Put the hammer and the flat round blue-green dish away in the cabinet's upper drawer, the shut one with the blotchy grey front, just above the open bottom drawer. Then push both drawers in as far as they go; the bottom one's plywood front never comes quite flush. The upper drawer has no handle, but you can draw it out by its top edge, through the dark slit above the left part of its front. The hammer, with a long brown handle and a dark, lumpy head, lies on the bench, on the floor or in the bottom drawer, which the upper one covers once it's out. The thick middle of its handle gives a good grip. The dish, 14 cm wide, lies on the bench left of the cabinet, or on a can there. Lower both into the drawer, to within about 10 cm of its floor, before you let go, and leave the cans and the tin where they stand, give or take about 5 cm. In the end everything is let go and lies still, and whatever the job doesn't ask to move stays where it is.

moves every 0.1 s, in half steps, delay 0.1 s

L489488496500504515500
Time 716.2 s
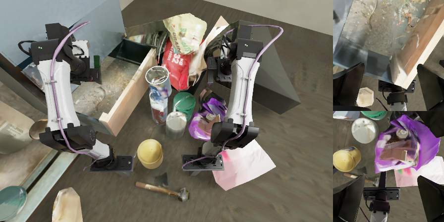C561 R557643366500590543600499502087 L418636363499586550600500502087

L478478491501508530500
L467466487501512546500
L462454483503516553500
L456444480503518557500
L454440475504516560500
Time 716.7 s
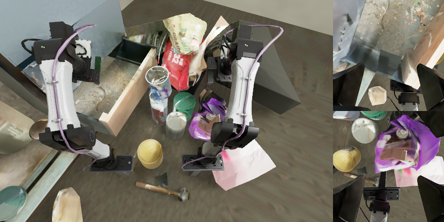C561 R557643366500590543600499502087 L415634363487586550598517496087

L454434471503516562500
L454430469505516562500
L452424470505516562500
L452422474507516563500
L452422479507514563500
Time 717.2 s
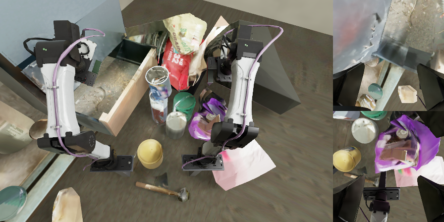C561 R557643366500590543600499502087 L409626360466578552587548485087

L454424480505514564500
L456426480503512564500
L456424480503512564500
L458420481503512564500
L460416482505512564500
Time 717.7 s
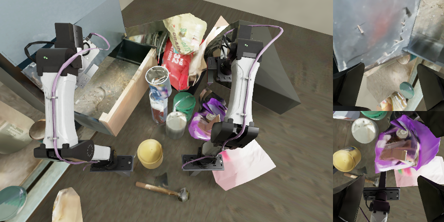C561 R557643366500590543600499502087 L403617358447564556563573476087

L471430486507508548500
L480446490506504533500
L490460494507500520500
L493472495506500513500
L497478492505498509500
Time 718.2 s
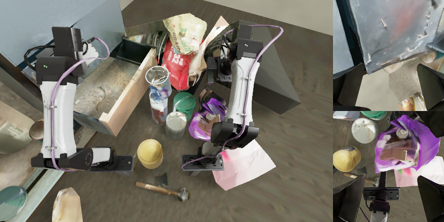C561 R557643366500590543600499502087 L400610357438551560545585473087

L495480491506498507500
L497482490505498504500
L497486492
L500490494
L501494498
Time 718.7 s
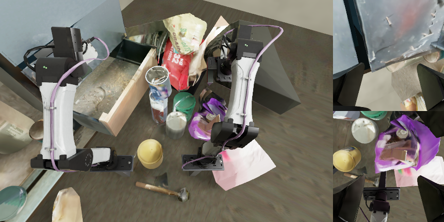C561 R557643366500590543600499502087 L399608356436549560543587474087

L501494498
L501496498
L501496498
hold
hold
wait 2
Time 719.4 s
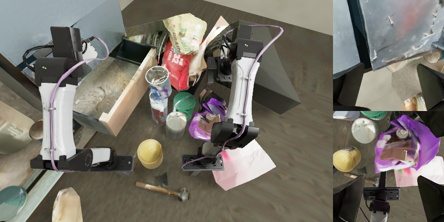C561 R557643366500590543600499502087 L399607356436548560542587475087

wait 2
L485506511
L468512520
L458518530
L456526541498506499500
L466532549498510499500
L471532551499512497500
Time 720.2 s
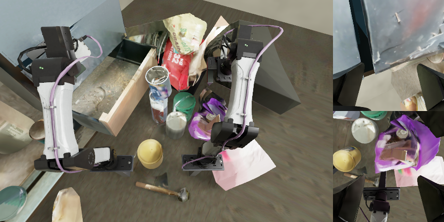C561 R557643366500590543600499502087 L392608357434547558543588477087

L476532551499512497500
L476532551499510497500
L476538551499510497500
L473542552497508497500
L470544555497508497500
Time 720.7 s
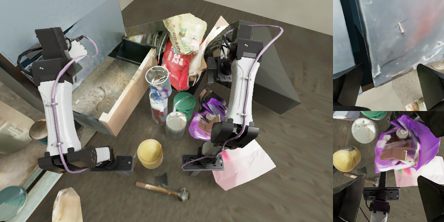C561 R557643366500590543600499502087 L387611361435547560542588477087

L470544555497508497500
L477540547497508497500
L487532538497508497500
L505530536494514483500
L517534537491520468500
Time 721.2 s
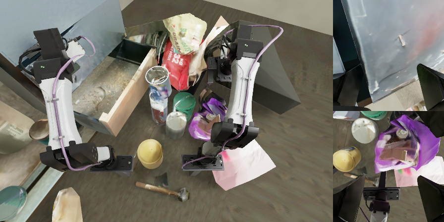C561 R557643366500590543600499502087 L383614365435547560542588477087

L528534528488524454500
L536530519490526449500
L533524515493524454500
L528524516495520459500
L524526516495518464500
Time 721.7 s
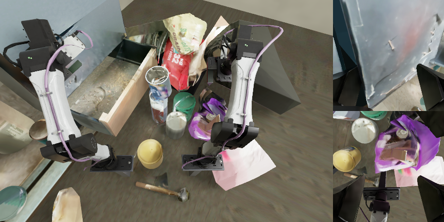C561 R557643366500590543600499502087 L388615366454562564558575469085

L525526514495518464500
L532524511498524456500
L540522512501528449500
L548520510504532441500
L549522511505532439500
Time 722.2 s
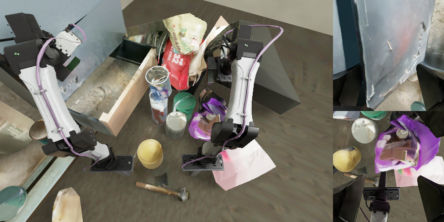C561 R557643366500590543600499502087 L392613365472567569568564465085

L542526513500526451500
L542526514501524453500
L542526514501524453500
L543526515502524451500
L539528516500522457500
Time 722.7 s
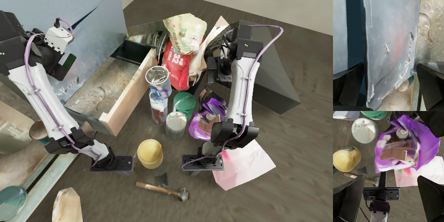C561 R557643366500590543600499502087 L396610364491565575576554462085

L543528515500522451500
L549524513501524442500
L546526514500522446500
L540532514497518454500
L535536514494516461500
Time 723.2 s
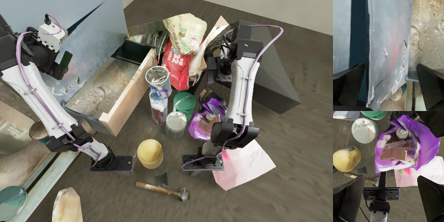C561 R557643366500590543600499502087 L398608364504561579580546461086

L533538515493514465500
L533538515493514465500
L531538514492514467500
L531538514492514467500
L531536514491514468500
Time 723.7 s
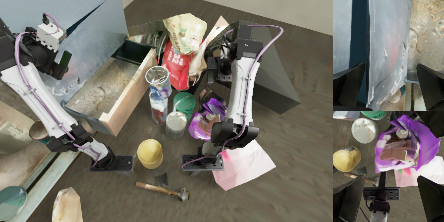C561 R557643366500590543600499502087 L398608364506560580580545461086

L532530513491512473500
L530532512491512473500
L528532511491512473500
L528532511491512473500
L530532512491512473500
L530532512491512473500
L530532512491512473500
L528532511491512473500
L530532512491512473500
L530532512491512473500
L500500500500500500500
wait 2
L501508503
L497514503491500512500
L493520501483498527500
L484526502480492539500
L480528501481486542500
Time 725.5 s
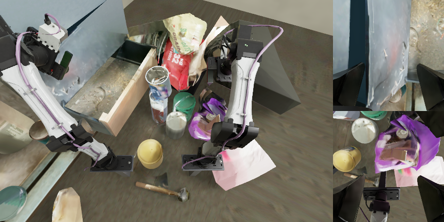C561 R557643366500590543600499502087 L398609365504562579578547460086

L479520498485486537500
L476512495489484532500
L478506489492482531500
L481500484494482532500
L484490481497482533500
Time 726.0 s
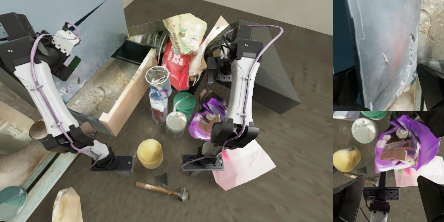C561 R557643366500590543600499502087 L395616368488570571572555458087

L490480477502488527500
L494478476503490519500
L497478475504494512500
L499478476504494510500
L499478476504496510500
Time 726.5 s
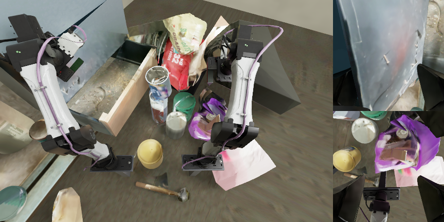C561 R557643366500590543600499502087 L394617369479570569569560460087

L499478476504496510500
L501478477503496508500
L502478479503498508500
L504480484504498506500
L506484491
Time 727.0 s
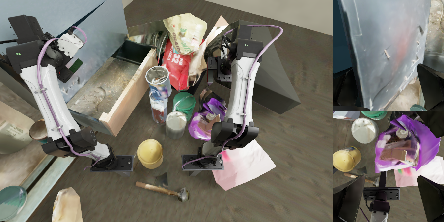C561 R557643366500590543600499502087 L393616366475569568568563461087

L503488497
L503494503
L502496505
L502496505
L502496505
L502496505
L502496505
L502496505
L502498505
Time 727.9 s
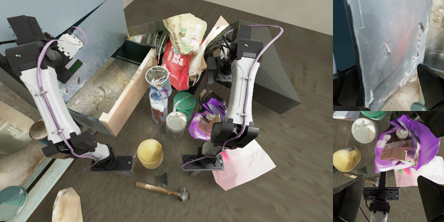C561 R557643366500590543600499502087 L394615365474568568567564462087

L500498506
L500498506
L495504513501500503500
L489512517500498504500
L485518522
L483522526
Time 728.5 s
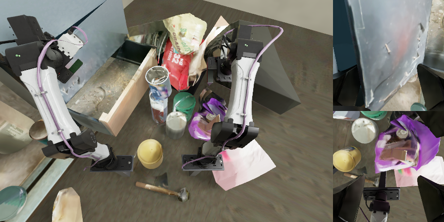C561 R557643366500590543600499502087 L394615366474567569566564462087

L483520521
L485514516
L493510512500500496500
L498506510501504487500
L505504509499506480500
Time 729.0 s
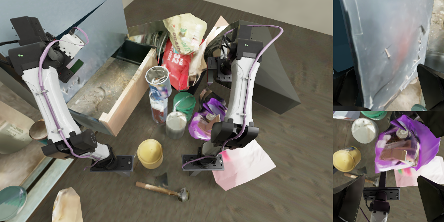C561 R557643366500590543600499502087 L394616367474567569566564462087

L512504507500510474500
L515508506500512463500
L517510505503516456500
L513512505501512464500
L519512507503514465500
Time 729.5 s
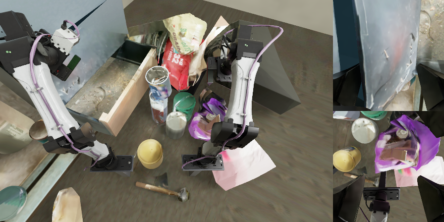C561 R557643366500590543600499502087 L397613366492567573575553460087

L521512506503514467500
L526510506503516465500
L524512505503514471500
L528508505504516463500
L533504503505518455500
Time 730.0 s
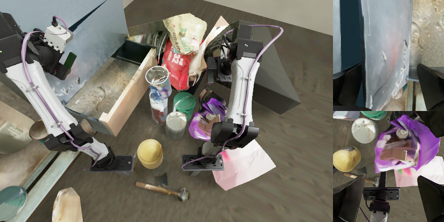C561 R557643366500590543600499502087 L398612366503564577579545459087

L532506502503516460500
L526510504501514470500
L522514504500512478500
L519514506499510480500
L519512506499510480500
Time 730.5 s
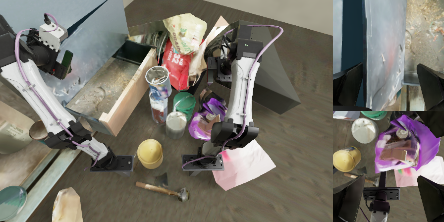C561 R557643366500590543600499502087 L399611366511562578582539458086

L519514506498510482500
L519512507500510483500
L515514506499508487500
L513514505498506488500
L511514504497506490500
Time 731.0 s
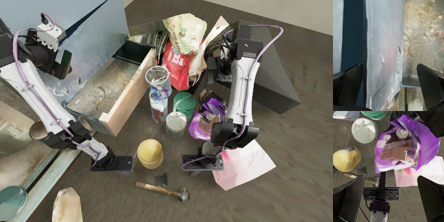C561 R557643366500590543600499502087 L400610366514560579583536457086

L510514506497506492500
L510514506495504491500
L509514506494504493500
L509514506496504494500
L509514506494504493500
L509514506494504493500
L509514506494504493500
L509514506494504493500
L509514506494504493500
L520518497494506493500
L532524489492508493500
L557528475491512490500
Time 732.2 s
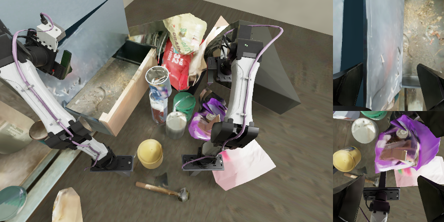C561 R557643366500590543600499502087 L400610366515559579583536457087

L580530456489514489500
L602534438484516485500
L610534430480516481500
L632534413475518475500
L632532413473518470500
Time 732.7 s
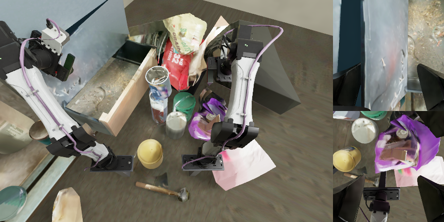C561 R557643366500590543600499502087 L400612367512556582579544458087

L630532412473518465500
L629530414472520463500
L624530416472520463500
L623530418472520463500
L623530418472520463500
L623530418472520463500
L623530418472520463500
L623530418472520463500
L621530417472520463500
L623530418472520463500
L623530418472520463500
L623530418472520463500
L500500500500500500500
hold
L507500499
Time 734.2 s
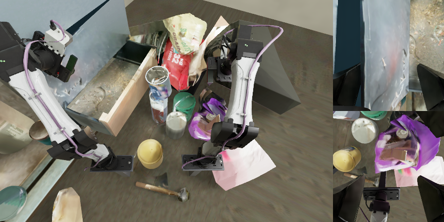C561 R557643366500590543600499502087 L401612367511556582578546458087

L507500494
L506500491
L504500491
L504500491
L513502484496500500500
L522506477493500497500
L545512458485502490500
L568520439479506483500
L589526422472508478500
L592526420471508476500
L616530404468510472500
L616530404469510470500
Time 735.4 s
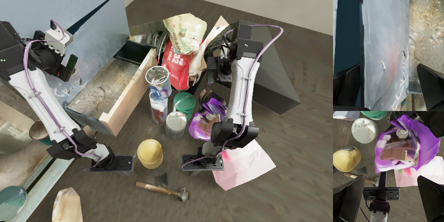C561 R557643366500590543600499502087 L401612368512556582578546458087

L614530403469510470500
L613528405471512469500
L611528406471514469500
L611528406471514469500
L611528406471514469500
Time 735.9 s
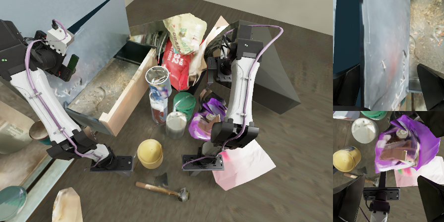C561 R557643366500590543600499502087 L402612368510557582578546458087

L611528406471514469500
L611528406471514469500
L611528406471514469500
L611528406471514469500
L611528406471514469500
L611528406471514469500
L611528406471514469500
L500500500500500500500
hold
L505500498
L506500496
L506500491
L504500491
L504500491
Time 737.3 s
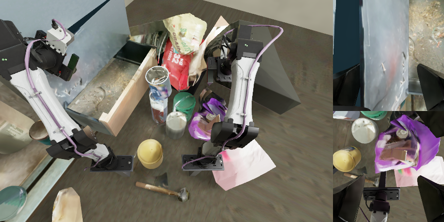C561 R557643366500590543600499502087 L402612368512556582578545457087

L506488481494500487500
L507476471492500471500
L522480466490500461500
L533490461490498461500
L549508446488498487500
L567524430483500504500
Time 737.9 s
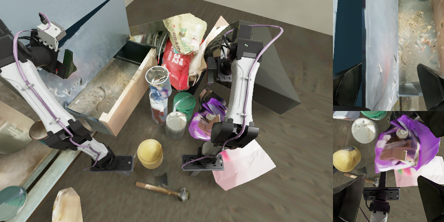C561 R557643366500590543600499502087 L403611368525555580583530454087

L582538412479504515500
L582536412477504510500
L611532396472506495500
L611528396472506484500
L605528400472506478500
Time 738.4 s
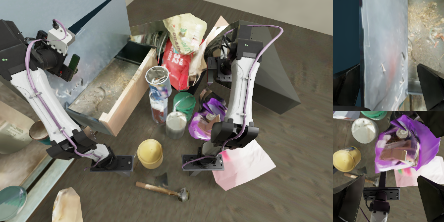C561 R557643366500590543600499502087 L404613368513557581578544457087

L624526388472510474500
L617526391472510472500
L609526395472510472500
L602526401475512471500
L620526388472512472500
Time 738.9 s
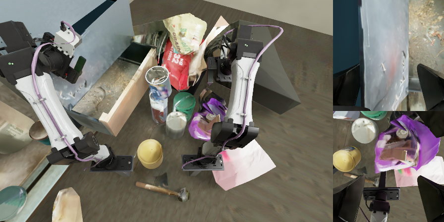C561 R557643366500590543600499502087 L409613365512558581578545457087

L617526391474512473500
L610526391474512473500
L604526397476514469500
L619524386474514468500
L612526392473514470500
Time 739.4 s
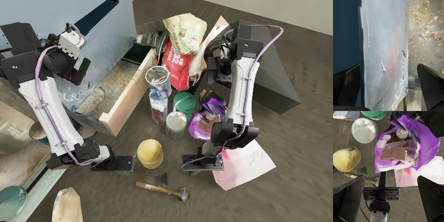C561 R557643366500590543600499502087 L413612363511559580578544457087

L607526394473514470500
L599526397475516471500
L614524386473518470500
L608524390475516471500
L601526392475516471500
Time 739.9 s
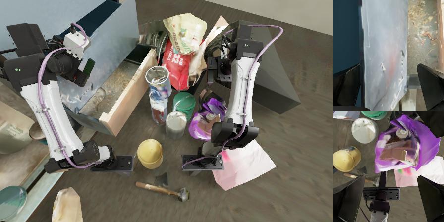C561 R557643366500590543600499502087 L418612361511560579580543457087

L598524395476520469500
L610524391474520468500
L604524395474518468500
L597524397475518471500
L612522392475522466500
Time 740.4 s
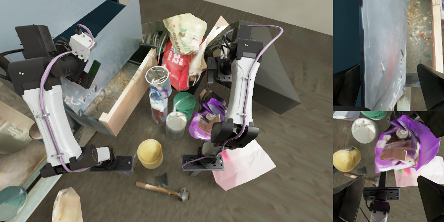C561 R557643366500590543600499502087 L423612358512561579581540457087

L602522396476522469500
L611520396475522466500
L620518393474526462500
L607518400475524464500
L614516403474526462500
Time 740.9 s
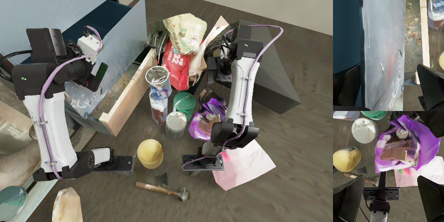C561 R557643366500590543600499502087 L431612354513562578581538456087

L619514407475526460500
L624512410475524460500
L629508414478526457500
L631504419479526455500
L629500424480524453500
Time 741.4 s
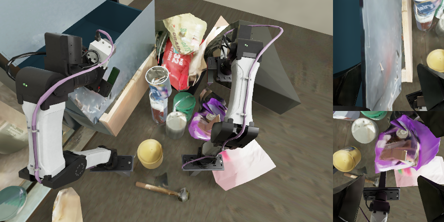C561 R557643366500590543600499502087 L443611348518562577582533454087

L628496433483522452500
L627490436485518451500
L629488442485516451500
L631486447484514453500
L630486450482512454500
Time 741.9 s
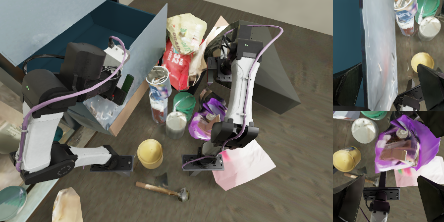C561 R557643366500590543600499502087 L457611340528559575582526449087

L630486455482510454500
L611486465483508457500
L595486473485508457500
L563488488489502468500
L536492501495496481500
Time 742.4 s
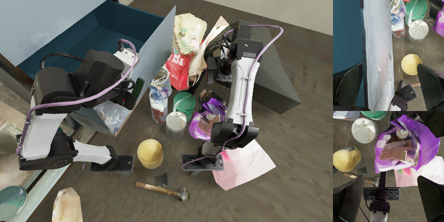C561 R557643366500590543600499502087 L465610336531559575584520449087

L511492511501492492500
L488494519506486500500
L473494526506488502500
L460490536508488501500
L480458546521488485500
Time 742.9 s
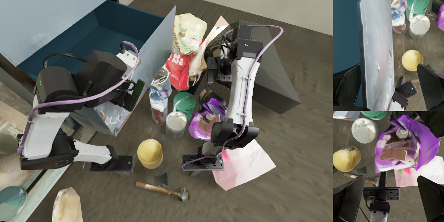C561 R557643366500590543600499502087 L464614336528565571583520448087

L501420556539488472500
L517386565555488459500
L520368573562484452500
L523354578566480447500
L515366571562480454500
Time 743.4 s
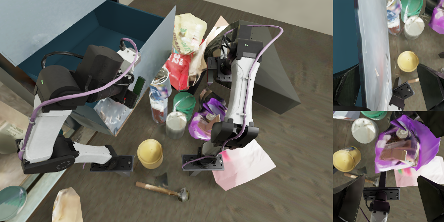C561 R557643366500590543600499502087 L466612338535562571583515447087

L519360572562478452500
L511372565556478458500
L507380559550480460500
L502388550545480464500
L499394547543482468500
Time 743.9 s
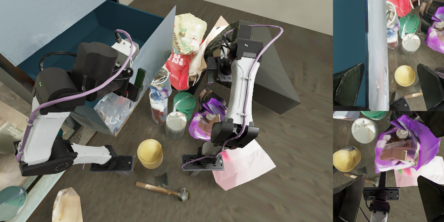C561 R557643366500590543600499502087 L469607342538551577585512449087

L496398543540482469500
L496398543540482469500
L495404539538482470500
L494414532535482473500
L491428527529484477500
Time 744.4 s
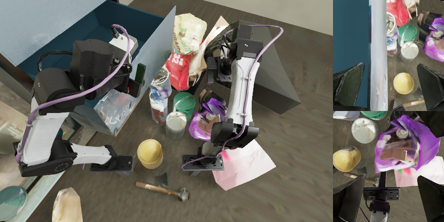C561 R557643366500590543600499502087 L471602344541543581586511450087

L489446523521484485500
L490464520514486491500
L494480515509490495500
L498494510503494499500
L500502504
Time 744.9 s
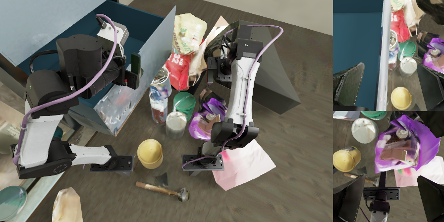C561 R557643366500590543600499502087 L470594347540530587590508456087

L501506503
L502508501
L504508501
L504508501
L502506501
L503506499
L503506499
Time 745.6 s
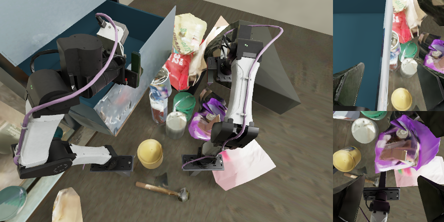C561 R557643366500590543600499502087 L469594348538529588590508458087

L501504496
L501504496
L524496477502508505500
L547490458506514511500
L561484445509516514500
L534492464507504514500
L519512469507496516494
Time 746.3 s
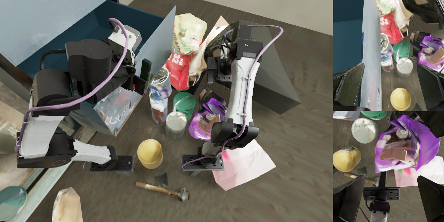C561 R557643366500590543600499502087 L480591340549528583583513446087

L517528464507496516494
L532536448506504517500
L520536465505498515500
L514546471505496515500
L514562469505496515500
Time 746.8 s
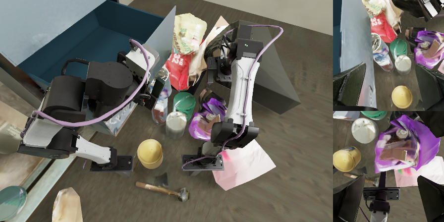C561 R557643366500590543600499502087 L488595331552529580578521442082

L521572459504500517500
L510548470505498509500
L502544473505498504500
L502552473506498502500
L508564464505500504500
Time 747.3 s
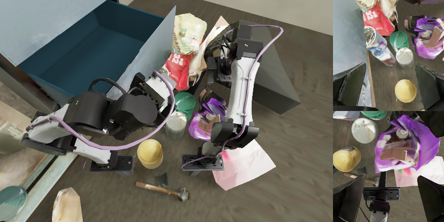C561 R557643366500590543600499502087 L493607323553534578572530438082

L506544474
L508544475503498499494
L509552473503498499494
L511568466504502501500
L506552474
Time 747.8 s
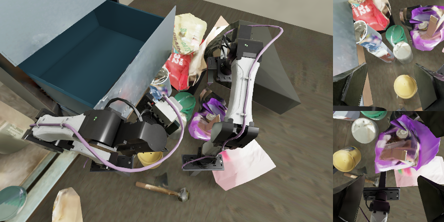C561 R557643366500590543600499502087 L497622315554537575567535434076

L505548476503500497500
L505550476504500495500
L506564468504502500500
L503550477
L505548476505500498500
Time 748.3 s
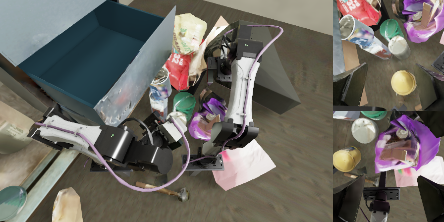C561 R557643366500590543600499502087 L500633309556539573562537431076

L508556475504498500500
L511572468506502502500
L507558477506500502500
L510560476507500503495
L511564472507500503495
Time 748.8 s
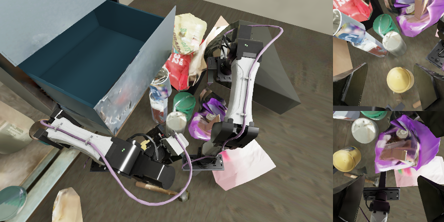C561 R557643366500590543600499502087 L502646303558541570559538429074

L512578464509502506500
L508562475507500505500
L508560475507500503500
L507562473506500502500
L508578464509504506500
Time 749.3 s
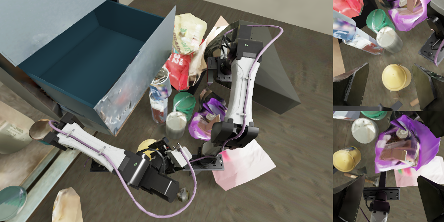C561 R557643366500590543600499502087 L505657297558544569556540427071

L504562474509502506500
L504562474507502503500
L506562470506502502500
L506578464508504507500
L502564473508502507500
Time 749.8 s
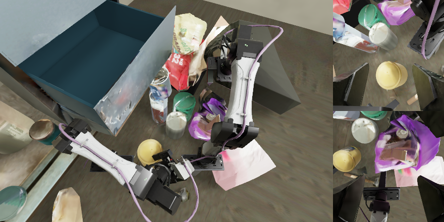C561 R557643366500590543600499502087 L508670289559545567552542426071

L500566474506504507495
L498570473504506506495
L498586467503508508500
L495572474504506510500
L495574474501508509500
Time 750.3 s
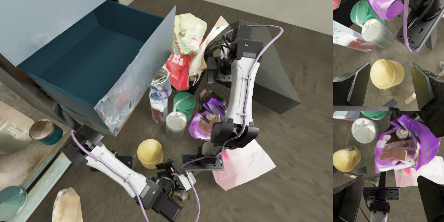C561 R557643366500590543600499502087 L510683283559547565548544424067

L493578474499510508500
L490592470499512513500
L488576476501510513500
L488578476499512513495
L485582477499514513495
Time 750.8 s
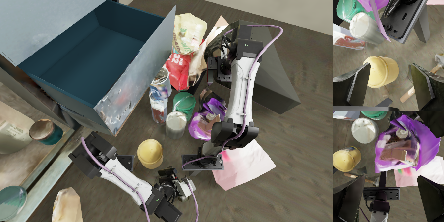C561 R557643366500590543600499502087 L512696278561551561544543421066

L482596476500518515500
L481580482501516513500
L483578483499518513500
L486580481497518512500
L482596480497520514500
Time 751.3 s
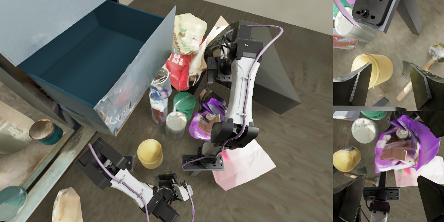C561 R557643366500590543600499502087 L511710274563556554536541416062

L480580486499518514500
L479580483497520514500
L481580482494522510500
L475596481493524512500
L475580488497520514500
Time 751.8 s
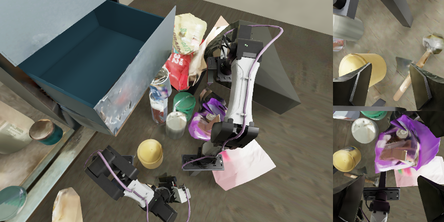C561 R557643366500590543600499502087 L509727271564563544524538411062

L479576483494522510500
L481578482490522509500
L474594485491526512500
L473578491495522513500
L477574489492522510500
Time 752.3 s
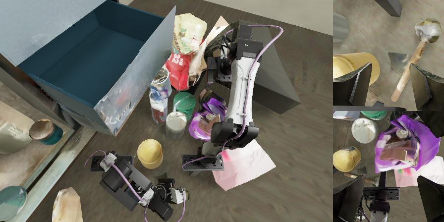C561 R557643366500590543600499502087 L506743269564569533512534407062

L480574486488522508500
L472590489487524510500
L472574495491520512500
L476570495490520509500
L480572492486522507500
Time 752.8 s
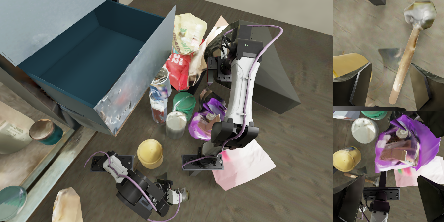C561 R557643366500590543600499502087 L504756267564573521500528404062

L473584493488524508500
L474570496490520509500
L483554489490520504500
L496542483487518501500
L492544488488516502500
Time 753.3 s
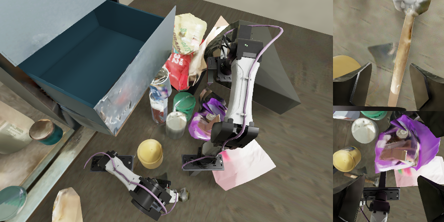C561 R557643366500590543600499502087 L501769266563577510489521403062

L484542496491514505500
L482536497493512506500
L484528498496512505500
L484526498496510505500
L480526501498510506500
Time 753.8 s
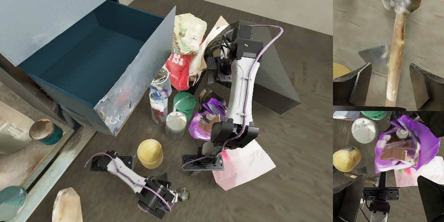C561 R557643366500590543600499502087 L500776264563578501483515403062

L479526504500508506500
L479526504500508506500
L478522506500506506500
L480516507500506506500
L480512507501504507500
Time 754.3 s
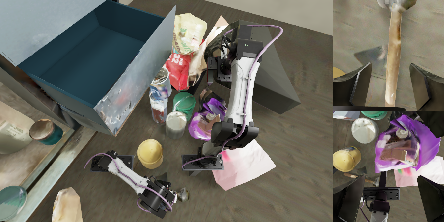C561 R557643366500590543600499502087 L500778264563578498480513403062

L482510508502504505500
L479510509502504505500
L479510509502504505500
L484510507502502505500
L490506504
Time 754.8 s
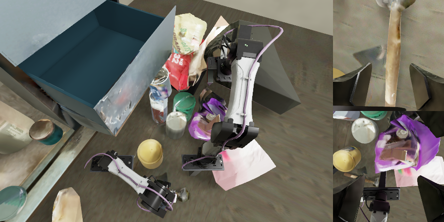C561 R557643366500590543600499502087 L499779264562578497479513403062

L495504502
L495502502
L495502502
L495502502
L495502502
L495502502
L495502502
L495502502
L495502502
L497502503
L497502503
L497502503
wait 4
L509528499
L520556499500502500500
L522568498
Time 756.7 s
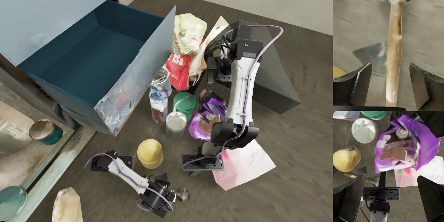C561 R557643366500590543600499502087 L498782265561579497478513403062

L529570497
L535568494501504498500
L525564497
L515556500
L515546500
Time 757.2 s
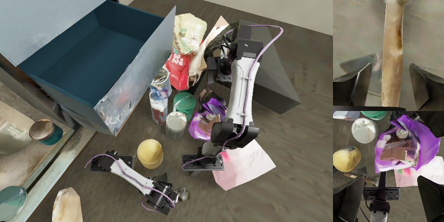C561 R557643366500590543600499502087 L503798264561579497478514403062

L516544498
L510530502
L509514499
L507510499500502500460
L507510499500502500460
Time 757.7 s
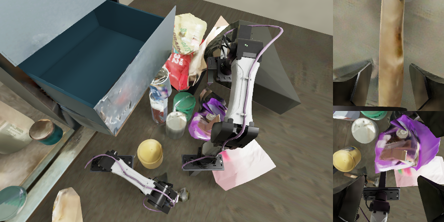C561 R557643366500590543600499502087 L503803264561579497478514404054

L504508501500502500460
L500506504502502501473
L501504503502502501474
L500504504502502501474
L500478504
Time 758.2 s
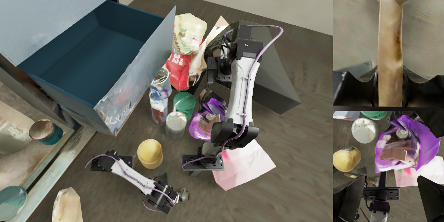C561 R557643366500590543600499502087 L504803264561579497477514404027

L501450503
L509418499
L525388493502500494490
L575350474501498477490
L598372459496498466490
L614358457499498459490
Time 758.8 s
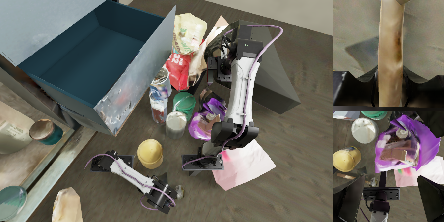C561 R557643366500590543600499502087 L497793268553585500475516405026

L592394470503496465490
L578370482511496466490
L580350482514496465490
L573368484513496467490
L591352478514494460490
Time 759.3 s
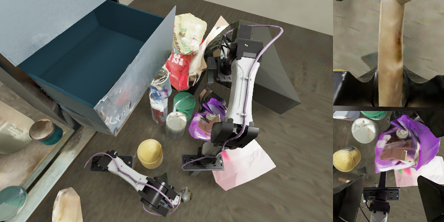C561 R557643366500590543600499502087 L504776265560580503476521405026

L592342479516494459490
L575366485514494465490
L582346483514494460490
L580340489517494462490
L565364494517494468490
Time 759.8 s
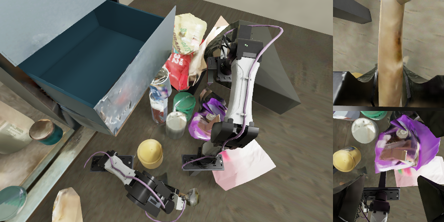C561 R557643366500590543600499502087 L513758263567573508478530407026

L574344488517494464490
L577330485519494462490
L565356489518494466490
L576334483517492462490
L569366482510492463490
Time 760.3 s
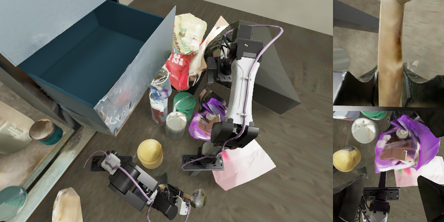C561 R557643366500590543600499502087 L518741262572568515479541411026

L571340483515492463490
L566360485510492463490
L571330483514492460490
L567350484509492461490
L569324482512492460490
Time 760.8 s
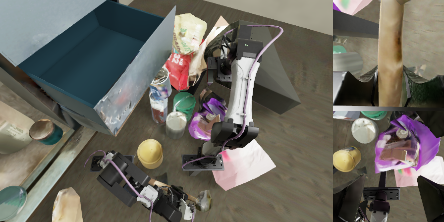C561 R557643366500590543600499502087 L523727261575563520480550416026

L562346484509492462490
L555368487506492464490
L548390489501492466490
L540404490500492468490
L541404488498492467490
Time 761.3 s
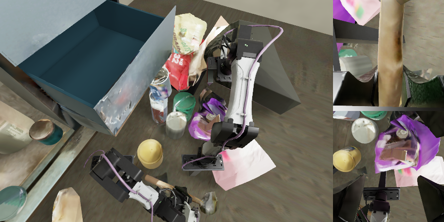C561 R557643366500590543600499502087 L525720260576561523480555419026

L545402485497490464490
L543406485494490465490
L537420489493492469490
L525446497496492479490
L514474503498494488490
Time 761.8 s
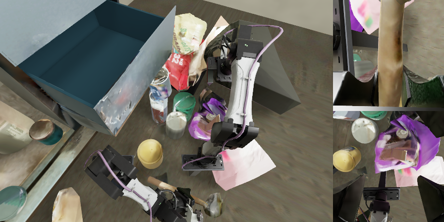C561 R557643366500590543600499502087 L530710258582552523488556418026

L505496504
L502504501
L500506500
L500506500
L500506500
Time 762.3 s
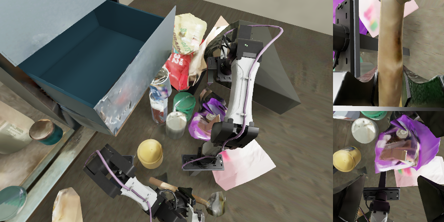C561 R557643366500590543600499502087 L531707258583549525492556418026

L500506500
L498506499
L498506499
L498506499
L498506499
L510458497507500499490
L521410496515500495490
L527364496521500491490
L528332500524498488490
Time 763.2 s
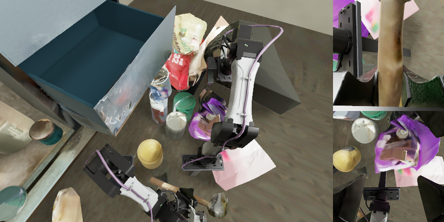C561 R557643366500590543600499502087 L533703257584548526491558419026

L518320509527498487490
L506328517532498491490
L491340529534500496490
L481346536535502499490
L471346546532504500490
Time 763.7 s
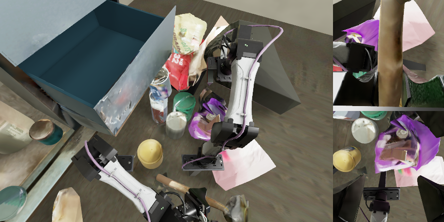C561 R557643366500590543600499502087 L539671257589535530499567426026

L463342554529506497490
L454344568524508494490
L448348576522510494490
L449352579519508495490
L451356573519510495490
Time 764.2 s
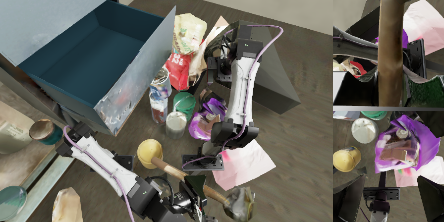C561 R557643366500590543600499502087 L532643266592526531501576435026

L459358555519512497490
L461358543519512497490
L465356538518510498490
L467358539516510498490
L468362548516506498490
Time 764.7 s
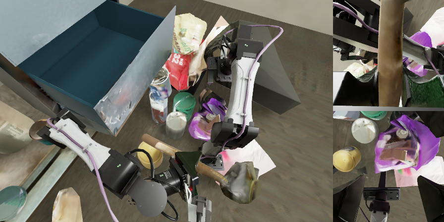C561 R557643366500590543600499502087 L525614278593516533507581441026

L469366556518502498490
L468372563518500498490
L471378566518500498490
L477392568518498498490
L485406565518498503490
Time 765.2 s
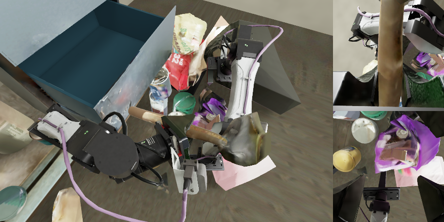C561 R557643366500590543600499502087 L516583293591505542520582447026

L487418564519498506490
L488426562517498505490
L489448554515502506490
L493464545510506506490
L499474536508508507490
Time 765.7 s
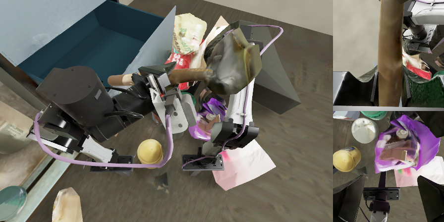C561 R557643366500590543600499502087 L504563313582496558536582456026

L517488517507514509490
L517498517503514508490
L515506523501512507490
L506502535497510503490
L513500522496512500490
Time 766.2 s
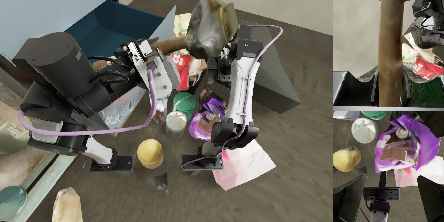C561 R557643366500590543600499502087 L495558325575495566541582460026

L507502525491512494490
L506510528488510493490
L499516540484508491490
L503510525487510490490
L502508522484510485490
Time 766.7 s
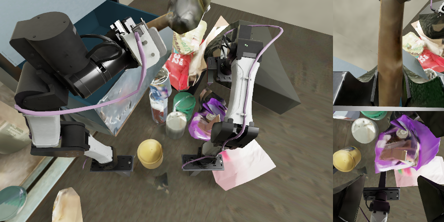C561 R557643366500590543600499502087 L486558338565497576549578461026

L500512526481510482490
L493514534480506481490
L482518540477502478490
L483520536476502473490
L498520532478506474490
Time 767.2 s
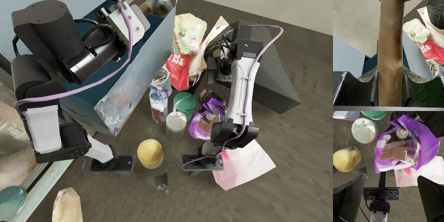C561 R557643366500590543600499502087 L474563350552502585562568461026

L501528530476508473490
L497532533475508471490
L502528529479508472490
L502530529478506470490
L503532529477508465490
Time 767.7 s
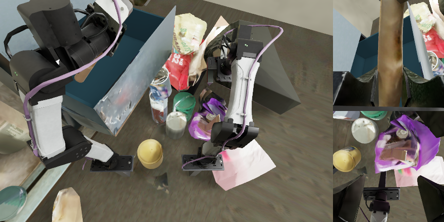C561 R557643366500590543600499502087 L464571359540512591574554461026

L509524525483510467490
L504530527482506465490
L507530526481506460490
L513516520487510463490
L506516524488506461490
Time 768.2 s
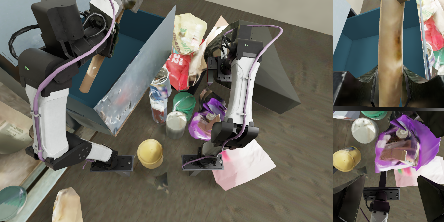C561 R557643366500590543600499502087 L457582366532523592584538461026

L507524525487506458490
L512522524490508461490
L509524525490506460490
L511524526494506457490
L513512522498506461490
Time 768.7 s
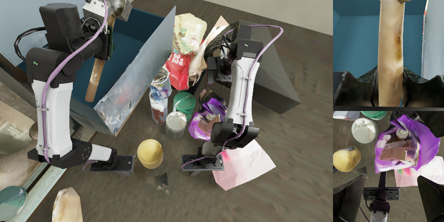C561 R557643366500590543600499502087 L449596371525536590593516467026

L512516520497504458490
L513518522497504458490
L513514520499506459490
L510524519497504460490
L512530520495504459490
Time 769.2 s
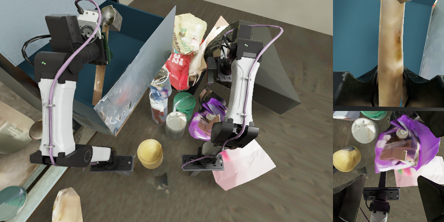C561 R557643366500590543600499502087 L442608374521544587598497478026

L515524517497504460490
L513530516494502461490
L513534516495502459490
L513530516494504461490
L510536517492502460490
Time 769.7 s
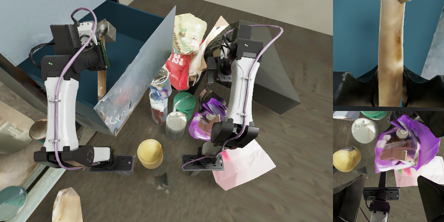C561 R557643366500590543600499502087 L436623376518554582598481491026

L511540522490502460490
L513544522490504461490
L510554530484504459490
L510560540482504458490
L510562545480504460490
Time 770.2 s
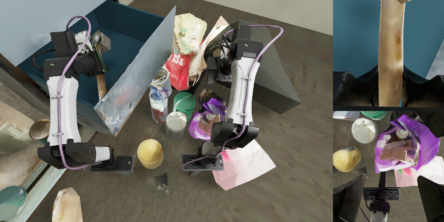C561 R557643366500590543600499502087 L431632378517560578595470502026

L515560545481504460490
L519546540484506464490
L523532533490508466490
L529518524496510468490
L530510523497510469490
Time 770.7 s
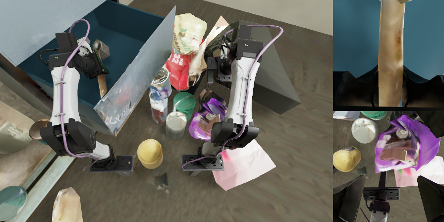C561 R557643366500590543600499502087 L426644384518569570592463513026

L530504521497510469490
L530508523497510469490
L530506523497510471490
L530500521498510471490
L530496521500510472490
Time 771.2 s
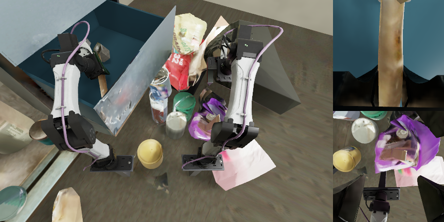C561 R557643366500590543600499502087 L425649387519572567590460516026

L529492520501508470490
L529488518502508473490
L531484514502510473490
L533482513504510474490
L535482510504510474490
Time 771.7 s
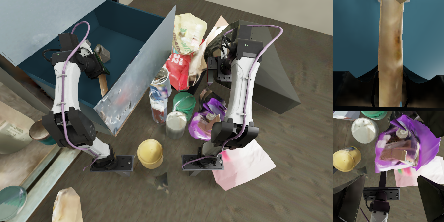C561 R557643366500590543600499502087 L424650388520573566590460518026

L536484508504510474490
L536484508504510474490
L534484507503512475490
L530486506504512480490
L528486500505510483490
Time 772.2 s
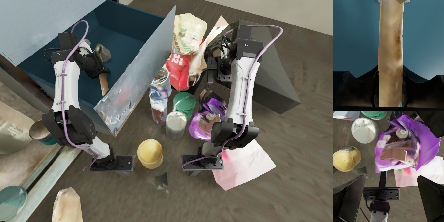C561 R557643366500590543600499502087 L425650389523571566588455518026

L525490497503510486490
L520492497502508490490
L514496497502506494490
L508498497
L503500497
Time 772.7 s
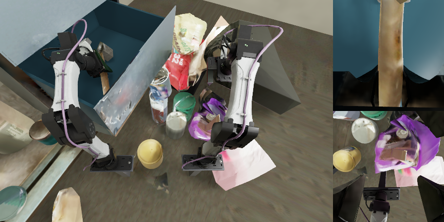C561 R557643366500590543600499502087 L428648390530568566585449514026

hold
hold
hold
hold
hold
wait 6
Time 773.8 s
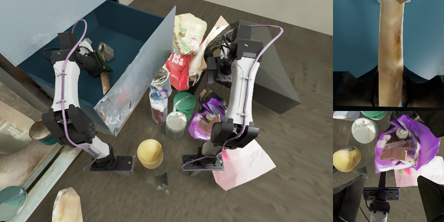C561 R557643366500590543600499502087 L428649390531568566585449513026

hold
hold
hold
L499498497500500500539
L501498498500500500539
L499498497500500500533
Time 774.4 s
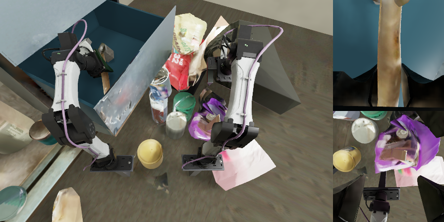C561 R557643366500590543600499502087 L429647390531567568585449512047

L499516493489498500500
L498530495484498498500
L498532495484498498500
L498530495484498498500
L496512473486498499500
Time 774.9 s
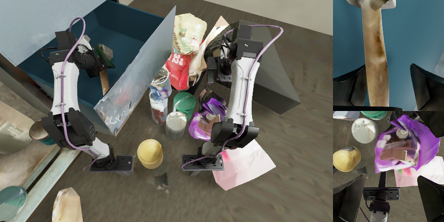C561 R557643366500590543600499502087 L429646390531565569585448510065

L494488450489498500500
L490464434
L488446422
L494434413505502504500
L499432411506504502500
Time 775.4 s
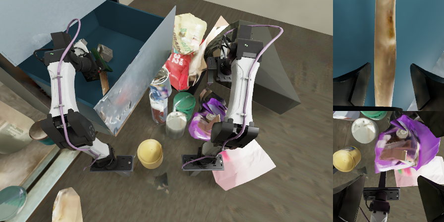C561 R557643366500590543600499502087 L426642381529569566584449517065

L504410420510496513500
L508386430513484522500
L497370436516474530500
L483372435517464533500
L454394426512454530507
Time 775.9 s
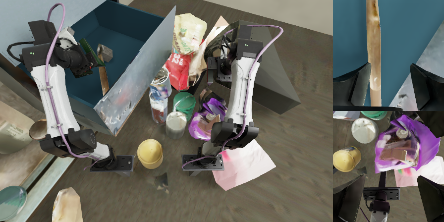C561 R557643366500590543600499502087 L426621372518563575588456516065

L434414418508450529507
L426440417503452525506
L422462421501456520500
L421478428498458516500
L442488445497470514500
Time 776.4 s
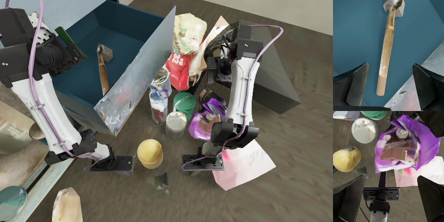C561 R557643366500590543600499502087 L416602359490556582587466534072

L445488444499474514500
L440490440500474517500
L429486429502472518500
L453484440502482516500
L460486443502486516505
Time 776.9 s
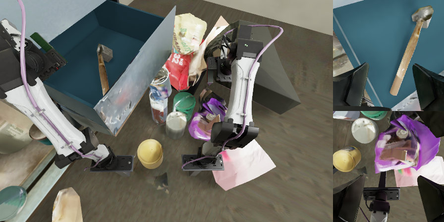C561 R557643366500590543600499502087 L400600346466555576578471556072

L459492445501490513505
L447498438499484513500
L462500455498492510500
L465508463497498507500
L457516463496498505500
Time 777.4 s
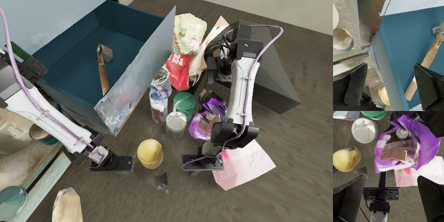C561 R557643366500590543600499502087 L390599336454553571571475565077

L440522457494494504500
L457518472495500502500
L455524478493504501500
L446532474493502497500
L433540463491498496500
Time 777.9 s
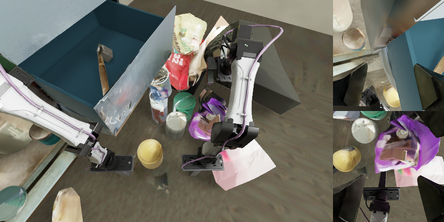C561 R557643366500590543600499502087 L380602328448555566566477572077

L448534475493502497500
L452538474491504496506
L449540471491504496506
L438548460491502496500
L450542469491502494500
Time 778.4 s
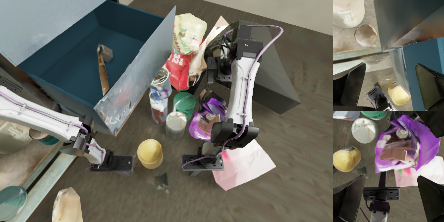C561 R557643366500590543600499502087 L369608320447560560561478576082

L449544471493504497500
L448544468492504499500
L441552459490502498500
L446542468492504499500
L444546467492504499500
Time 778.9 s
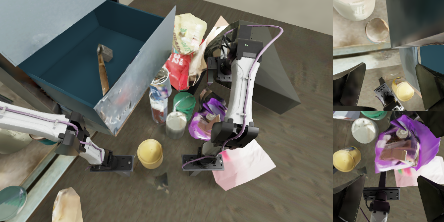C561 R557643366500590543600499502087 L359618312450567554557479579082

L443550464492504499500
L440558457490502498500
L447548466492504499500
L448552464492504499500
L447554460490504498500
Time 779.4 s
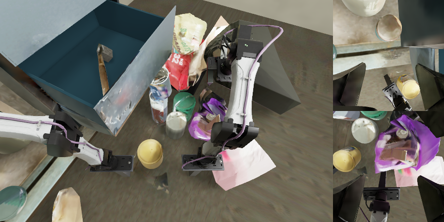C561 R557643366500590543600499502087 L351627305452571551556480580082

L442564451489502496500
L452556459489502496500
L452562457489502496500
L453564451486500497500
L448572442485498494500
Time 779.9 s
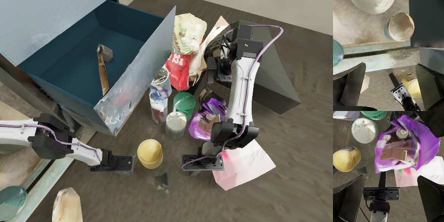C561 R557643366500590543600499502087 L343636298455575549555481581082

L455564452485498494500
L455568452485500494500
L456568448485500494500
L451576440483500493500
L461568448486500492500
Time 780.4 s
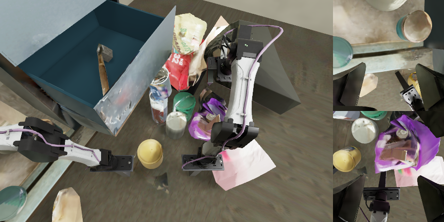C561 R557643366500590543600499502087 L335645291457579545554482583082

L460570450485500494500
L461566448485500494500
L456574442483500493500
L464566449485500494500
L461564448483500495500
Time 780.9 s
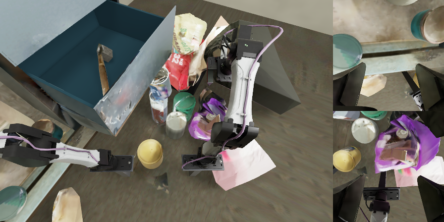C561 R557643366500590543600499502087 L328658283462583540552483584082

L459560445484500498500
L455568441483498495500
L463560447484498496500
L465562447484498496500
L464560445484500496500
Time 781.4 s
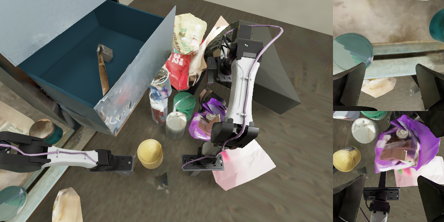C561 R557643366500590543600499502087 L321669276465587535550486585082

L457568440482500497500
L465562447484500496500
L471568448483500493500
L468566444483500495500
L464568440483500495500
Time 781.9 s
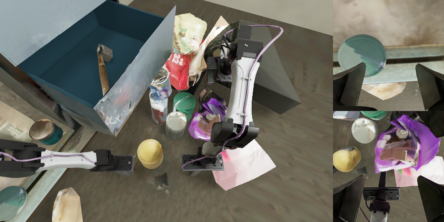C561 R557643366500590543600499502087 L314680269467590530549489586082

L472562446484498496500
L478560452485498494500
L484552459487500495500
L481546460486500497500
L485544462489500496500
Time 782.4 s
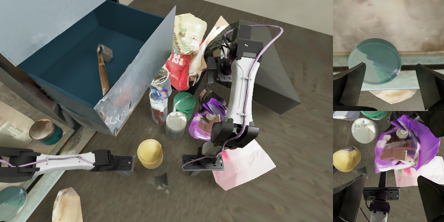C561 R557643366500590543600499502087 L309690262468592525548493588082

L490540466489500496500
L493536469489500496500
L498534473490500494500
L495532474491500494500
L495532474491500494500
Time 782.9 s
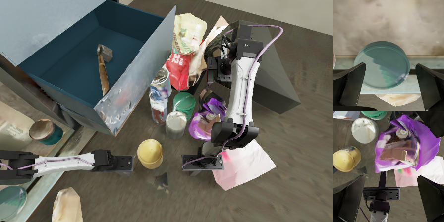C561 R557643366500590543600499502087 L306694259469592522547495588082

L500534474491500494500
L503530477492500493500
L504526480493502495500
L505524483493502495500
L509522484494502493500
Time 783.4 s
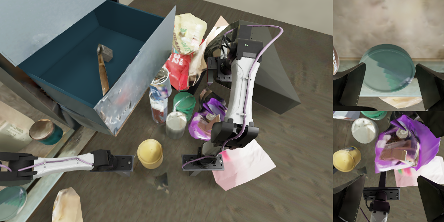C561 R557643366500590543600499502087 L305696258468593520547497588082

L510522485494500493500
L510522485494500493500
L510520487496500494500
L507520492499500493500
L506518496
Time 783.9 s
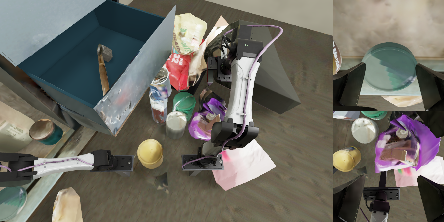C561 R557643366500590543600499502087 L305697256469593518547498588082

L504512500
L501496503
L499486502
L499484502
L499486502
L499486502
L499486502
L499486502
L499486502
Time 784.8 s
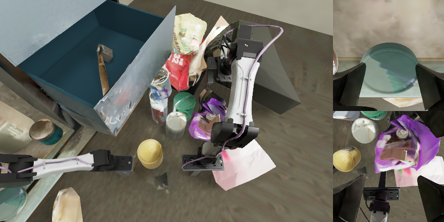C561 R557643366500590543600499502087 L306700255472594518547497588082

L501488503
L501490503
L501492503
L499492502
L499492502
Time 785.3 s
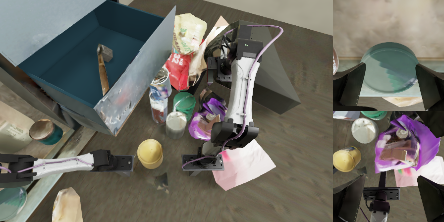C561 R557643366500590543600499502087 L306700255472594518547497588082

L499492502
L499494502
L499494502
L499494502
L499494502
L499496502
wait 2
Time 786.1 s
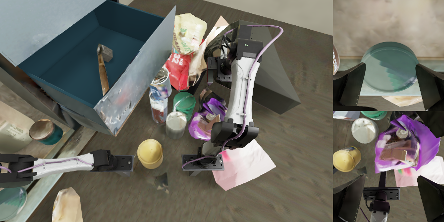C561 R557643366500590543600499502087 L306699255471594518547498588082

L499504502
L499506502
L500506500
L481528510
L463550517
L464550516
L473582519502500494500
L484604524503500488500
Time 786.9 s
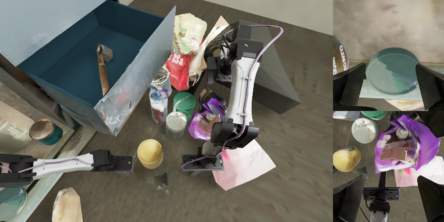C561 R557643366500590543600499502087 L301697255466593517547501588082

L491608516503500488500
L493610508501500492500
L510596497501500492500
L517574490
L519538480
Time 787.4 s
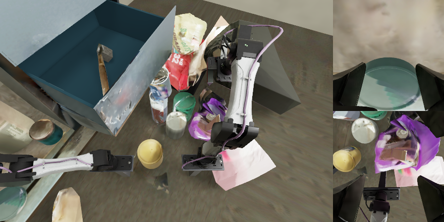C561 R557643366500590543600499502087 L303712258473594519548496588082

L524510477
L540496464
L553496454
L560498451
L560500451
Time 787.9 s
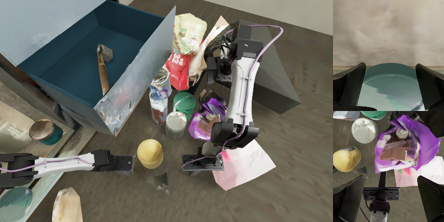C561 R557643366500590543600499502087 L311713255473594519547496588083

L555504455
L550506460498504506500
L539506466498504506500
L533506472499504504500
L516506481
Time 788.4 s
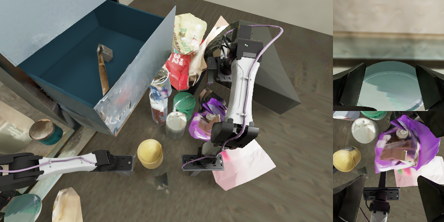C561 R557643366500590543600499502087 L323712248472594518546496589083

L507508488
L490496498
L478484506
L471458508
L471438508
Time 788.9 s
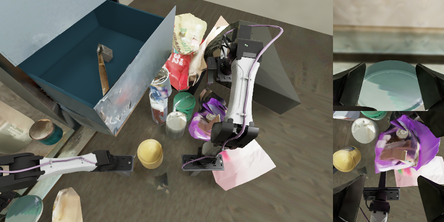C561 R557643366500590543600499502087 L323710246470594518546498589083

L491436512
L510444513503502493500
L521470513504502489500
L518484509504500491500
L510492506
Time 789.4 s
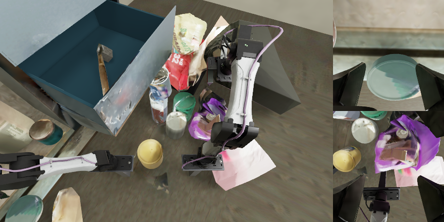C561 R557643366500590543600499502087 L320698246469594517547499588083

L505494504
L501494503
L499494502
L497494501
L497496501
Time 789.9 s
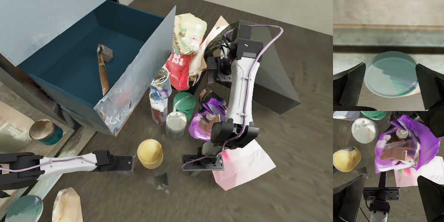C561 R557643366500590543600499502087 L321698247471594518547497588083

hold
hold
hold
L519498506511490504500
L539494511522478511500
L556490516530468516500
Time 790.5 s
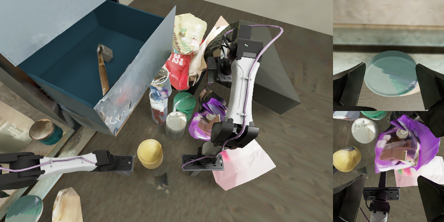C561 R557643366500590543600499502087 L323697248471594519545496589083

L552484510534462522500
L540482503534460529500
L534488507536460529500
L534494511538462528500
L532492511538462528500
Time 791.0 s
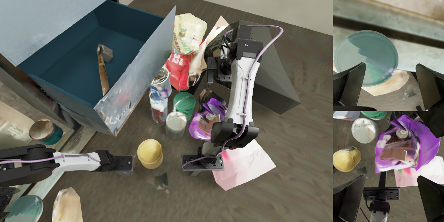C561 R557643366500590543600499502087 L338694250459587527524481595083

L531490508538462528494
L533488509538462530494
L533488509538462530494
L534488507538462530500
L531488504538462530500
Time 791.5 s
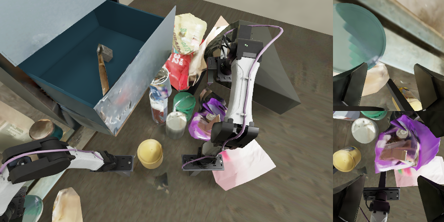C561 R557643366500590543600499502087 L349693252441575531501463593076

L531488504538464530500
L529492503539464531495
L530494501539466531495
L527498498539466531495
L524500494538468530500
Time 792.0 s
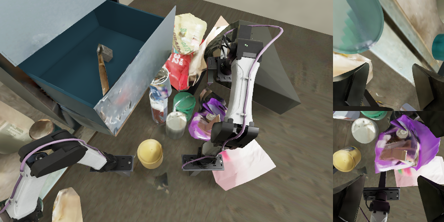C561 R557643366500590543600499502087 L360693252425560528483442580071

L518506492538468530500
L516510487538470530500
L511516483539470531500
L507520477539472531500
L504530474542472530500
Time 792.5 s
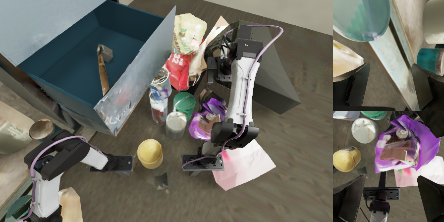C561 R557643366500590543600499502087 L366696249413545520474424559069

L503538471543474528500
L500538468542474530500
L498534462542476530500
L496530462538478528500
L497520464533482526500
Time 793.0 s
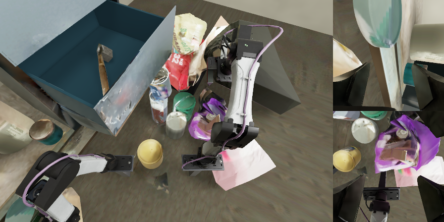C561 R557643366500590543600499502087 L367706242406531511473408528069

L498514471525484525500
L501504486516492519500
L506504491512494518500
L507504494511496515500
L508512497514496514500
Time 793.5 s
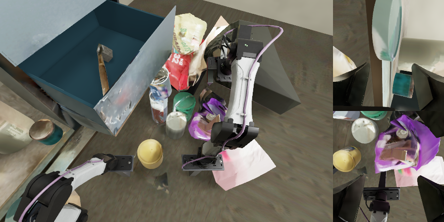C561 R557643366500590543600499502087 L365709235402520504480403511069

L510516497514496512500
L508514497513496512500
L509512495511496511500
L509508495509496510500
L510504497503498510500
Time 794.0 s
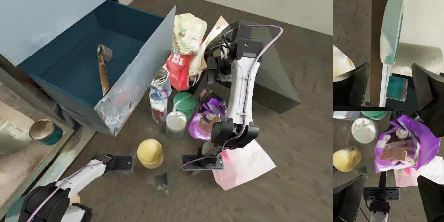C561 R557643366500590543600499502087 L365712234401517502483401500069

L510502502499500508500
L509504504498502506500
L510506506498502506500
L510508508
L510508508
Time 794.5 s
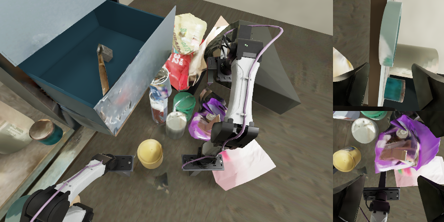C561 R557643366500590543600499502087 L365712233401515501485401499069

L506504507
L504500506
L502500505
L502502505
L502504505
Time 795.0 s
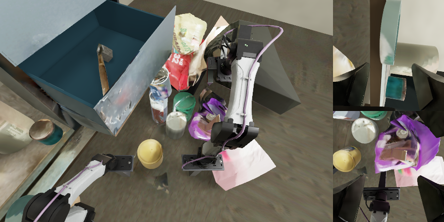C561 R557643366500590543600499502087 L366712233401512501488401501069

L501504503
hold
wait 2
L487504501
L474508500
L463508500
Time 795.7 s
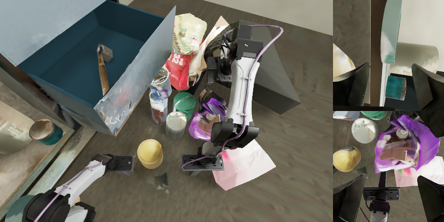C561 R557643366500590543600499502087 L366713234401513502487401499069

L453506494
L447504487494498500500
L447502481494496500500
L448504479494494500500
L447504481494492500500
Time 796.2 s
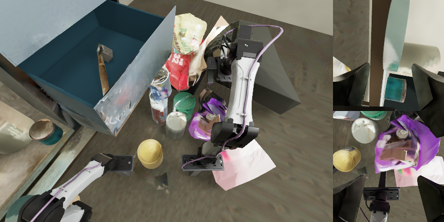C561 R557643366500590543600499502087 L359715236401513505487401498069

L447504481494492500500
L445504482494492500500
L459500479494492500500
L471498480493492501500
L482496480493492501460
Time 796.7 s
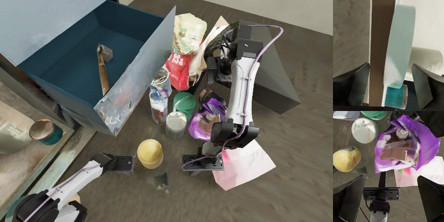C561 R557643366500590543600499502087 L353716236401514505486401498069

L483496483493492501460
L483494483493494501460
L486502486496494499468
L486506486499494497472
L488506487500494496472
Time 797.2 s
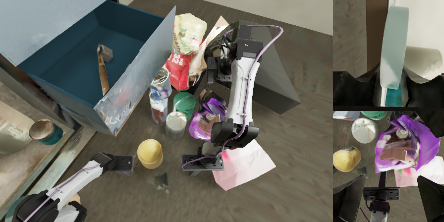C561 R557643366500590543600499502087 L352715235401511505489401500028

L489506489500494496473
L495492491502494494490
L496478494504494495490
L499462493501494496490
L500450496501494496490
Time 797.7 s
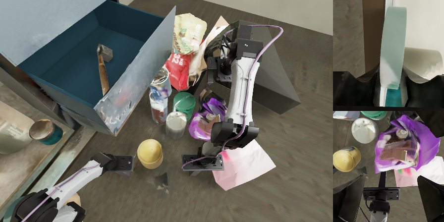C561 R557643366500590543600499502087 L350713234401513504487401500026

L507434494
L511416494
L515400495493502506490
L519384497490506509490
L515402500488510513490
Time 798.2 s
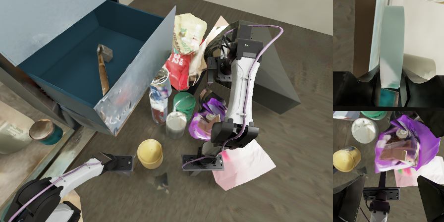C561 R557643366500590543600499502087 L351707233402519498481402494026

L514426501488510513490
L512450509490512513490
L509454510490512513490
L507450509485512516490
L508450507485512516490
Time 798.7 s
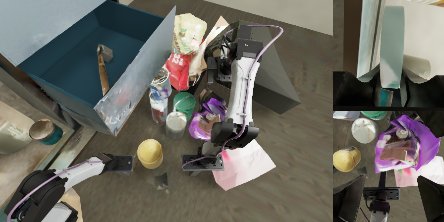C561 R557643366500590543600499502087 L352703232402521497480402492026

L507450509485512516490
L504454510486512514490
L503464514488512513490
L501480513493510508490
L501492509499506504490
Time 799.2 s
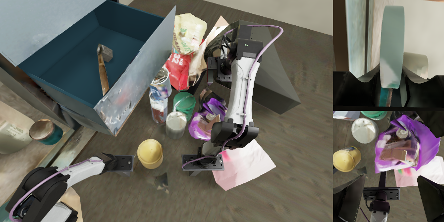C561 R557643366500590543600499502087 L352697232401515500485401499026

L500500504
hold
hold
hold
L499504497
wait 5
L492490525504500501490
L484478552505500504490
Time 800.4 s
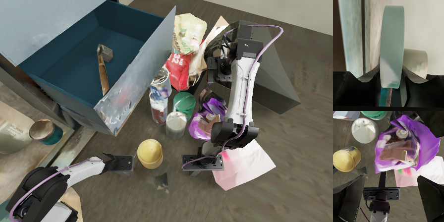C561 R557643366500590543600499502087 L352696233401513502487401500026

L478466571504500506490
L473462556499502508490
L473454552498500510490
L474454548498496510490
L473454562501496509490
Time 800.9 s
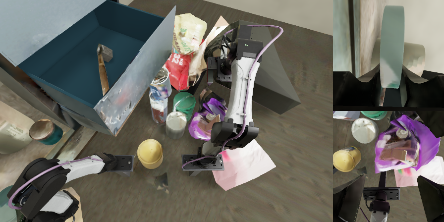C561 R557643366500590543600499502087 L350692246401512506488401494026

L474460548498498510490
L475458546499496513490
L476458549499492513490
L475452563501492513490
L477454547499494513490
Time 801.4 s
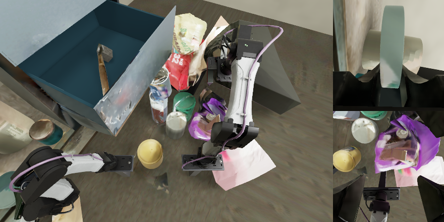C561 R557643366500590543600499502087 L346688260401509509490401490026

L477450542498492516490
L477450542500488515490
L477448558500490515490
L480452544498492516490
L480448539499488519490
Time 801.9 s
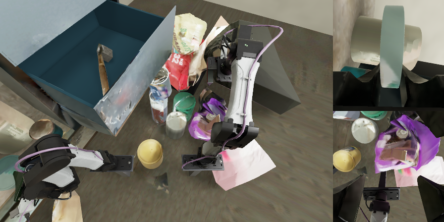C561 R557643366500590543600499502087 L343682275401506513493401487026

L482448540501486520490
L481442557503486520490
L486442542500488522490
L486436535501486524490
L489432534503484525490
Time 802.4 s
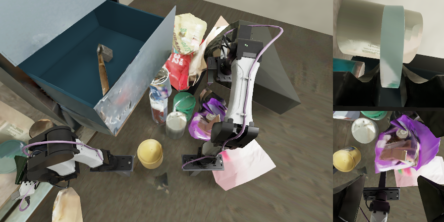C561 R557643366500590543600499502087 L342678289401502515496401484026

L489428549504484527490
L493432540502486527490
L500418548505484530490
L509404559508482533490
L530376566512486541490
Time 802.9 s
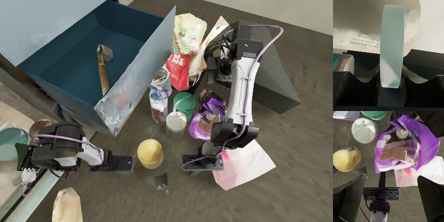C561 R557643366500590543600499502087 L342670304401493515504402481026

L547366560515488545490
L561366514516486541490
L569368484515486538490
L579374465512492535490
L582382462510500534490
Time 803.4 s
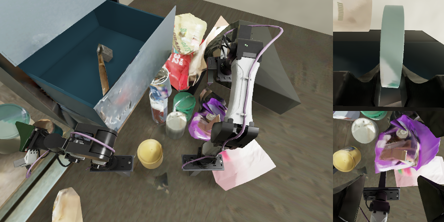C561 R557643366500590543600499502087 L354647315407467518528407475026

L583400464506506528490
L579416474502512522490
L585424493497520518490
L588418505495524517490
L594408524494528515490
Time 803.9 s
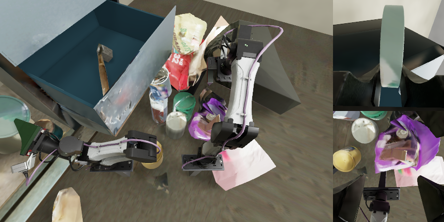C561 R557643366500590543600499502087 L374625307419444519550418471026

L598396539491532516490
L597396554487536512490
L584402559483538506490
L561416563480538496490
L548424564478538491490
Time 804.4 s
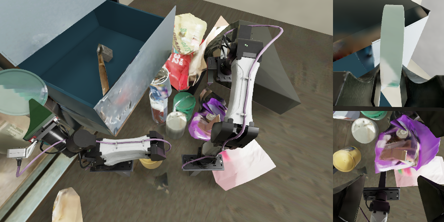C561 R557643366500590543600499502087 L397604318438436546555423468026

L534436565475538488490
L517446561470532484490
L503460557470528479490
L499468556468526478490
L502482555465524480490
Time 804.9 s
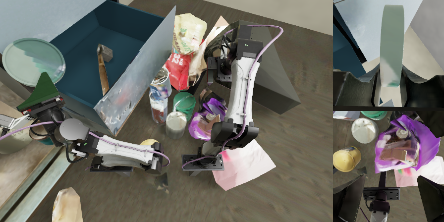C561 R557643366500590543600499502087 L408591331455448573544417467026

L504490555462522481490
L506504554462522481490
L509514558462522483490
L509526558459518484490
L509532559458516486490
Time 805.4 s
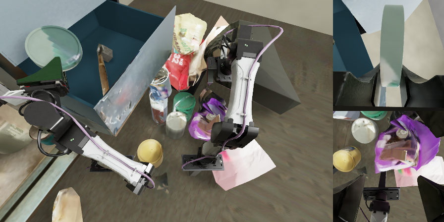C561 R557643366500590543600499502087 L417588342476469592529407476026

L504536560457512489490
L503540562455508493490
L507546563455508495490
L513552563455508499490
L514556562456508502490
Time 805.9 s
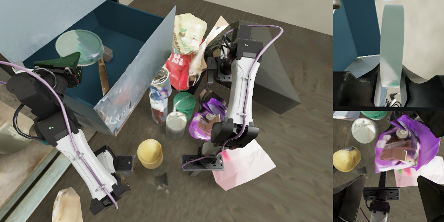C561 R557643366500590543600499502087 L426595354497497600516401498026

L518554559458508503490
L508534544472502506490
L512532541474502507490
L517534543474506507490
L519518540482506508490
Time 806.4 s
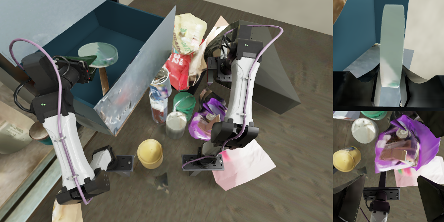C561 R557643366500590543600499502087 L432609365509526596512404525026

L523526546480510507490
L524534548478510506490
L522528548481510505490
L524536548479510504490
L526540549479512504490
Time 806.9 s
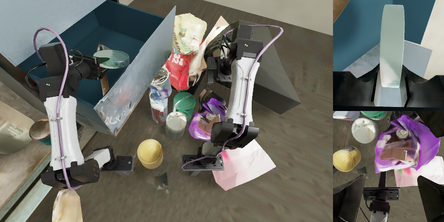C561 R557643366500590543600499502087 L438619372519544588513410542026

L526536547479512504490
L525536545481512505490
L519532538483510504490
L518526531488510504490
L513518527491508505490
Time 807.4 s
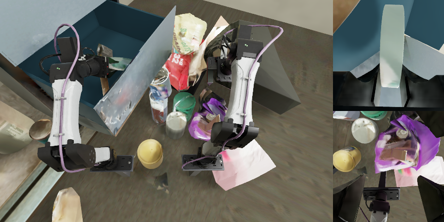C561 R557643366500590543600499502087 L443630380526559577515419557026

L513512522494508504490
L513506520496508505490
L512504520498508506490
L512502520498508506490
L510502519499508504490
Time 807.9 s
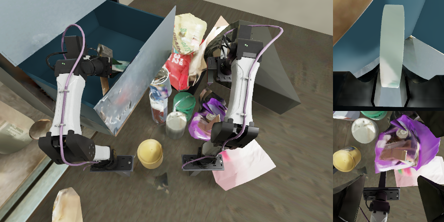C561 R557643366500590543600499502087 L445636382528564572516423562026

L510504517499508504490
L510504517497510503490
L511500515499508504490
L511496511500508504490
L510498506500508504490
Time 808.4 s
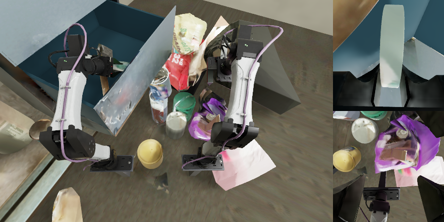C561 R557643366500590543600499502087 L445637384529566570516425564026

L510496506500508504490
L510496508500508504490
L510496508500508504490
L507498505501506503490
L503498503
hold
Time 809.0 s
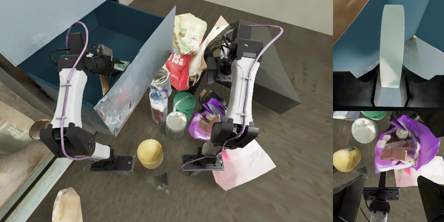C561 R557643366500590543600499502087 L446637385530566569519425563026

hold
R470502499511492504488 L502498501500500500540
R439504497522484511488 L502498501500500500540
R439502497523486511492 L500500500500500500540
R425488505535482514487 L493496486498500499514
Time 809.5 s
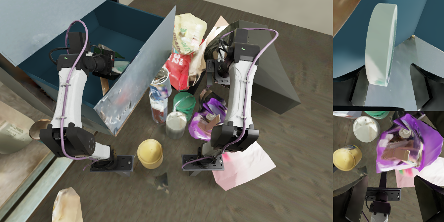C561 R553646364497590543600500506076 L447636385530565570520424562065

R419486513543482517487 L487484473496500499511
R432492514535486516492 L488484471496500499505
R427488516538484519487 L483476461
R420486522541482521488 L478476452
R431490518534484518493 L479480455
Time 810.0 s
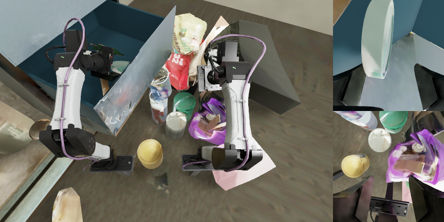C561 R540647362486581557598505517055 L446633383531565570520424562078

R424484517538484519487 L481472450
R418480521543482522488 L482470441
R431484518536484519492 L484480448
R439476519535488520487 L491470447498496499500
R440472521537488521488 L500456446501496496500
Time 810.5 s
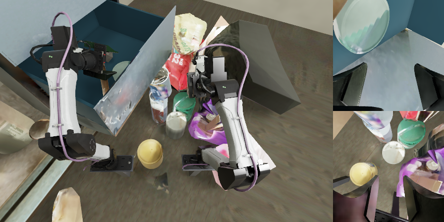C561 R527649362472569567595509531038 L443625379531562572520422559078

R429480515537484521493 L502438447506494496500
R426478512537484521487 L503426445509494493500
R428470514541484523488 L503428445507492492500
R431470516541486523492 L502434447506490490500
R434470515541488523490 L501438449504490489500
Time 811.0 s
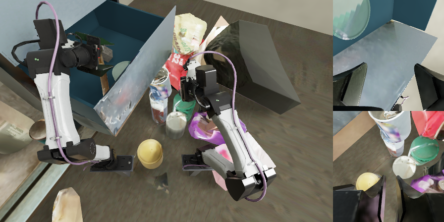C561 R513651361457555571589512544017 L444608372532551580520414548078

R436466515541488523491 L501440449504490489500
R436464515542488523500 L502438451506490490500
R437462513542490523495 L501440453507490488500
R435460511544490524495 L501442455505490487500
R437456512543490526500 L500442457505490487500
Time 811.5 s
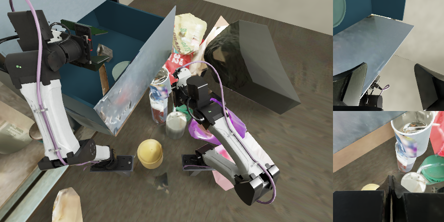C561 R500653359444540572581511557000 L446590365531538587515407535078

R440454510543490528500 L499442459507488488500
R439450508543490528500 L497450469503488486500
R438450505543488528500 L496456477501488486500
R433448501545488529500 L493484491494490487500
R435452502545488529500 L490512503487492488500
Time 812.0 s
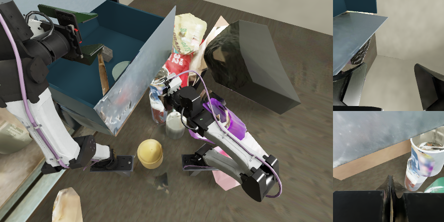C561 R486653357431520570572508569000 L448570355531519593510402516078

R442456500541490527500 L487532512482492491500
R464452505534496522500 L488532513481492493500
R470446505532496522500 L489532511483494495500
R473448502530496521500 L490530509484494496500
R474464500527496519500 L489524511486494497500
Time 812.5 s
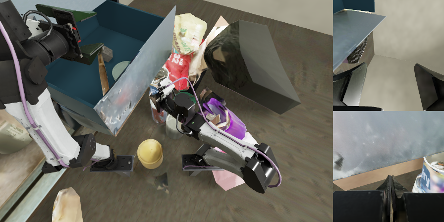C561 R477651357425504566566504575000 L448572355531522593507402520078

R477472497524496516500 L489520511490494498500
R479468498522498515500 L490512509494494500500
R482466497522498515500 L491506505
R482468497520498514500 L494502504
R484474498520498514500 L495500502
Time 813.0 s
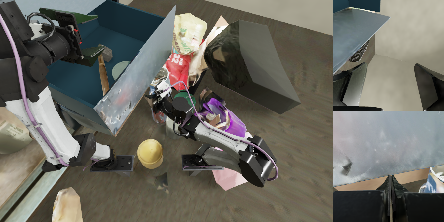C561 R472651355422496563563501578000 L448574356530525592506403525078

R490474498516500513500 L497500503
R496474499513500510500
R500472500512502509500
R500474500512502509500
R500476500510502508500
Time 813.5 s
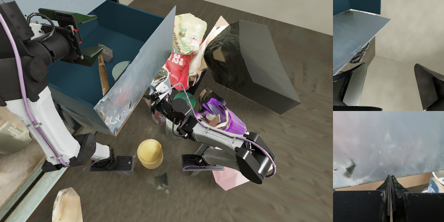C561 R471650355422493562562499579000 L447574356529526592506403525078

R500476500510502508500
R502484501506502507500
R502490501505502504500
hold
hold
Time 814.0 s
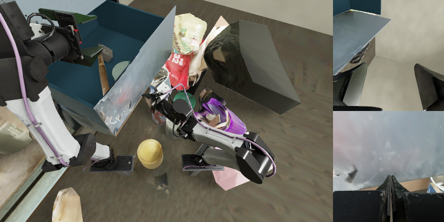C561 R471647355422488562562498578000 L447575356529526592506403526078

hold
R500504500
R500504500
R500504500
R500504500
R500504500
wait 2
R490504504
R478506511
R471502514
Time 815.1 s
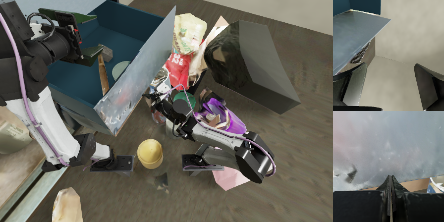C561 R470648355422489562563498578000 L447574356529526592506403525078

R470484516
R469464518508500507500
R468448520508500512500
R467446519510500513500
R464448520508502512500
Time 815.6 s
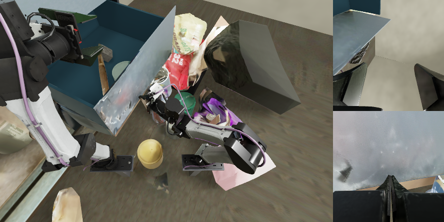C561 R466655358422495562562498578000 L447574356529526592506403525078

R453446526510502513500
R445438530510500513500
R439438534512500513500
R437442535510500513500
R433448538508500512500
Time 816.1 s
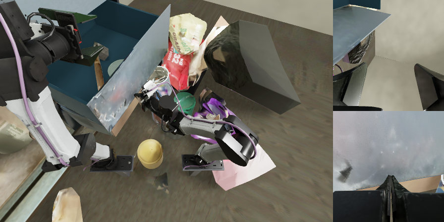C561 R458655361422495562562498578000 L447574356529526592506403525078

R428450540508500512500
R422450544508500512500
R417450546510500513500
R412450549510500513500
R408450552510500513500
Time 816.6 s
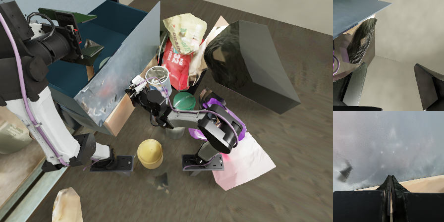C561 R447655367422495562562497578000 L447574356529526592506403525078

R406452553508500512500
R403452554507502514500
R403452554508502512500
R402454556508502512500
R403454554506500511500
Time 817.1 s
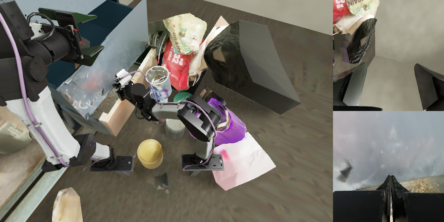C561 R431654375422494562562497578000 L447574356529526592506403525078

R403456554506500511500
R432456542506500511500
R432456542506500511500
R427458542506502511500
R416458548506502511500
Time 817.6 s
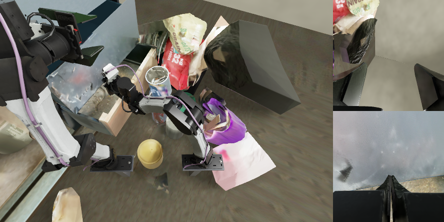C561 R417654382422495562562497578000 L447574356529526592506403525078

R415458550507500514500
R440460536507500514500
R454462529508500512500
R459462527506500511500
R458462529506500511500
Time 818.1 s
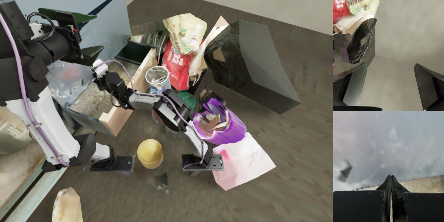C561 R405654389422495562562497578000 L447574356529526592506403525078

R456462530506500511500
R461462528508500512500
R466462525508500512500
R472464521507500514500
R475464520507500514500
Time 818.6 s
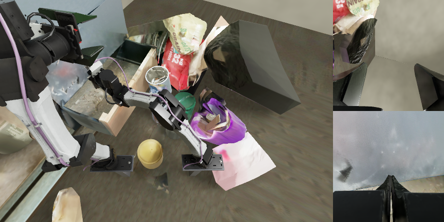C561 R400654391422495562562497578000 L447574356529526592506403525078

R475464520507500514500
R472464521506500513500
R477464519506500513500
R480464518507500514500
R485464516507500514500
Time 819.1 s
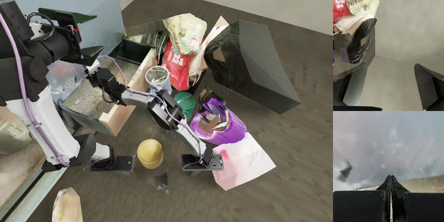C561 R397654393422496562562497578000 L447574356529526592506403525078

R486464514507500514500
R484464513507498514500
R484464513509498514500
R484464513509498516500
R483464510509496516500
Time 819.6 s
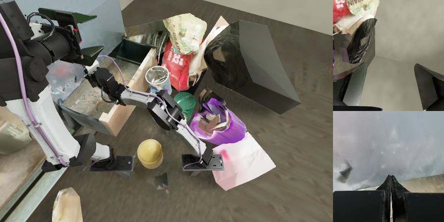C561 R397654393423497563563496577000 L447574356529526592506403525078

R483464510509496516500
R483464510509496516500
R483464510509496516500
R483464510509496516500
R483464510509496516500
R483464510509496516500
R483464510509496516500
R483464510509496516500
R510464497509496516500
R535464482509496516500
R561466471509496516500
R580444461507496516500
R585398459513496522500
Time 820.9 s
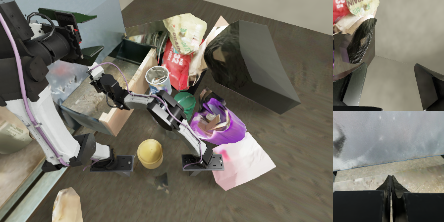C561 R403666389422503563563495578000 L447574356529526592506403525078

R587376461515496527500
R586384463516498526500
R584412462511496522500
R584434462509496516500
R585442461507496514500
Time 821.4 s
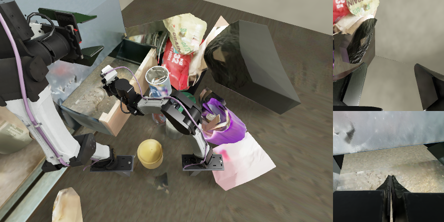C561 R420657380423496563563496577000 L447574356529526592506403525078

R585438461507496514500
R583434460509496516500
R581434459509496516500
R583442460507496516500
R581448459507496514500
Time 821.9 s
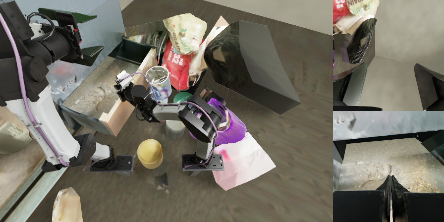C561 R436655373423495563564496577000 L447574356529526592506403525078

R580462461506496513500
R576476459506496513500
R569486463506496511500
R542510476504496510500
R520526488506496513500
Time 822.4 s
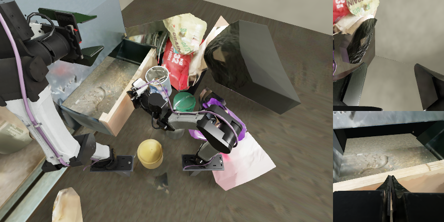C561 R451657365423494564564496577000 L447574356529526592506403525078

R503542497506496513500
R497560503504496510500
R494564504504496510500
R492552503506496513500
R484516509507496516500
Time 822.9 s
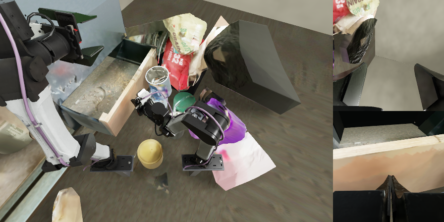C561 R453674364423496564564496577000 L447574356529526592506403525078

R476486512509496516500
R470462516509496516500
R462458519509496516500
R460464520506496513500
R460476520503496510500
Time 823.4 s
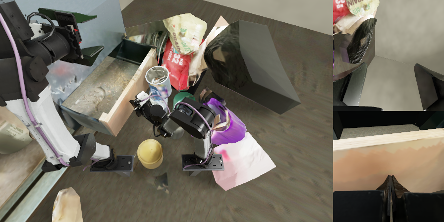C561 R449677367423492563564496577000 L447574356529526592506403525078

R460482520501496507500
R460486520501496507500
R450486523500496504500
R439486529500496504500
R426482533500496504500
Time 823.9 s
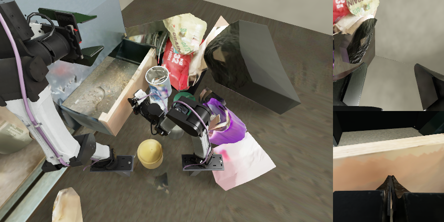C561 R446677369424490564564496577000 L447574356529526592506403525078

R421482537500496504500
R413482539
R411484540
R408484543
R405484544
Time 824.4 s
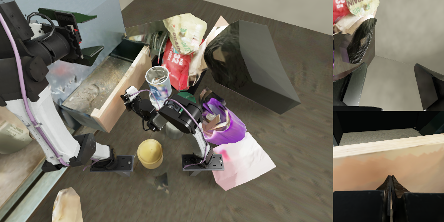C561 R435677374423489563564497577000 L447574356529526592506403525078

R400486546
R396486549
R402486545
R410488542
R426488533
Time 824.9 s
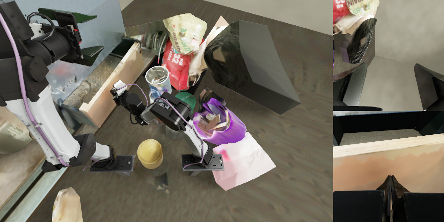C561 R419676383423489563564497577000 L447574356529526592506403525078

R435490528
R445490523
R453490520
R457490517
R458490518
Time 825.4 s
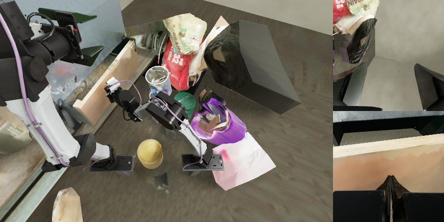C561 R413676386423489563564497577000 L447574356529526592506403525078

R458490518
R457490517
R458492518
R458492518
R464492514
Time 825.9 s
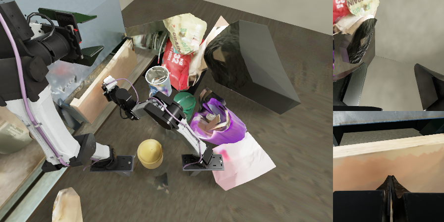C561 R408676388423489563564497577000 L447574356529526592506403525078

R471492512
R477492508
R477492508
R504490495
R526488483
R545488475
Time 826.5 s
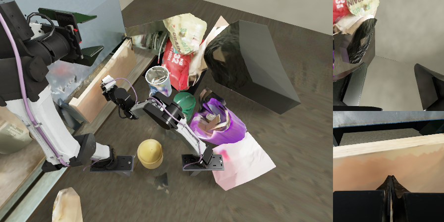C561 R408678388423490563564497577000 L447574356529526592506403525078

R539472477500496504500
R533430483507496514500
R527410485510496519500
R531416482510496517500
R526426484509496516500
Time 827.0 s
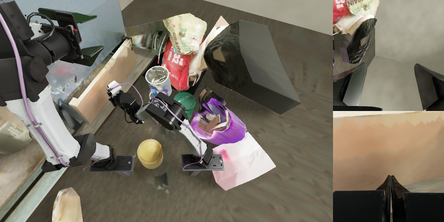C561 R416683383423496564564496577000 L447574356529526592506403525078

R520436487507496514500
R517440490507496514500
R516440491506496513500
R516438491507496514500
R516438491507496514500
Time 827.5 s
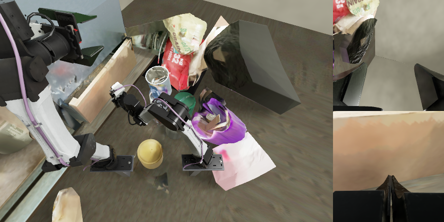C561 R420682381423495564564496577000 L447574356529526592506403525078

R513438494507496514500
R510440497506496513500
R504442500506496513500
R504444501506496511500
R504446501506496511500
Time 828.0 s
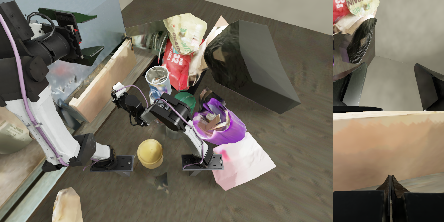C561 R422681380423494563564496577000 L447574356529526592506403525078

R504448501506496511500
R504452501504496510500
R502468501503498508500
R498490499
R496504499
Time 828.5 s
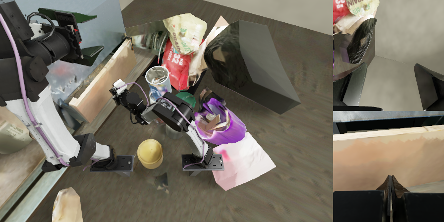C561 R422673380422488562563497578000 L447574356529526592506403525078

R498510499
R498508499
R498508499
R498508499
R498508499
R498508499
R498508499
R499508502
R499508502
R499508502499500497540
R499508502499500497540
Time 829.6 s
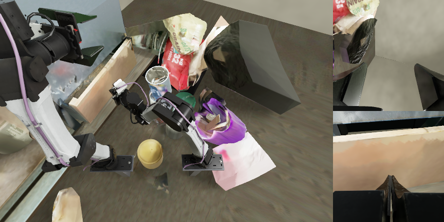C561 R422673380422488562563498578006 L447574356529526592506403525078

R499508502499500497540
R500508500499500497540
R498508499498500499540
R500506500498500499525
R499506502498500499507
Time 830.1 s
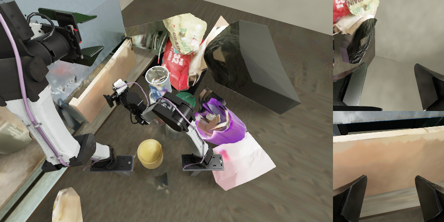C561 R422673380422488562563498578082 L447574356529526592506403525078

R499506502
R498506499
R498506499
R499506502
R499506502
R499506502
R500506500
R500504500
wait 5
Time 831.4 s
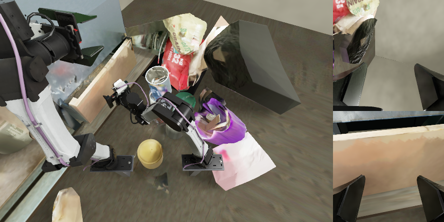C561 R422674380422489562562498578086 L447574356529526592506403525078

hold
hold
hold
hold
hold
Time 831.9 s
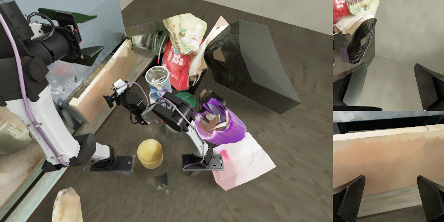C561 R422674380422489562562498578086 L447574356529526592506403525078

hold
hold
hold
hold
hold
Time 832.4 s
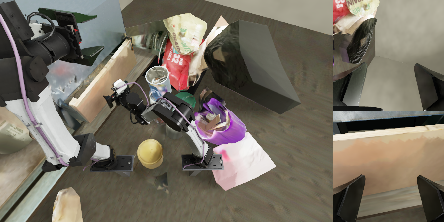C561 R422674380422489562562498578086 L447574356529526592506403525078

done
